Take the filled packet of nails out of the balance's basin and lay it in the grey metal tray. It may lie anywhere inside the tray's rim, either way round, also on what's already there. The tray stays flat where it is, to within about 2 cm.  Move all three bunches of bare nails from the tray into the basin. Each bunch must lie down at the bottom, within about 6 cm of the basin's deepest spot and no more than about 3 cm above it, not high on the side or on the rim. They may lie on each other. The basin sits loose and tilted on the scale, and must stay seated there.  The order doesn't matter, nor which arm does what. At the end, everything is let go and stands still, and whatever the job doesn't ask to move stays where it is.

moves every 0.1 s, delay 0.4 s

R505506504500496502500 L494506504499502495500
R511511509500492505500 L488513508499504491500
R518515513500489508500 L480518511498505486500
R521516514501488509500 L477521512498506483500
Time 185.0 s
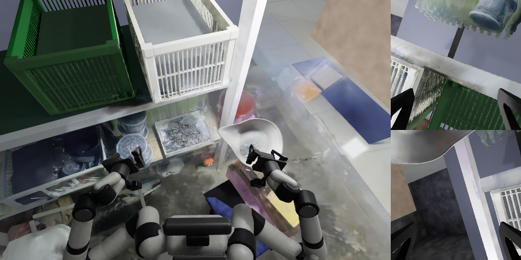C557 R561689347500537593405472511089e596734257 L435691347504539592407535489089e398735257

R517520517500489509500 L479521515498505482500
R514520520500489509500 L484520515498504483500
R509513514500492506500 L491514510499503489500
R507512515499494505500 L494512511499501489500
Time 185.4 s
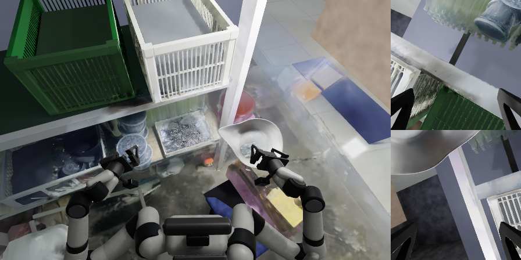C557 R565696351485538591406465499089e595738258 L430696351516540590413548494089e400738256

R503516520498493506500 L496513514499500487500
R504520521497494506500 L495514514498500488500
R500517520497495505500 L497512513499500488500
R498518523496495505500 L499513516499499487500
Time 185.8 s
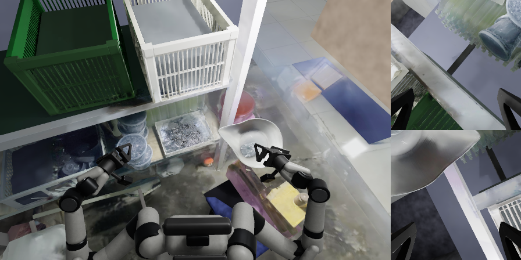C557 R569704358469538587411456488089e595742260 L425702357530537588425566498089e401742254

R499519522496496504500 L498513515499499488500
R498516523496495504500 L501513515499499488500
R496518525494495505500 L502513518498498486500
R497516522495496504500 L503513515498499488500
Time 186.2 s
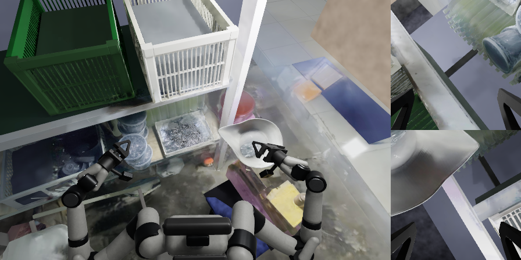C557 R569714366458540582416448483089e596742265 L424707363536532587438578497089e402744255

R496514522494494503500 L503514517499499486500
R497517526491491505500e515465523 L504516522499498483500
R498515524489490504500 L506518525497498482500
R500508519490490503500 L508516525498498482500
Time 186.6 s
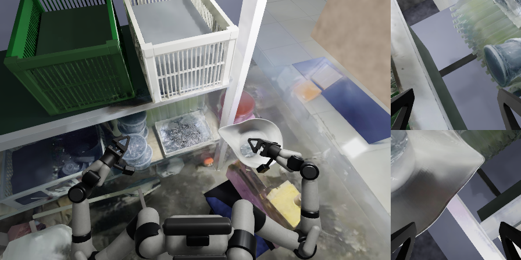C557 R567723375450544574421441482089e599738270 L424712369540527588454589494089e402746255

R500504514490490502500 L510515525498497482500e496501510
R502501511489490502500 L511513524498497483500
R503498509488494501500 L511512525498497483500
R507494508488498499500 L511512525497496483500
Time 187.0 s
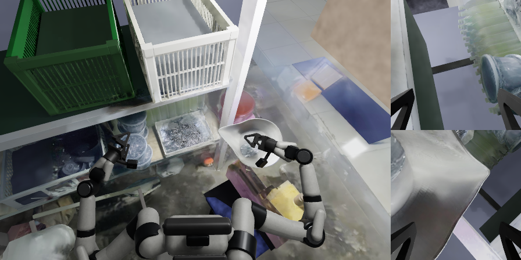C557 R564732383437549560429432482089e604725278 L424719379543519588479597489089e402747257

R506496506486501498500 L513511524497496484500
R505510502483504498500e487482521 L515509524497496483500
R505515497483507499500e495497510 L516509524496495483500
R508508500486509499500 L517508523495494484500e489484525
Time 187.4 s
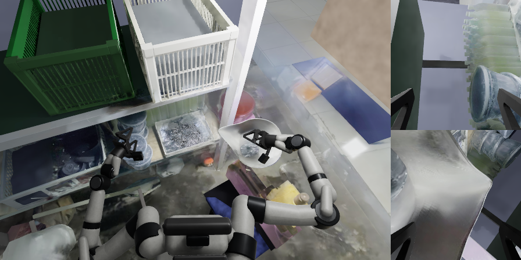C557 R564734387428554543435425486089e605699289 L427727389541512590506599484089e400747261

R507503499487510498500 L518507523495494485500e490483528
R507499500488511496500e493481500 L519508523494494486500
R505497500489511496500e492479498 L520505522494493485500
R503499498490511497500 L519501523494492485500
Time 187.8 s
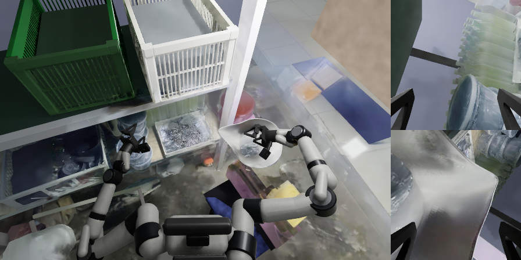C557 R565736387431563535435424507089e600686295 L432733399536508593533592479089e397745269

R505501497490512496500 L520501522493491486500
R504497498490512495500 L520501522492491486500
R505496498490512495500 L522501521491491487500
R505498497490513495500 L523501521491490487500
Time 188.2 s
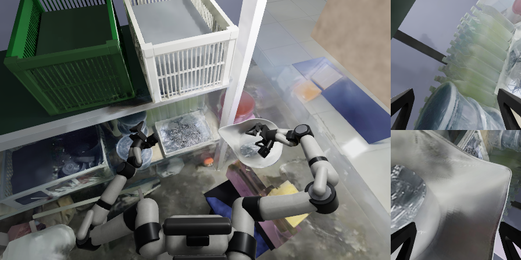C557 R568737386438571533436430531089e596678296 L440740408529513595553580473089e396742281

R506501497490513495500 L525503519490490487500
R505500497490512495500 L525506517490491487500
R506500497490512495500 L525511515489491487500
R506501496490513495500 L525515514489491487500
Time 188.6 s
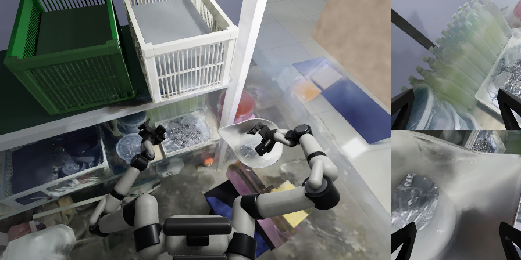C557 R569738385446578532440437549089e591668297 L448744415521521595569566470089e403746292

R506501496490513495500 L525519511488491487500
R506500495490513495500e490489495 L524522509488491488500
R506500496490512495500e496492493 L523526506488492488500e551521511
R504499496491511497500 L522530503488492489500e552521506
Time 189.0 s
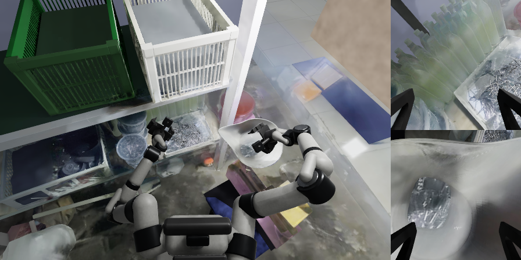C557 R571739384455585529448449568089e583659298 L457749421512534593583549472089e415752305

R503500498495508498500 L516524500492495491500
R504500498495507497500 L511528497492495494500
R504500498494508497500e504499493 L506532495491494494500
R504500497494508497500e507500491 L510537494490494493500e535512495
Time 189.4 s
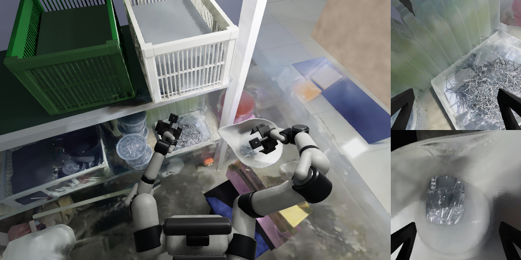C557 R573740382466591523459464583089e578654298 L465758425506548587592531476089e433758313

R499498499496506500500 L508537493490494494500e535512493
R499497500497504499500 L511534493491495493500
R500498500498503499500 L509528494492496494500
R501498499498502499500e505502495 L504523495494496496500
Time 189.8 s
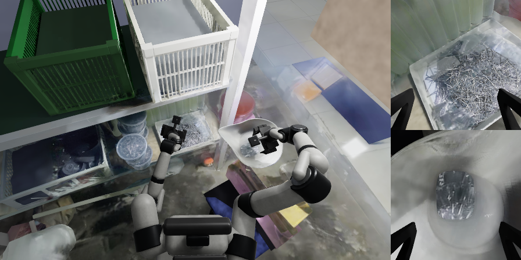C557 R576741380473595517469474592089e576653297 L471771424506559580597516481089e446763313

Re508503494 L501516497496497498500
R499498501 L502514497497497498500e516503496
L500512498497497498500e517503496
L505512497497499497500
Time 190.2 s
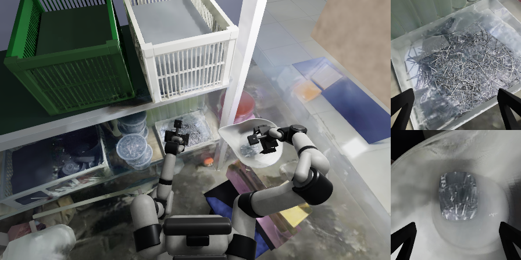C557 R576740380473595515474478594089e577653296 L475782422507567574599507485089e456766311

L503511497497499498500
L501510497497499498500
L501509498498498499500
L501510498498498499500
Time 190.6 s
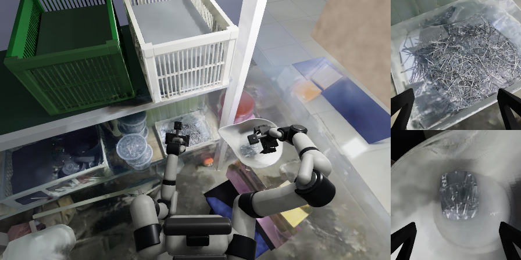C557 R576740380474595514476479595089e578654295 L475787421505570571599504489089e461766310

Re504502496 L501508498
Re504502497 L498504499e508501498
L497502500e507501498
L502502500
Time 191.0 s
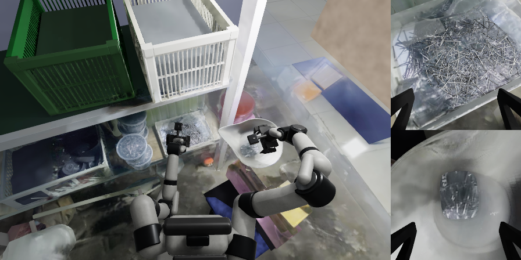C557 R576740380474596514475479595089e578654295 L477790421507572569599501490089e463766310

L500501500
hold
hold
R498510503500500499500 L503510504495502500492
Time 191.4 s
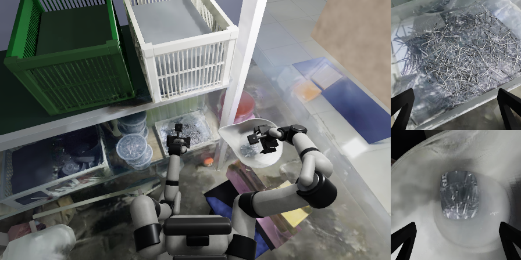C557 R576740380474596514475479595089e579654295 L477792420505573568600501491089e465766310

R496520505501500498500 L506519507491504500492
R495532507 L510524511488506502486
R496538507500500498500 L512521515488507502490
R497527506 L509512512492505501495
R497525504 L507511512494503501500
R497528506501501499500e508516511 L508519514493504501500
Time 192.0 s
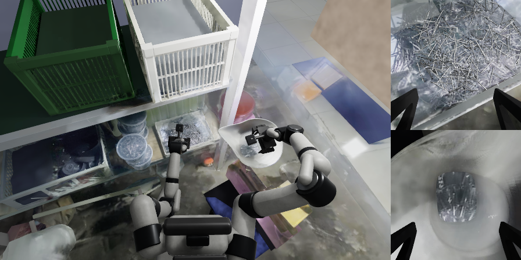C557 R574744381476596515474479594089e580655296 L478799421507579560599501487079e465764314

R496527506e508516510 L508521510495504501500
R496524503 L505512510
R497516503 L503507508
R499510503 L502506504
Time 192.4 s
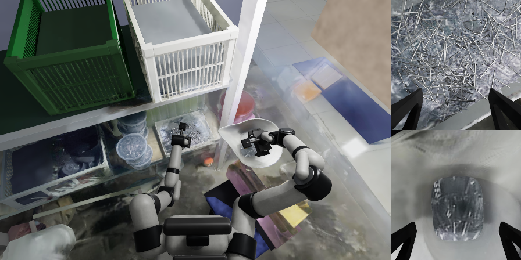C557 R573755383478596515473479594089e581660301 L481808425509587548598500481070e465755323

R501506503 L501505502
R500505503 L501504501
R500504503501500500492 L500502501500500500492
R500504502501500501492 L500501501500500500492
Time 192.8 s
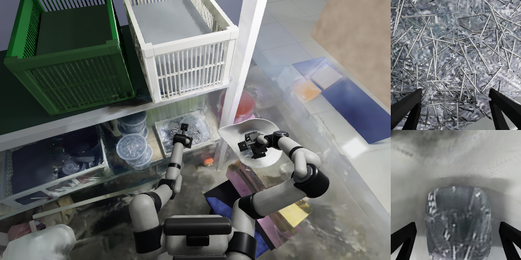C557 R571763384479597514473480594089e583664304 L483814428509589546598500479070e467748329

R499504502501501501485 L499501500500500500485
R501503501501501500485 L498502500500500500485
R501502501501501501485 L498501501500500500485
R501502501501501501485 L499500501500500500485
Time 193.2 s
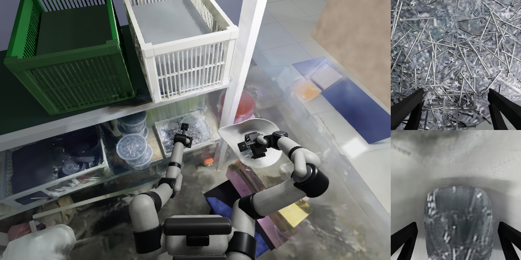C557 R571763384479597515473480594084e583665305 L483814428510588546598500479065e467747330

R501502502501500500485 L499502499500500500485
R500501502501500500492 L499502499500500501485
R501502501500501500492 L499501500500500501492
R501502501500501501492 L498501500500500501492
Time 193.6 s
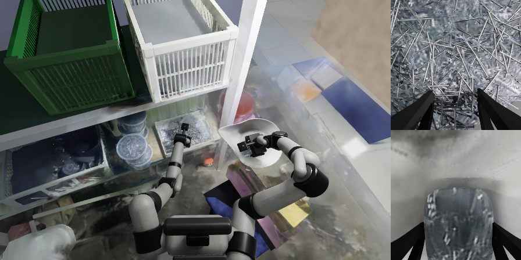C557 R571764385479597515473479594068e583665305 L483814429510588546598500479044e467746330

R501491501 L499490500502500500492
R501480500 L499480499503501500490
R502467500 L499470500504502499490
R501460501 L497470498504502499490
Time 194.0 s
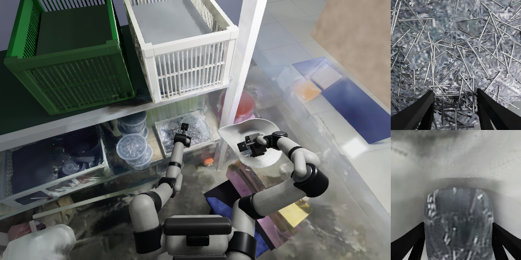C557 R571764385479597515473479594068e583665305 L483814429510588546598500479044e467746330

R501475501 L497482499503501499490
R500491501 L499498498
L499506497
L500504498
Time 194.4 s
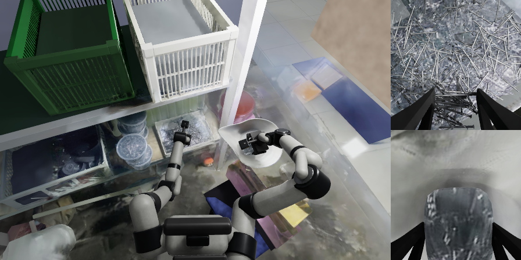C557 R572756384479597515473480594068e582662303 L484804429511586550597501477044e466750327

L500502498
L500502499
L499503498
L500502499
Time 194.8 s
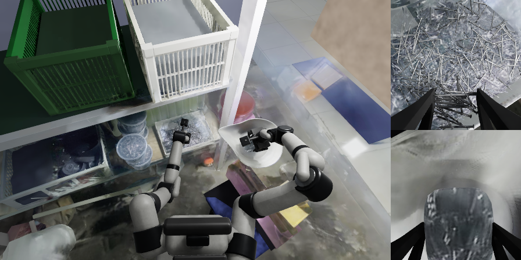C557 R572751385479597516472479594068e581659300 L483801429512585552597501477044e465752326

L499502499
hold
R501479500 L511489486503506500490
R502459499 L521477473506512501490
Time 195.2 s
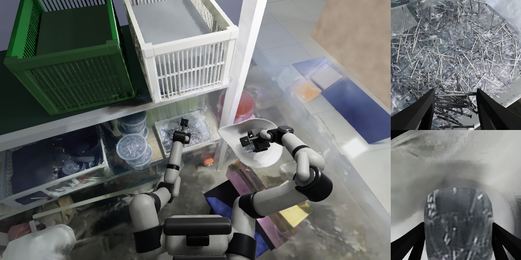C557 R571751385479596515473479594068e581659300 L483801429512585551597501477044e464753325

R513447496503506500490 L528472464508515500490
R523448493506512501490 L524475461508515501490
R523466488504513502490 L519480465506513502490
R515478489503510502490 L516483471505512501490
R514483490502510501490 L515483475505511501490
R511488494502507500490 L509489484503506501490
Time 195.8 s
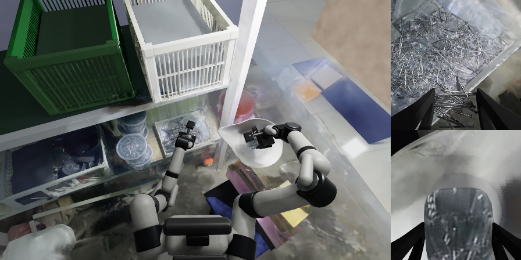C557 R575738383478596518480478595068e579654294 L493790419520579557592505461044e459760318

R509488495502506500490e499496487 L512491482502507501490
R513490492502508501490e499496486 L515485478504509501490
R516489492503510502490 L520480474506511500490
R508491496502506501490 L512488484503507500490
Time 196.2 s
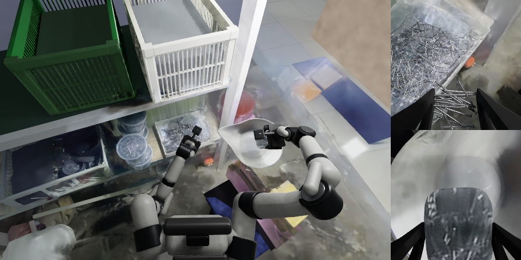C557 R582730378478594524495474597068e577649286 L500782409528575560585510448044e451763313

R508491496502506501490 L511490483502507501490e487496500
R512491494502508501490 L515485478504510501490
R516489492503509501490 L517476477507511502490
R510491497503506500490 L509483488505506501490
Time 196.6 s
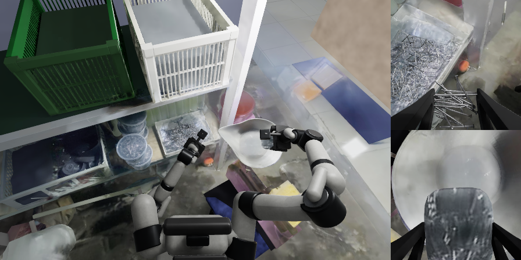C557 R587727375479594528505473596068e576648281 L506775402534571562579514440044e448764311

R509491497503506500490 L511485486504507501490
R511491495502507500490 L515482481505509502490
R514490494502508500490 L520475477506512501490
R509492497502506500490e501500490 L512483487504507500490
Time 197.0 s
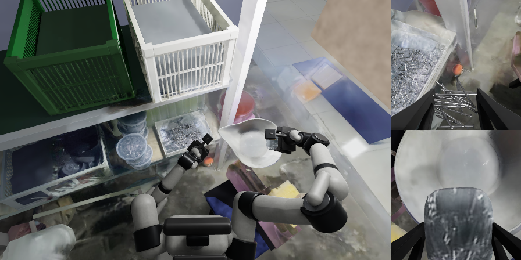C557 R592725372479593532516471594068e575646278 L513769393542568560570518431044e443762311

R510492497502506500490e502501489 L511485487504507501490
R510491495503506501490 L517481482505510501490e488483512
R513492493502507501490 L521474479506513501490e488478516
R509493497502505500490 L510480492506507501490
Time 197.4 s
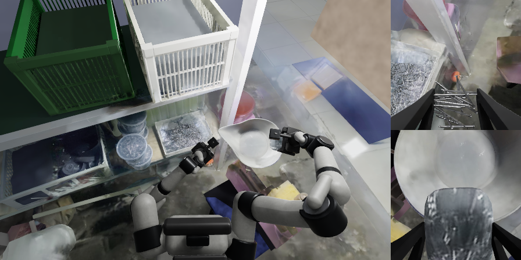C557 R596722370481592535525470592068e573645275 L519762386548565559561524425044e440759313

R508493498502504500490 L513481491505507501490
R512491495502506500490 L518479487505510501490
R515490494502508500490 L522472485505513501490e495473519
R515489496503508499490 L524470491505513501490e497467523
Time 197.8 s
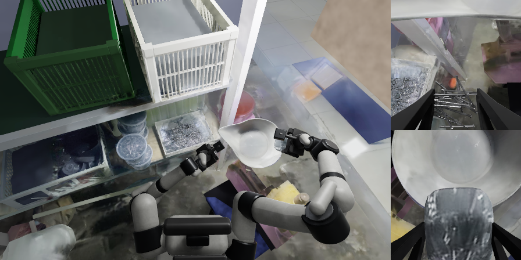C557 R599720367482591538533469589068e573645272 L525755379555562556551528418044e437754317

R514490496503507500490e500501489 L525471497504513502490
R513490496502507500490e502501489 L526475498503512502490
R511490497502506500490 L532483501499510502490
R510493496502505500490 L537492506495506504490
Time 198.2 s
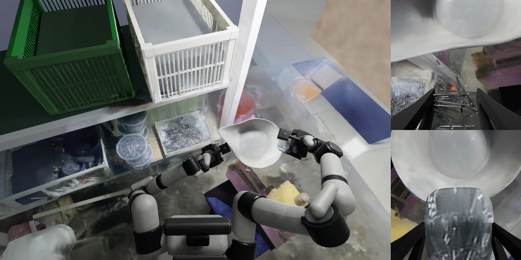C557 R602719365483590540539469586068e572644270 L533747374562560550538533414044e437747322

R511494495501505500490 L538499508492505505490
R508493498501504500490 L526496501496504503490e521477513
R507492498502503500490 L522503505495500503490e522482510
R509493496501504500490 L524512513492497505490
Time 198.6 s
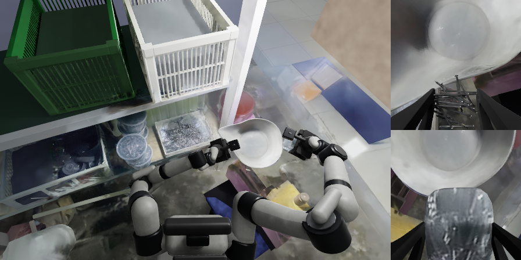C557 R606716363486589544547467582068e572644267 L543740375565563543525535410044e440735331

R511493496501505499490 L528517516490496507490
R509492497501505499490 L529516510491498506490
R509493496501505500490e502502492 L528516507492498504490
R508494496501504500490e503503491 L522517508494498503490
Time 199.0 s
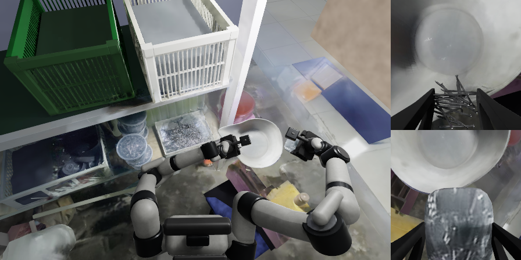C557 R608715362486588545551467579068e572644266 L553742378562571534521527406044e452728336

R506494498 L516516505497500501490
R505497498500501499490 L511513503e508493500
R505497498 L507513502499500500490e504495500
R505497498500502499490 L504510504
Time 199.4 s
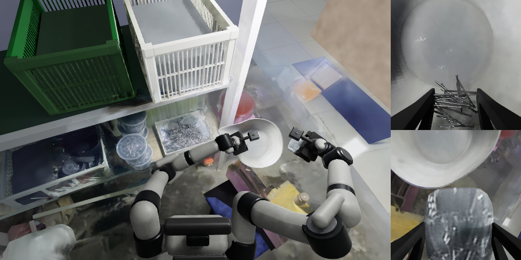C557 R611714361489588547556466576068e571644265 L562751384554580527525516405044e465723338

R505497498 L504506502
R505497498 L505505501
R505496498501502499490 L504505501
R505496499 L503506501
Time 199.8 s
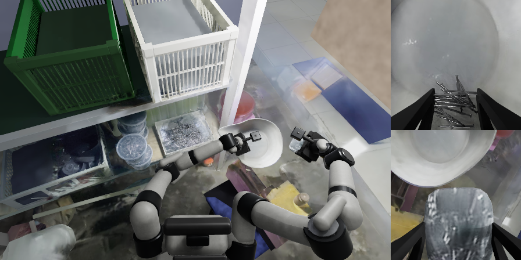C557 R612713360489587548557466575068e572644264 L565758386552581525525513404044e469721337

R504496499 L503507502
R504496499 L502507502
R504496499 L502504501
R504496499 L502501501501500500514
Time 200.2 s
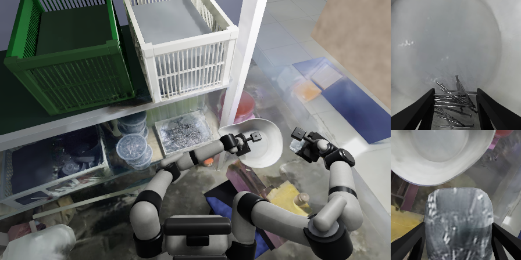C557 R613713360490587548558466574068e572644263 L566760386553581525525513404044e470722337

R504497500 L502500502501500500513
R504497500 L502499501501500500510
R504497500
R503497500
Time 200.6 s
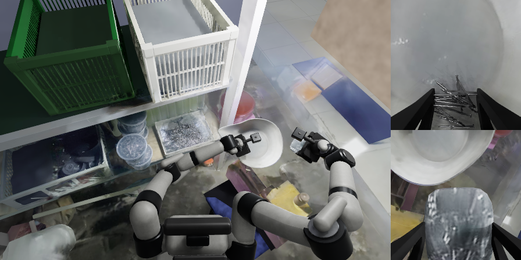C557 R613713360490587548558466574068e572644263 L567762386553581524525513404044e470722337

R503497500
R503497500
R503497500
R503497500
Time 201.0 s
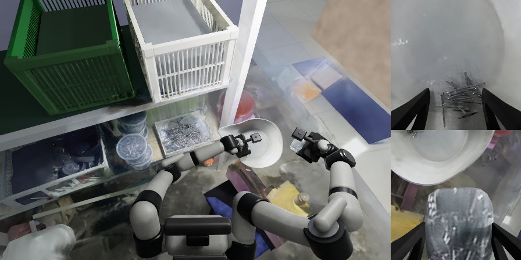C557 R613713360490587548558466574068e572644263 L567762386553581525525513404055e470722337

R502498500
R502498500
R501499500
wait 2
L495486498
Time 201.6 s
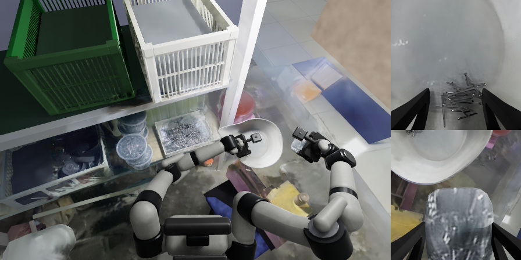C557 R614712360490587548559466573068e572644263 L567762386553581525525513404055e470722337

L490472496
L481461490504502497500
L471461487508503496500
L461470483511504494500
L458475483513504492500
L458487485510501493500
L460495488508498494500e451510487
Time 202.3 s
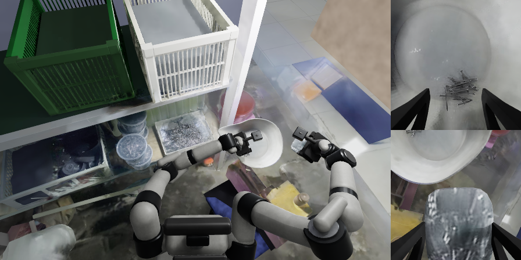C557 R614712360491587548559466573068e572644263 L564749382556578528522518404055e465721338

L463496488507498494500e454507485
L463508494504494497500
L465522499500489498500
L468528501498488498500
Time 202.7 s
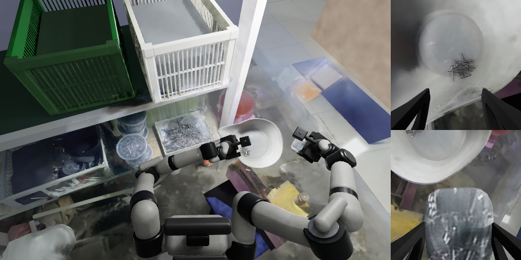C557 R614712360491587548559466573067e572644263 L550738375566565538521533408055e446727335

L469528505496488499500
L470527510495488499500
L470526513495487499500
L471525513495488500507
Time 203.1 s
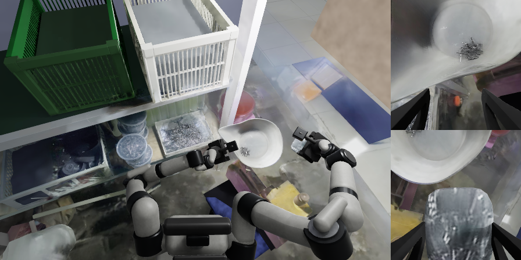C557 R614712360491587548559466573067e572644263 L538741374565558548532537413055e434733329

L471523515495489500507
L471523518495489499500e499523482
L480517510496493499500e502519486
L483518507494494499505
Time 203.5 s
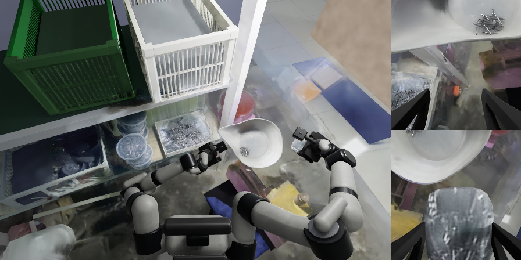C557 R614712360491587548559466573067e572644263 L527750378558559556547532418056e430743322

L481514512495493498505
L474518519494491498500
L484517509495495499500
L485514509495495499505e504511492
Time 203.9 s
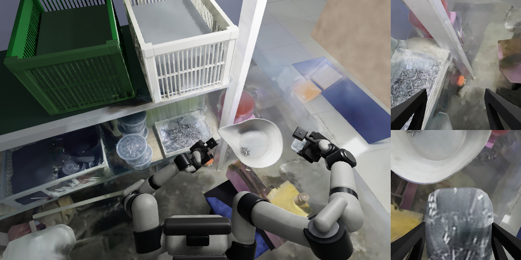C557 R614712360491587548559466573067e572644263 L516758385550561562559528424062e429750316

L480514515495493498505e506513492
L474517520495490497500
L485514510495494498500
L486513510495495498506
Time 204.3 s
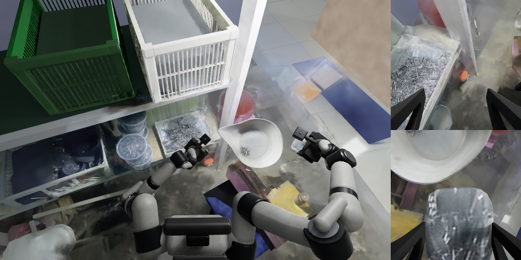C557 R614712360491587548559466573067e572644263 L509762391545563563567523430066e429753314

L481512516496493498506
L474517521495491498500
L486512511496495498500
L487510512496495497505
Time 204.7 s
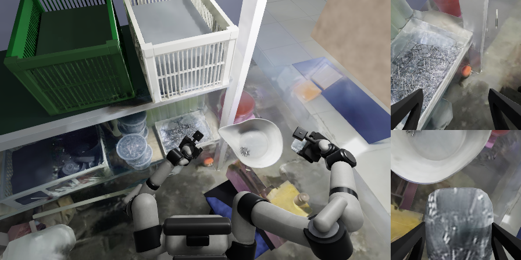C557 R614712360491587548559466573067e572644263 L501767398539565565575518437071e431757312

L482511517495493497505
L476516521494491497500e511505502
L488510511496496497500e509505500
L489510511497496497506
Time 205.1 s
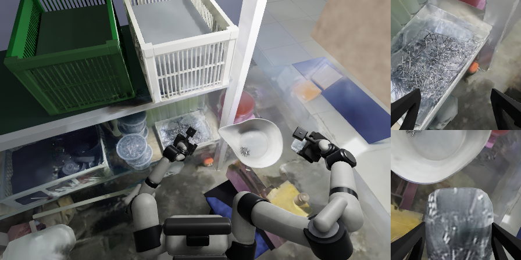C557 R614712360491587548559466573067e572644263 L492772405532568566582515445076e432758312

L481515516495493497506
L473517521495490498500
L486508513497495498500
L489507514498497498505
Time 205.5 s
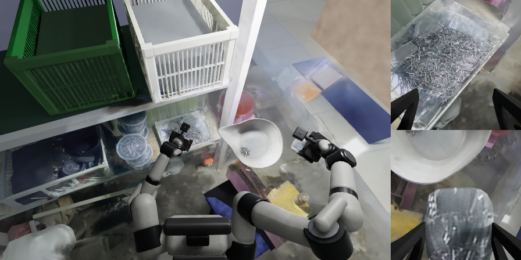C557 R614712360491587548559466573067e572644263 L485776412529570566587509452080e435759313

L483511519497497497505
L476517522496495498500
L486509514498498499500
L495509510499503498500
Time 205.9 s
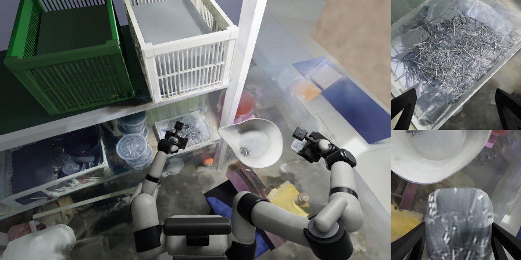C557 R614712360491587548559466573067e572644263 L477783418523574564592505461085e437758315

L495512511499507498500
L489518509498506500500
L488516506498505501500
L493510505499504501500
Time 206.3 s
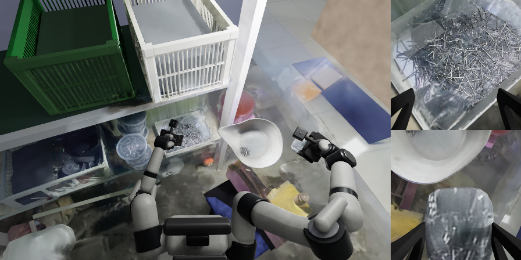C557 R614712360491587548559466573067e572644263 L469789424521576562594502466088e437756318

L496504504
L496503503500503500500
L497505502500504499500
L495507501499504500500
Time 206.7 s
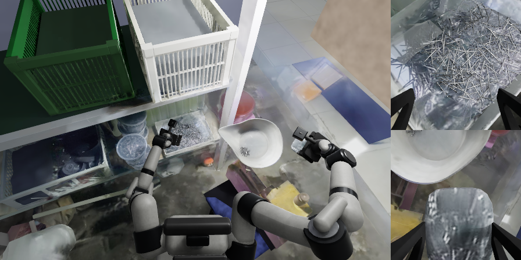C557 R614712360491587548559466573067e572644263 L468795428527576559591500458088e435752320

L495507501499504501500
L497506502499504500500
L496505502500504500500
L496503501
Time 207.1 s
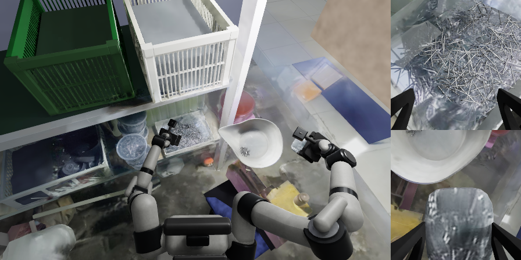C557 R614712360491587548559466573067e572644263 L467797429530576558589500455088e434750321

L497501500
hold
hold
hold
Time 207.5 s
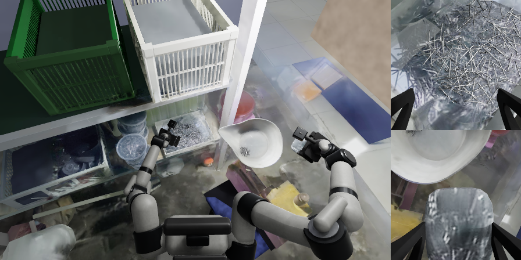C557 R614712360491587548559465573067e572644263 L467800430532576556587500450088e433748322

hold
hold
hold
hold
hold
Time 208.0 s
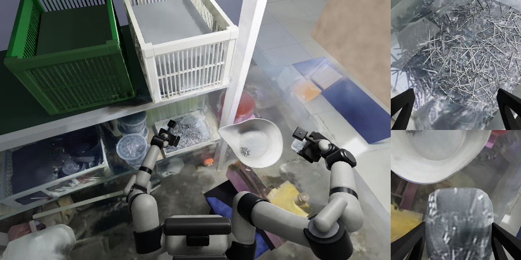C557 R614712360491587548559465573067e572644263 L466800430532576556587500450088e433748322

hold
L503508505500500500492
L506517509500500500492
L510524510499500499486
L515523511500500498492
L512517509
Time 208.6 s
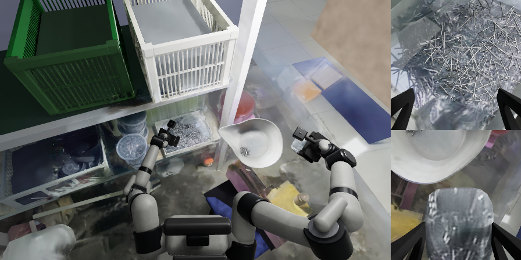C557 R614712360491587548559465573067e572644263 L465800430532577556587500450087e433748323

L510512506
L507508504
L506505503
L506503503
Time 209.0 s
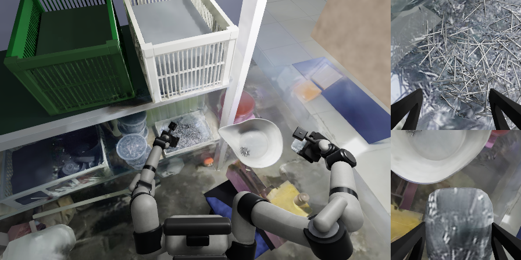C557 R614712360491587548559465573067e572644263 L466810433531578555587501450071e438746326

L506504501
L505503500499500499492
L504501500499500499492
L503501499500500499485
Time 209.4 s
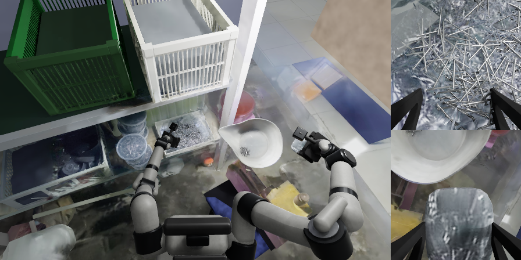C557 R614712360491587548559465573067e572644263 L468814435531577556587501450071e442745328

L502501499500500499485
L503501499500500499485
L504501499500500499485
L503501499500500499485
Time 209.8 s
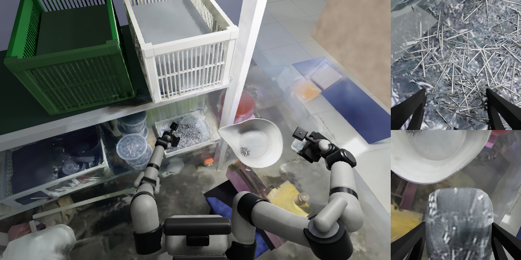C557 R614712360491587548559465573067e572644263 L468814436532577555587501450060e444744329

L503501499500500499485
L504501499500500499492
L503501500500500499492
L505490498500498499492
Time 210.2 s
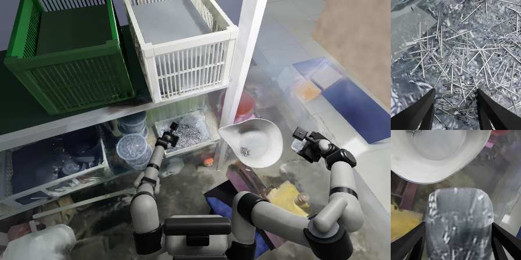C557 R614712360491587548559465573067e572644263 L469814436532577556586501450043e444744329

L507479496
L507470495501496500490
L504468494501494500490
L502481495500496500490
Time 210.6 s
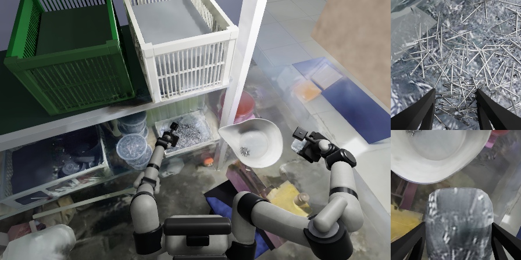C557 R614712360491587548559465573067e572644263 L469814436532577556586501450042e444744329

L501498496
L497506496
L498504497
L499503498
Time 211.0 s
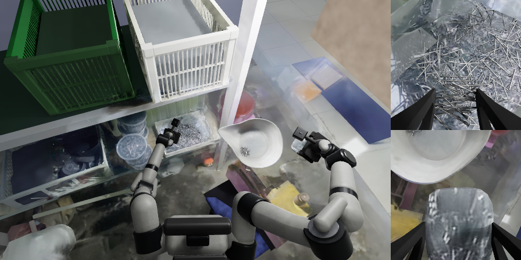C557 R614712360491587548559465573067e572644263 L472801435530575559588501453042e440747326

L499503498
L500502498
L500502498
L499502498
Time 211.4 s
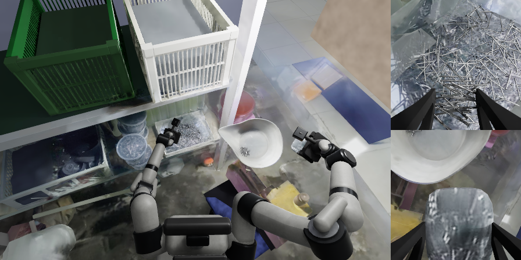C557 R614712360491587548559465573067e572644263 L472801434530576558589501454042e439748325

L499502498
L500503498
L500503498
L500502498
L500501498
L512491485502503501490
L524481472504507501490
L533475464505509501490
L529476462505509502490
L530475461505509503490
L530474461505509503490
L532472462505509502490
L531472462506509502490
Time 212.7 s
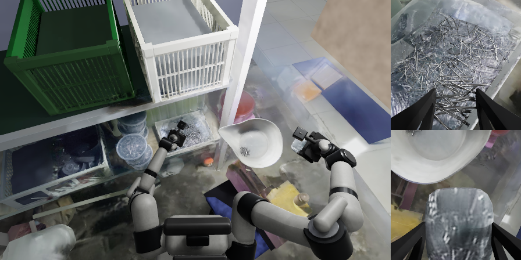C557 R614712360491587548559465573067e572644263 L482792424535572560583506445042e434752319

L531472463506509502490
L532472463505509502490
L531471465506509502490
L532469465506510502490
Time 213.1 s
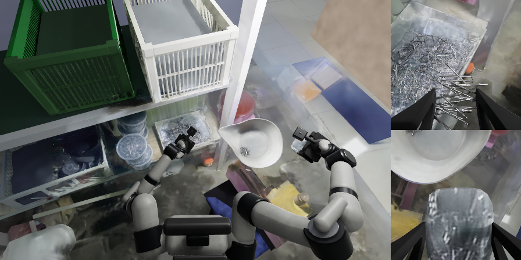C557 R614712360491587548559465573067e572644263 L496780409541568560574514434042e430754314

L532466467507511502490
L533463469508511502490
L534462471508511502490
L534460473507512502490
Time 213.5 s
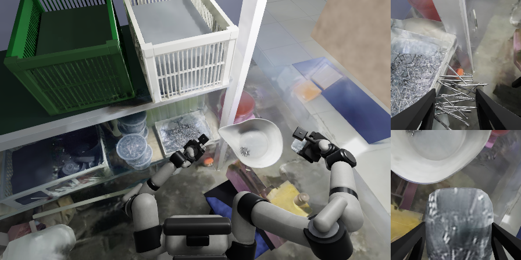C557 R614712360491587548559465573067e572644263 L510770393549565558563520425042e429754313

L536455478508514501490
L538453480507517501490
L544458488504517502490e516456534
L549463495501517503490e524451535
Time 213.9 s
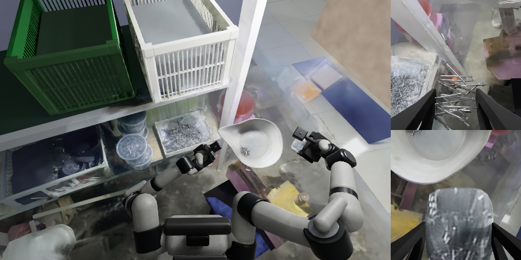C557 R614712360491587548559465573067e572644263 L523758379556563554548528417042e431749317

L545479504498510504490
L542492504495504504490
L540503503492502504490
L527502499494502503490
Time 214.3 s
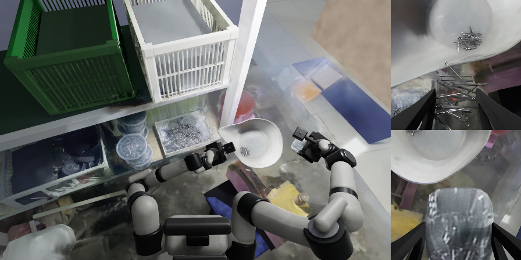C557 R614712360491587548559465573067e572644263 L539742374565562545528535411042e437738328

L525502501494500503490
L529510504492498504490e535484506
L535513506490497505490e541480505
L525502504495498503490
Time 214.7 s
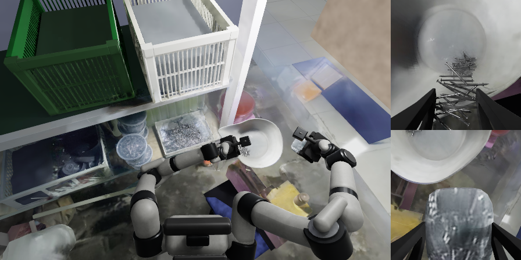C557 R614712360491587548559465573067e572644263 L552741377563568538522531407042e449729335

L526504501496499502490
L526513504494499503490
L526517506494498503490
L518505500
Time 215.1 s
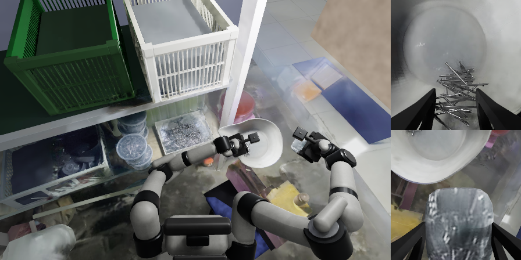C557 R614712360491587548559465573067e572644263 L562747380557576531523521405042e463722338

L513505497
L510509499499501499490e505496499
L508514500e506496499
L506510500
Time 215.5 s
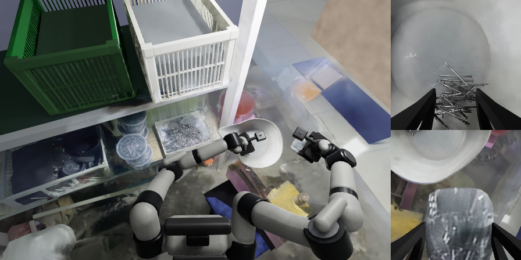C557 R614712360491587548559465573067e572644263 L570753383552581527526515405042e473719337

L507504499
L507503498
L505504499
L505505499
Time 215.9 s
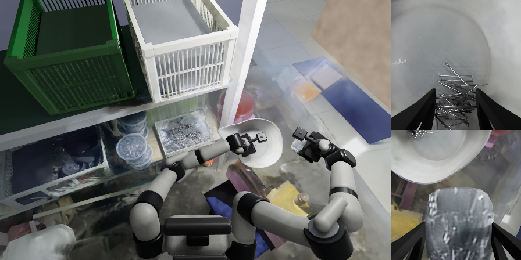C557 R614712360491587548559465573067e572644263 L572758384552582526525514404042e475718337

L505505499
L505506498
L504503498
L504500498500500500514
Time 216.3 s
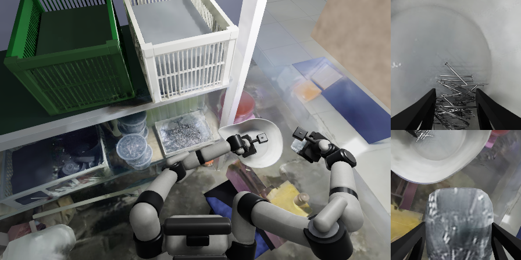C557 R614712360491587548559465573067e572644263 L573760384552581525525514404042e476718337

L504498499500500500513
L504498498500500499510
L502498498
L502498498
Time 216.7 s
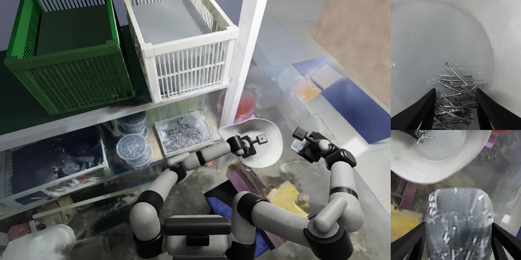C557 R614712360491587548559465573067e572644263 L574762384552581525525514404043e476718336

L503498498
L502498498
L502499499
L502499499
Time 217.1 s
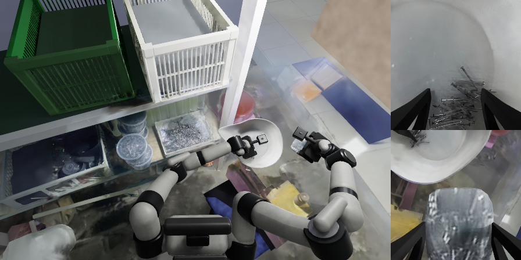C557 R614712360491587548559465573067e572644263 L574762384552581525525514404053e477718336

L502499498
L502499499
L502499499
L502498498
L502499499
hold
L502499499
L501499499
L502499499
hold
L497485497
L492472494
L481462491504501498500
L470463490507502497500
L464474491508502496500
L464483494509502495500
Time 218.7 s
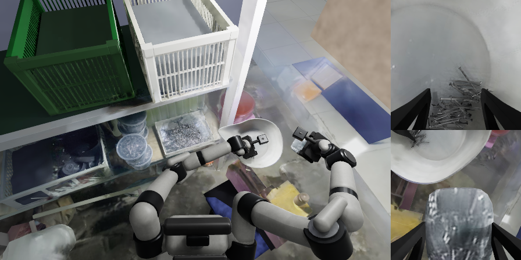C557 R614712360491587548559465573067e572644263 L574759383553581525524514404053e475719337

L465487492508502495500
L464489492508501495500
L465490491508501495500e453503492
L464491492508501494500e452502489
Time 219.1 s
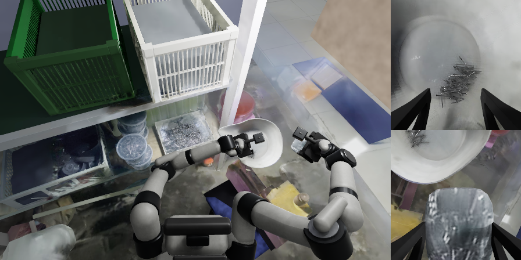C557 R614712360491587548559465573067e572644263 L565744378559574531521523405053e462720338

L461501496507496496500
L461510497504492497500
L463515499502490497500
L467521503500488497500
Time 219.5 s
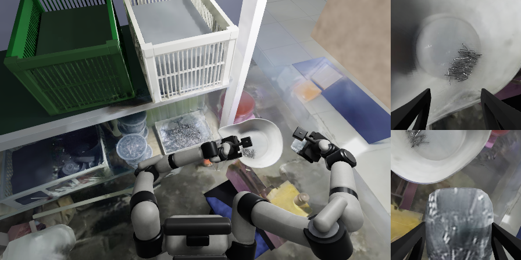C557 R614712360491587548559465573067e572644263 L554738375566566536520531407053e447723337

L471527508498486498500
L476526509497487499500
L477524513496488499505e502533483
L478521518496487498505e505534482
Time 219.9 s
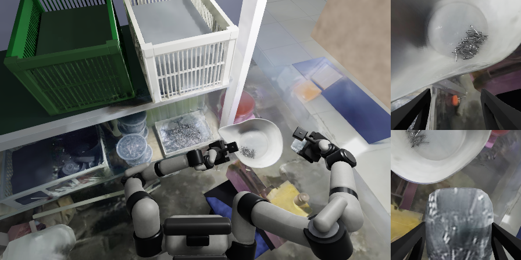C557 R614712360491587548559465573067e572644263 L538741372566559546530536412053e432730330

L482522515495488498500
L485520515496489497505
L481519522496487497505
L480519523496487497500e513526486
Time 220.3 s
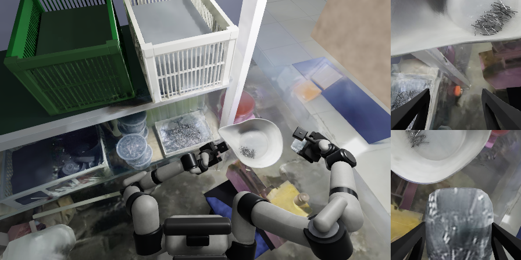C557 R614712360491587548559465573067e572644263 L528750378558559556547533418056e430741323

L483517522496488497506e517526486
L486519521495489496506
L485518522496489497500
L484517524496489497506
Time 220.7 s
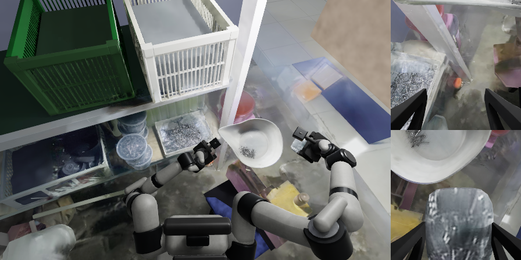C557 R614712360491587548559465573067e572644263 L520758386549561562561527425061e432750318

L484515526496488496506e523517492
L483514527497487496500e527517492
L488518522495489495506
L487519524495489496506
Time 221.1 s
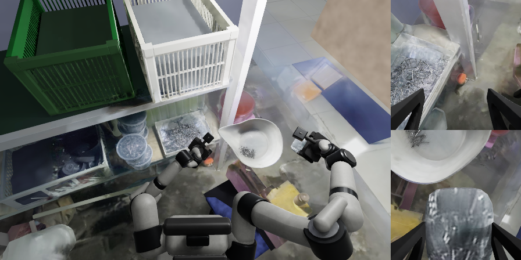C557 R614712360491587548559465573067e572644263 L513766396542563566573520434068e437757314

L484515527496488496500
L485514527496488496506e527505502
L485514527497488496506e529504502
L488516525496489495500
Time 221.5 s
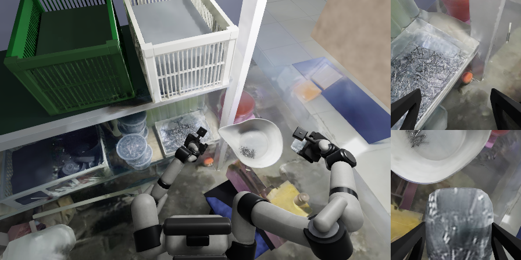C557 R614712360491587548559465573067e572644263 L505772407533564569584514447075e445762313

L488517524496490495506
L486517526497490496506
L486516527498490496500
L493506517500494498500e519496505
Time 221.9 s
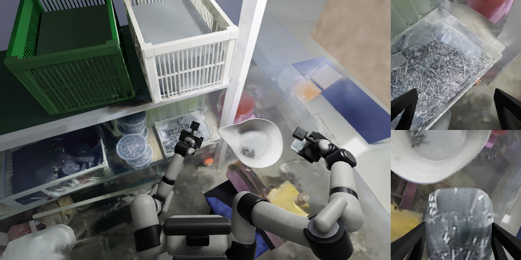C557 R614712360491587548559465573067e572644263 L498778418523566571592508462082e454762314

L495508512502498499500e513500500
L499514512502500496500
L494524510501499497500
L493520508
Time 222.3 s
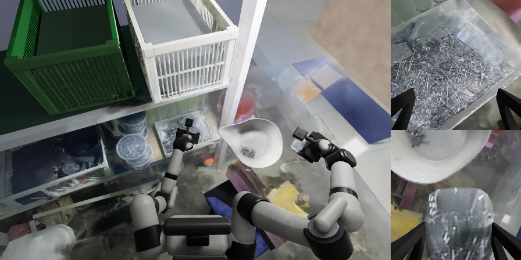C557 R614712360491587548559465573067e572644263 L492787427518569570596502473087e459761317

L496511506501500499500
L497510504501500499500
L498507505502501499500
L497509503
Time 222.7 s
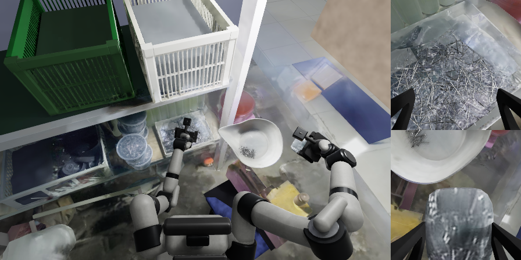C557 R614712360491587548559465573067e572644263 L490792433518565574597501476087e462760318

L496509502501501500500
L497506503
L497507502501501500500
L496508502502501499500
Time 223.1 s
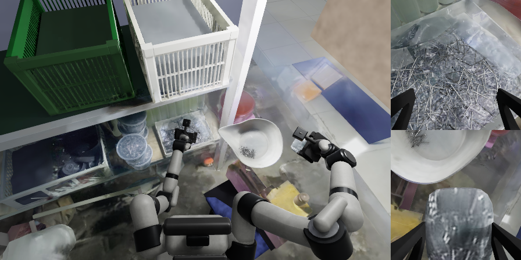C557 R614712360491587548559465573067e572644263 L489795435519564575597500476087e462760318

L496505502
L497504500
hold
hold
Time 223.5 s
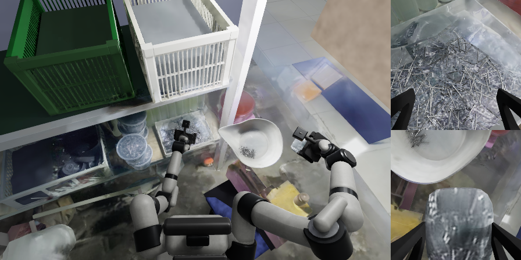C557 R614712360491587548559465573067e572644263 L489799436521562576597500474087e461760318

hold
L500509504499500500492
L501518509499500500492
L503525510499500500486
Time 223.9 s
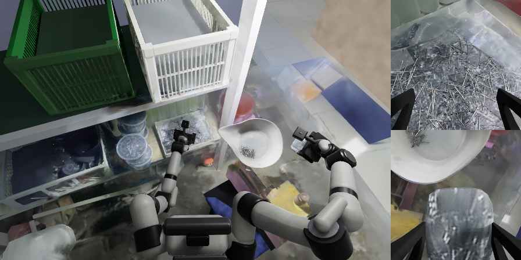C557 R614712360491587548559465573067e572644263 L488799436521561576596500474087e461760318

L509520512501500499491
L508514510501500499495
L507511507
L505505506
L505505503
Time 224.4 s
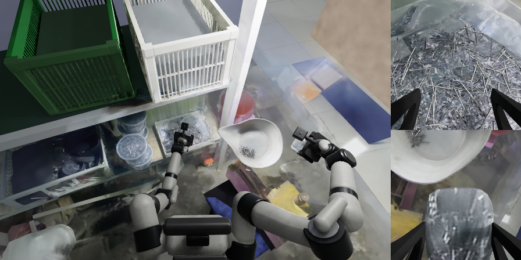C557 R614712360491587548559465573067e572644263 L486809439520563575597500474072e462757321

L504504502
L504505500
L503505498499501500492
L502504497499500500492
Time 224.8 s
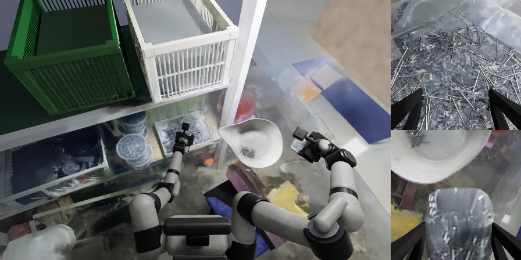C557 R614712360491587548559465573067e572644263 L488813442520562576597501474070e464752326

L501503497499500500485
L501503498499500500485
L501504497499500500485
L501503498499500500485
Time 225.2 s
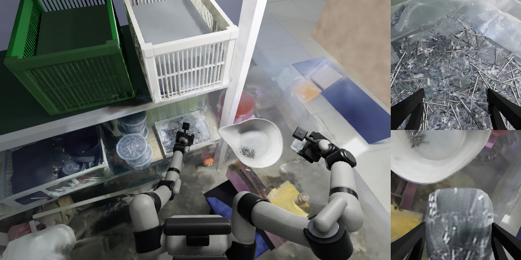C557 R614712360491587548559465573067e572644263 L488813443520561577597500474066e465750328

L500503498499499500485
L501503498499500500485
L501503498499500500492
L501503498499500500492
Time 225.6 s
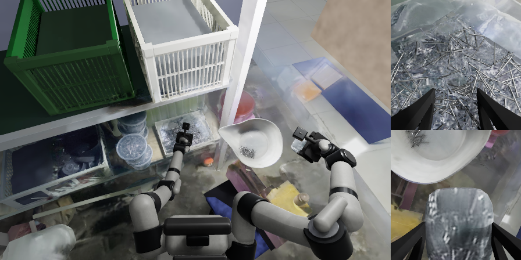C557 R614712360491587548559465573067e572644263 L489813443521561577596500474044e465750328

L504492495498500500492
L506482492497500501490
L507472492497500501490
L504470491496500501490
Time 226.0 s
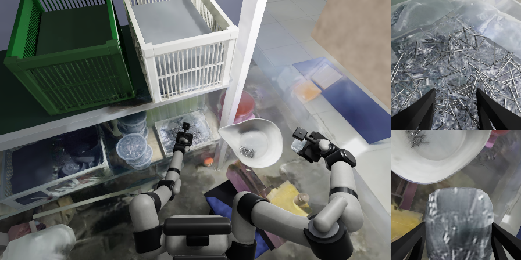C557 R614712360491587548559465573067e572644263 L489813443521561577596500474043e465750327

L502480495
L500493498
L499503498
L499503498
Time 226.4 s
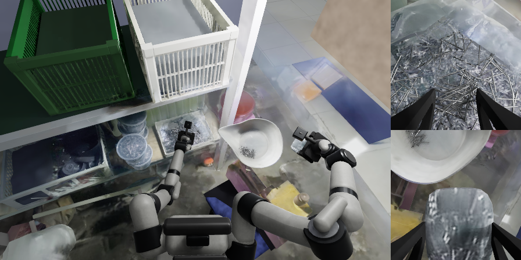C557 R614712360491587548559465573067e572644263 L491808440521564574596500472043e464754324

hold
hold
hold
L508489484502504502490
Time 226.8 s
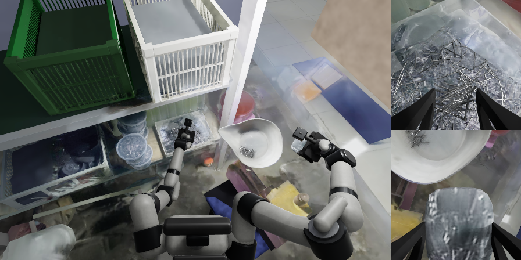C557 R614712360491587548559465573067e572644263 L492802440522565573596500472043e464755323

L517477469503510504490
L520472460503512504490
L516475457503513504490
L519474456503514504490
L520474456503514505490
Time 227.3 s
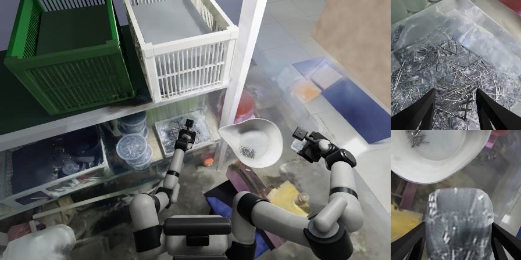C557 R614712360491587548559465573067e572644263 L495798436523564573595503467043e461758320

L521471458503514505490
L521470458503514504490
L522470458503514504490
L522468459504515504490
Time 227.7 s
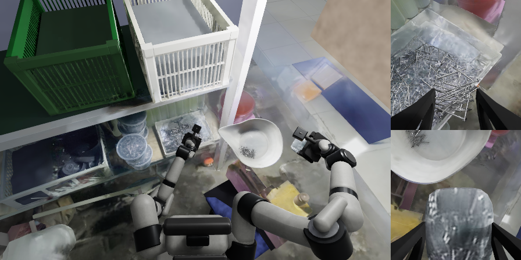C557 R614712360491587548559465573067e572644263 L502787421531562572588510453043e453764312

L523465460505515504490
L522465461505515505490
L524464462504516505490
L525462464504516505490
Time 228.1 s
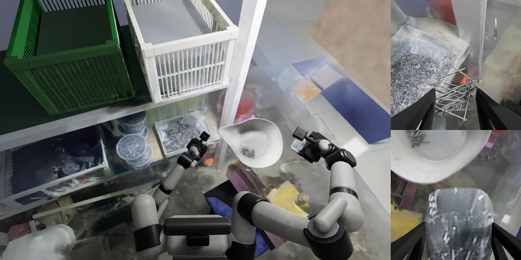C557 R614712360491587548559465573067e572644263 L512774401542561567575519436043e444764308

L527460467505517504490
L529459469505518503490
L531458479505518503490
L535457485505519503490e502455535
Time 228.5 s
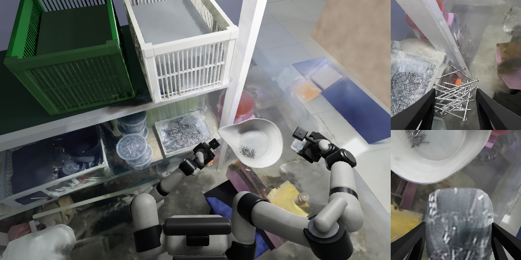C557 R614712360491587548559465573067e572644263 L522761385552560561558527423043e438759312

L537468494502515503490e513459533
L537478502500509503490
L539485503498507503490
L527490498498506502490
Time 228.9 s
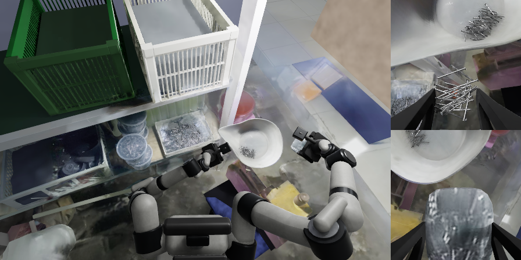C557 R614712360491587548559465573067e572644263 L534746374563560549535534413043e438748322

L526495501497503502490
L531504505493500503490
L538506506492500504490
L528499499495502502490e526482508
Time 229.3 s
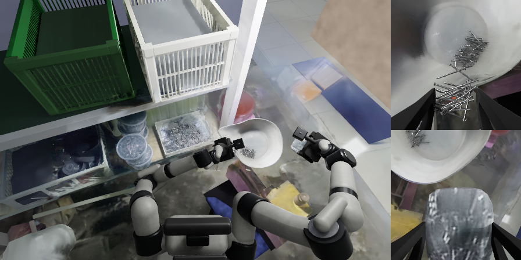C557 R614712360491587548559465573067e572644263 L547739375566563541523535409043e446736332

L527501500495500503490e526481507
L529506509495497504490
L536509509493497505490
L527500502495500502490
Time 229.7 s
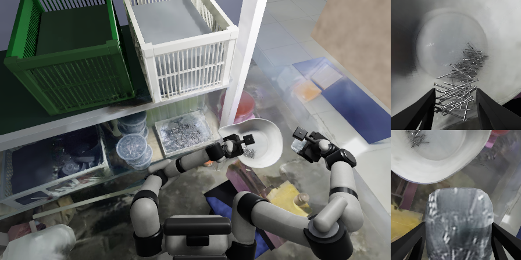C557 R614712360491587548559465573067e572644263 L558742378562570535522528406043e458731335

L526502501496500501490
L527510505495499502490
L526515506495498503490
L521509502
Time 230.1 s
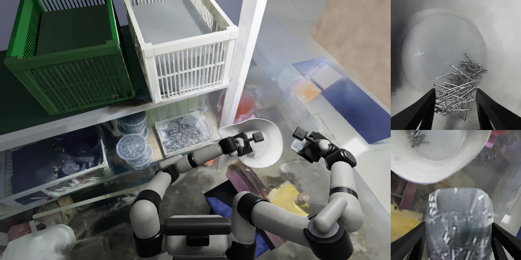C557 R614712360491587548559465573067e572644263 L566747381556577531524521405043e468725337

L515507500499501499490e510491499
L509510501e505493500
L505510502
L506504500
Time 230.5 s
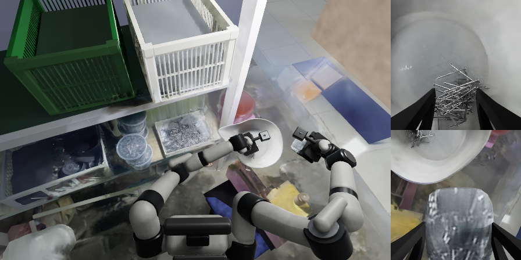C557 R614712360491587548559465573067e572644263 L575753384552581527526515405043e479720336

L507502499
L505503500
L504505500
L504505500
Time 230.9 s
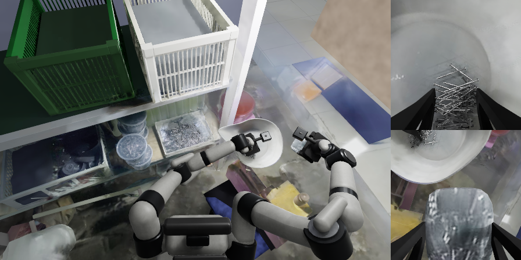C557 R614712360491587548559465573067e572644263 L577757385552582525526513404043e481719335

L504505501
L504502500
L504499500501500500514
L504497499501501500513
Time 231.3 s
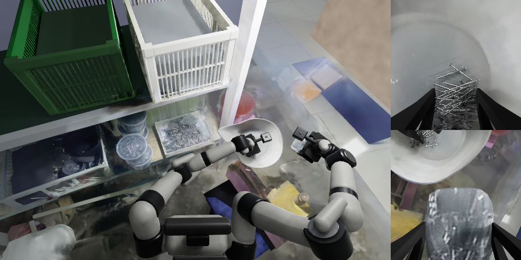C557 R614712360491587548559465573067e572644263 L578759385552582525525513404043e482719335

L504496499501501499510
L503498499
L502499500
L502498500
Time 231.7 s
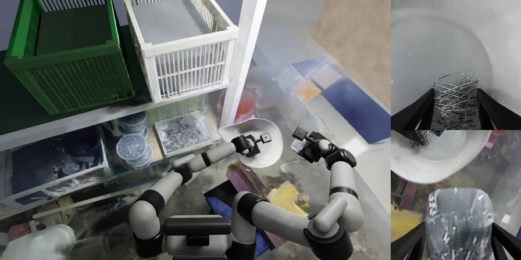C557 R614712360491587548559465573067e572644263 L579761385552582525525513404049e482719335

L502498500
L502498499
L502498499
L502498499
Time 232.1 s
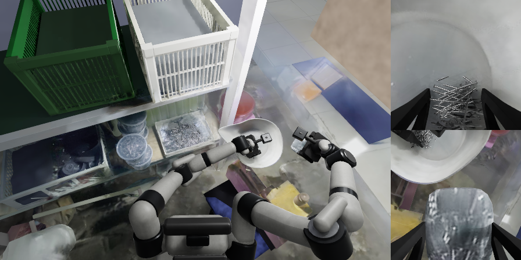C557 R614712360491587548559465573067e572644263 L579761385553581525525513404054e482719335

L502498499
L502498499
L501498500
L501498500
L501498500
L502498499
L502499499
L501499500
hold
L495485498
L490472495
L492477497
L484483499499500501500
L473483498498501502500
L470478499498502501500
L468481499498503501500
L465486499497504501500
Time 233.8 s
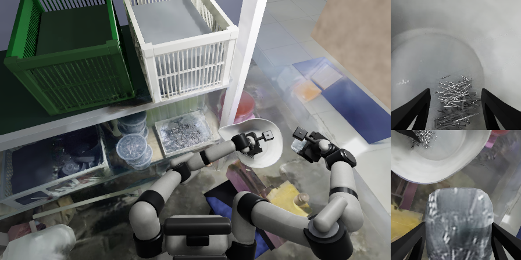C557 R614712360491587548559465573067e572644263 L578752383554580526524515404054e479718336

L462488501496503501500e462482506
L473493502497501501500e473483503
L474489503499502500500
L471485500499504500500
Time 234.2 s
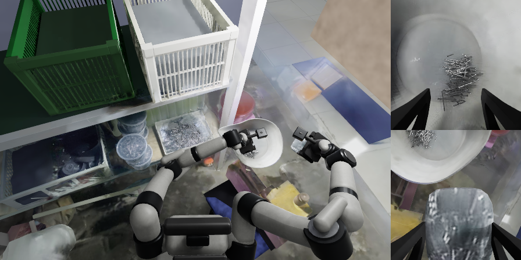C557 R614712360491587548559465573067e572644263 L568745382554581522521513403054e471716338

Re503503496 L465483500498504500500
R491502499501500502490e502502492 L463485502498502500500
R480504499503498504490 L464485498498503500500
R476507499504497505490 L467485498498503500500e468478493
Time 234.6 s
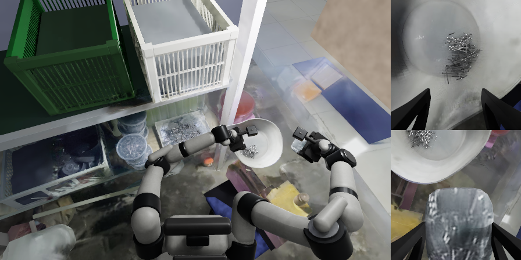C557 R614712360491587548559465573067e572644263 L557741381554582517517509402054e460711340

R471505500505496505490 L468485498e470478491
R465505500507496506490 L468485498499501501500
R461506500507496507490 L470486496498502500500
R464505498507496506490 L471485498
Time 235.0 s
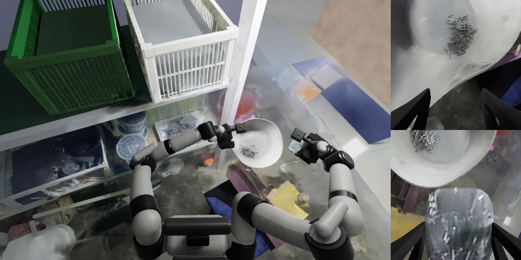C557 R610713359488586550559466573067e571645260 L542734381555583511511506401054e445704338

R464504499507496506490 L471486497499501500500
R463506498506496506490 L472487496
R476503499504497504490 L482490498499501500500
R476503499505497503490 L483491497
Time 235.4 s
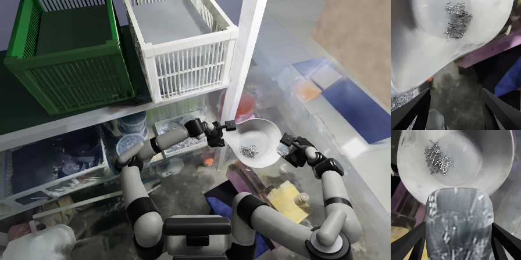C557 R596716358478580555558465574067e570645256 L530729380555583508509504400054e434697335

R471505499506497504490e503506490 L479490495
R460509498506495506490e505508490 L474487496499501500500
R474504501505496504490 L481491499
R474505501505496503490 L484491497
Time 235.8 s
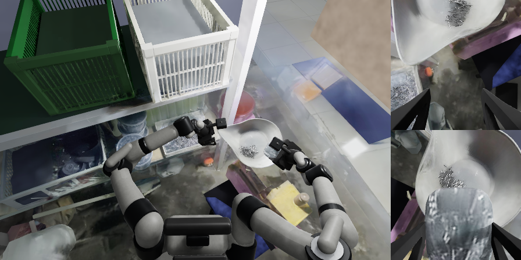C557 R584718357470575559557465574067e569646252 L521725379555583508508504400054e426693331

R469508501505496503490 L482489494
R459512500505495505490 L477487495
R474507501504496503490e515513495 L483491498
R475508503504496502490 L485493497
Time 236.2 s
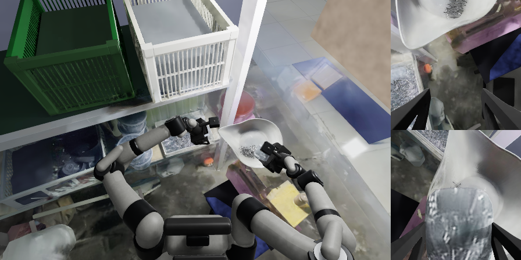C557 R573721357463568563556462574067e571648249 L513722378555583506507502400054e420689326

R470510504505496501490 L484491494
R462514504505495502490 L479488495
R472503506505495501490 L485492497
R474506506505496501490 L487492496
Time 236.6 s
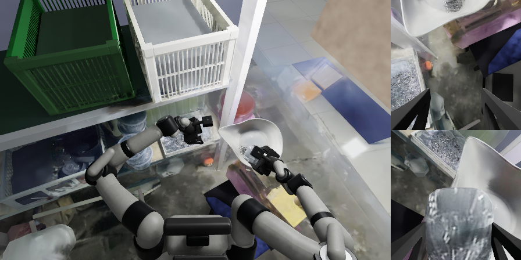C557 R562725356457563565554460574067e575652248 L506718376555583506507503400054e415687321

R473513506505496500490 L485491494
R465519505504495500490 L481489495
R475512504503496500490 L486493497
R476513505503496499490 L489493496
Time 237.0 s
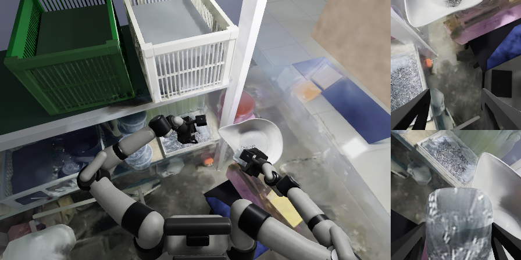C557 R551729358453559566552458574067e584661248 L499715375555583506507503400054e411684316

R475517508504497497490 L487492495e492499490
R467523508503495498490 L482490495e490498488
R477516504501496500490 L488495497
R479517505501497499490 L488499497
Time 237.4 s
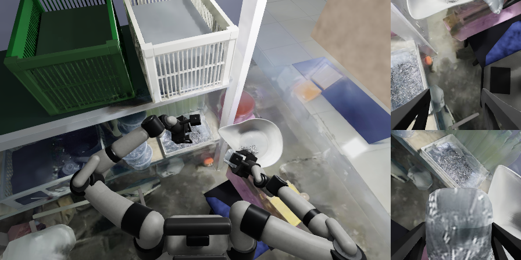C557 R542735359451556567548454575067e590667255 L493712374555583506507502400054e407682312

R480522509503498496490 L487495496
R471527510503496496490 L483493496
R480517507502497497490 L489495498
R482517509e497511530 L491496497
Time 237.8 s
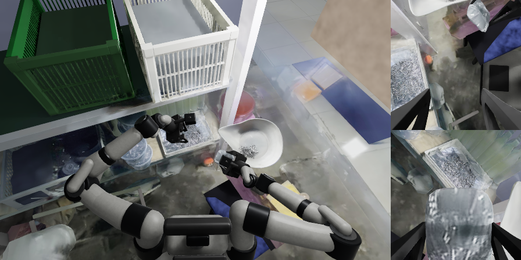C557 R532742362449555566543450575067e595673266 L489708373556583506506503400054e405681308

R481520514501500497490e495513537 L490495496
R472521517502498496490 L486493496
R474506512504497499490 L490496497
R483518510499500500490 L491497497
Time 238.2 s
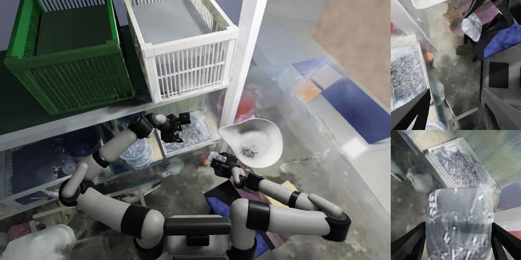C557 R524751364450556566538446575067e598681278 L484707372555583506507503400054e403679304

R485522517499502499490 L491496496
R477525519499502500490 L488495496
R479515510 L492497496
R483516513498503502490 L493497497
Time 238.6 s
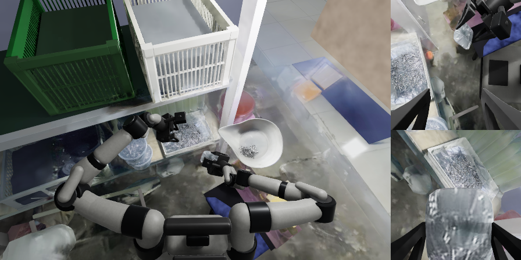C557 R517757370451557566535443574067e596687292 L479704371555583507507503400054e401678300

R484519520497506502490 L493496496
R479522524497506502490 L491495496
R481515512497503502490e492534516 L493497497
R485514515497505503490e493538512 L494498498
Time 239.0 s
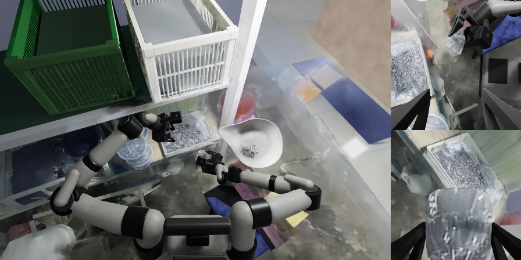C557 R510765375453558567537444574067e593697303 L476703371555583507507503400054e400676297

R484519519495507505490 L494497497
R479526522493508506490 L492496497
R485514515496505504490 L494497498
R486511517496507505490e486538506 L495498498
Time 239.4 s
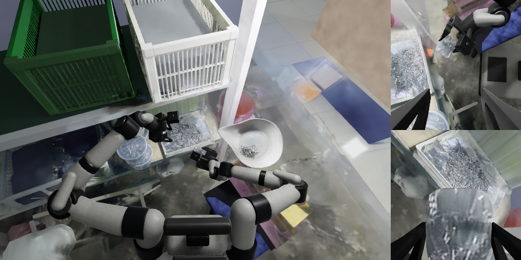C557 R505771383457559568543447573067e590706311 L473702370555583507507504400054e400676295

R486515523494510506490e480548505 L494497498
R482519521494509507490 L493496498
R481523517492508508490 L493496498
R484518526492511509490 L494497498
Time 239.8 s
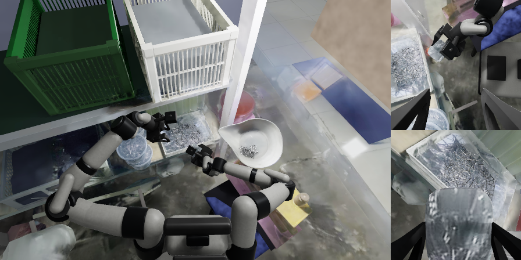C557 R500778392461561569553454571067e583720317 L471701369555583506506503400054e399675293

R488510522494509507490e472537502 L495498499
R485509520494509507490e467539499 L496498499
R481518520492510509490 L496498498
R483516516493508507490 L496498499
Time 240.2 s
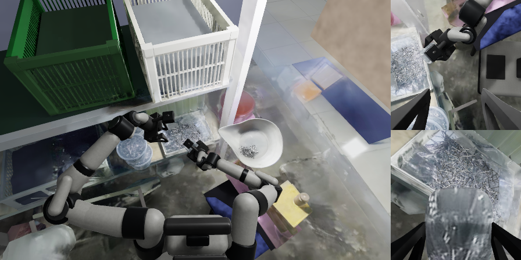C557 R496785402466564569567465566067e575735319 L469699369555583506506503400054e399674291

R485511519494509507490 L497499499
R486511527494511508490e455519504 L499499499
R487509521495509507490e459520501
R480514515493507508490
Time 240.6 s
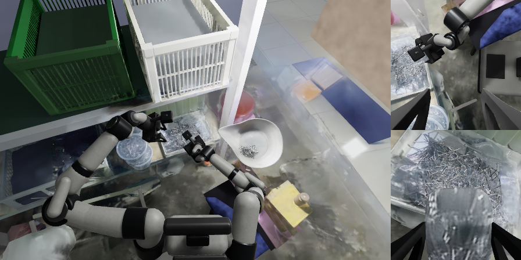C557 R492789413470567568579477557067e562746321 L467699368555583506506503400054e399674290

R480519520492509509490
R487512522495509507490
R484511519497506506490e463495507
R483517520498505506490e460489509
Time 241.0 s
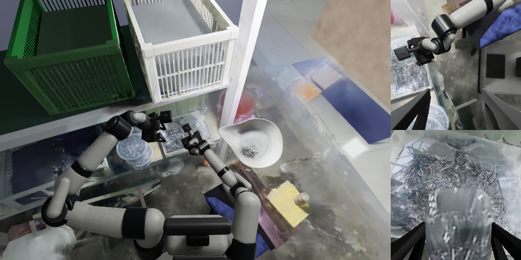C557 R489793423474569568588487546067e548751324 L467699368555583506506503400054e399674290

R486516511498503505490
R487518500498499502490
R492515504
R495511504
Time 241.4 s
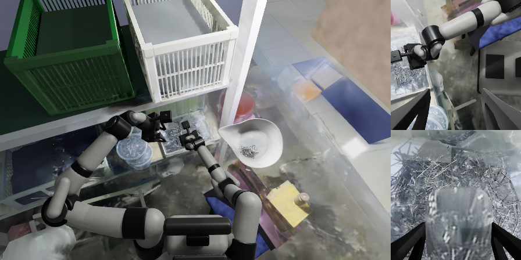C557 R487800432478571566594497535067e535749327 L467699368555583506506503400054e399674290

R494507502e489498501
R493502502e490500499
R493503500
R494505497499499501516
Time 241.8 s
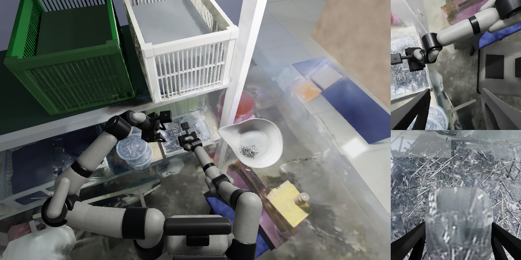C557 R485808433477572565594499533067e528745330 L467699368555583506506503400054e399674290

R496503498499499501516
R497501499500500501512
R497502499
R497500500
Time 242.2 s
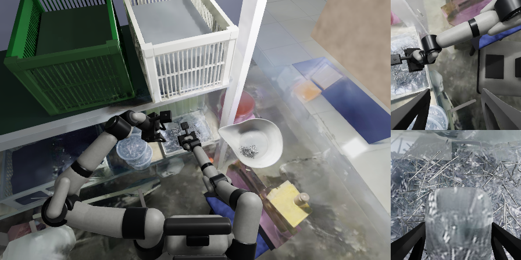C557 R484809435477572566594499534069e525744330 L467699368555583505506503400054e398674290

R497501499
R498502499
R499491494
R501481490
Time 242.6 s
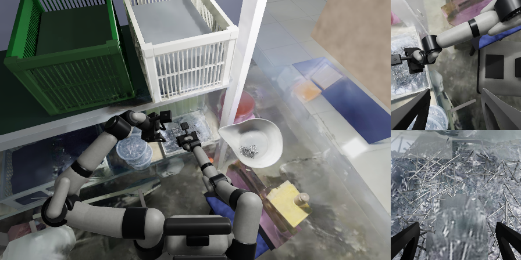C557 R484809435477572566594500534081e525744330 L467699368555583505506503400054e398674290

R505472487
R510475483
R507489487e501519485
R505487486e495518484
R503481480
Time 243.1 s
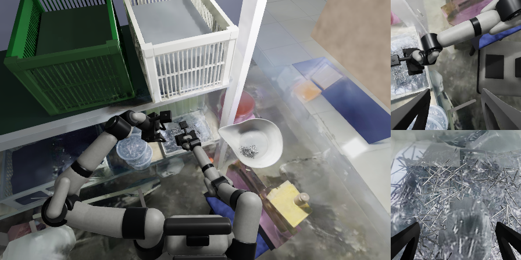C557 R482802433475571566594501535081e528748328 L467699368555583505506503400054e398674290

R500476485
R502480487
R504485485e494511489
R503487486e491510488
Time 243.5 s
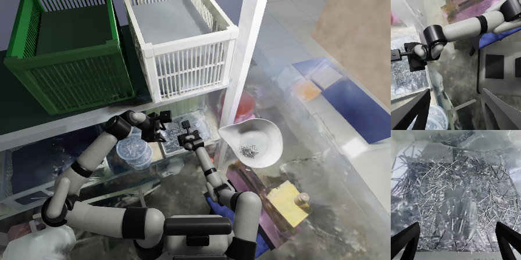C557 R486794427477572565594500534081e530755322 L467699368555583505506503400054e398674290

R500490488
R499490492
R499492494
R498494494
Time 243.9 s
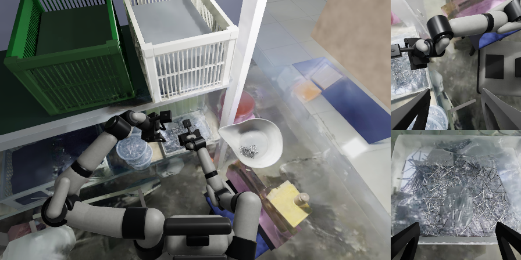C557 R488785422478572566594499533081e530759318 L467699368555583505506503400054e398674290

R499495494e492503495
R499494494e492503495
R497495493
R497493494
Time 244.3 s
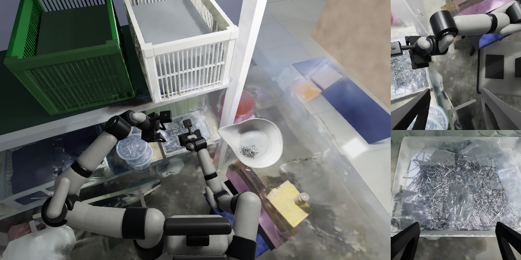C557 R489781420477572566594500533081e529761317 L467699368555583505506503400054e398674290

R497496496
R497499497
R497501498
R497500498
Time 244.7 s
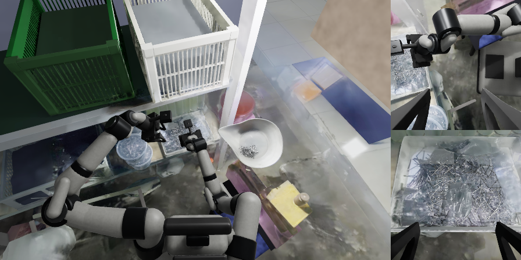C557 R490779418478572566594499533081e528762315 L467699368555583505506503400054e398674290

R498500498
R498500498
R497500498
R497500498
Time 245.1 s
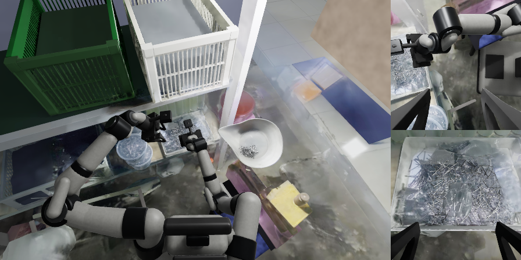C557 R490778417477572566594499533081e528762315 L467699368555583505506503400054e398674290

R497501498
R497501498
R497500498
R497500498
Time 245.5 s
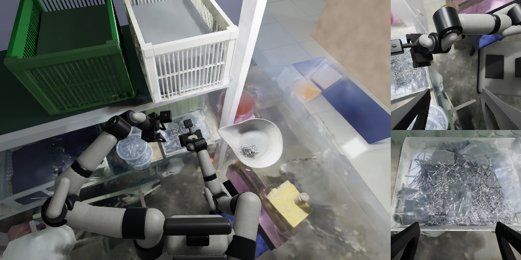C557 R490778417477572566594499533081e528762315 L467699368555583505506503400054e398674290

R497500499
R497500499
R497500498
R498500499
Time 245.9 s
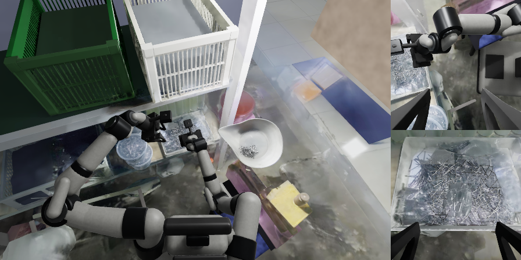C557 R490778417477572566594499533081e528762315 L467699368555583505506503400054e398674290

R498500499
R497500498
R497500498
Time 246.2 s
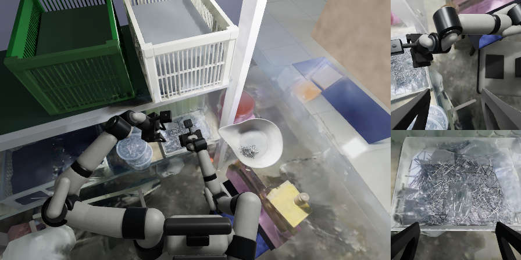C557 R490778417477572566594499533081e528762315 L467699368555583505506503400054e398674290

R497500499
R497500499
R498500498
R498500498
R497500499
done
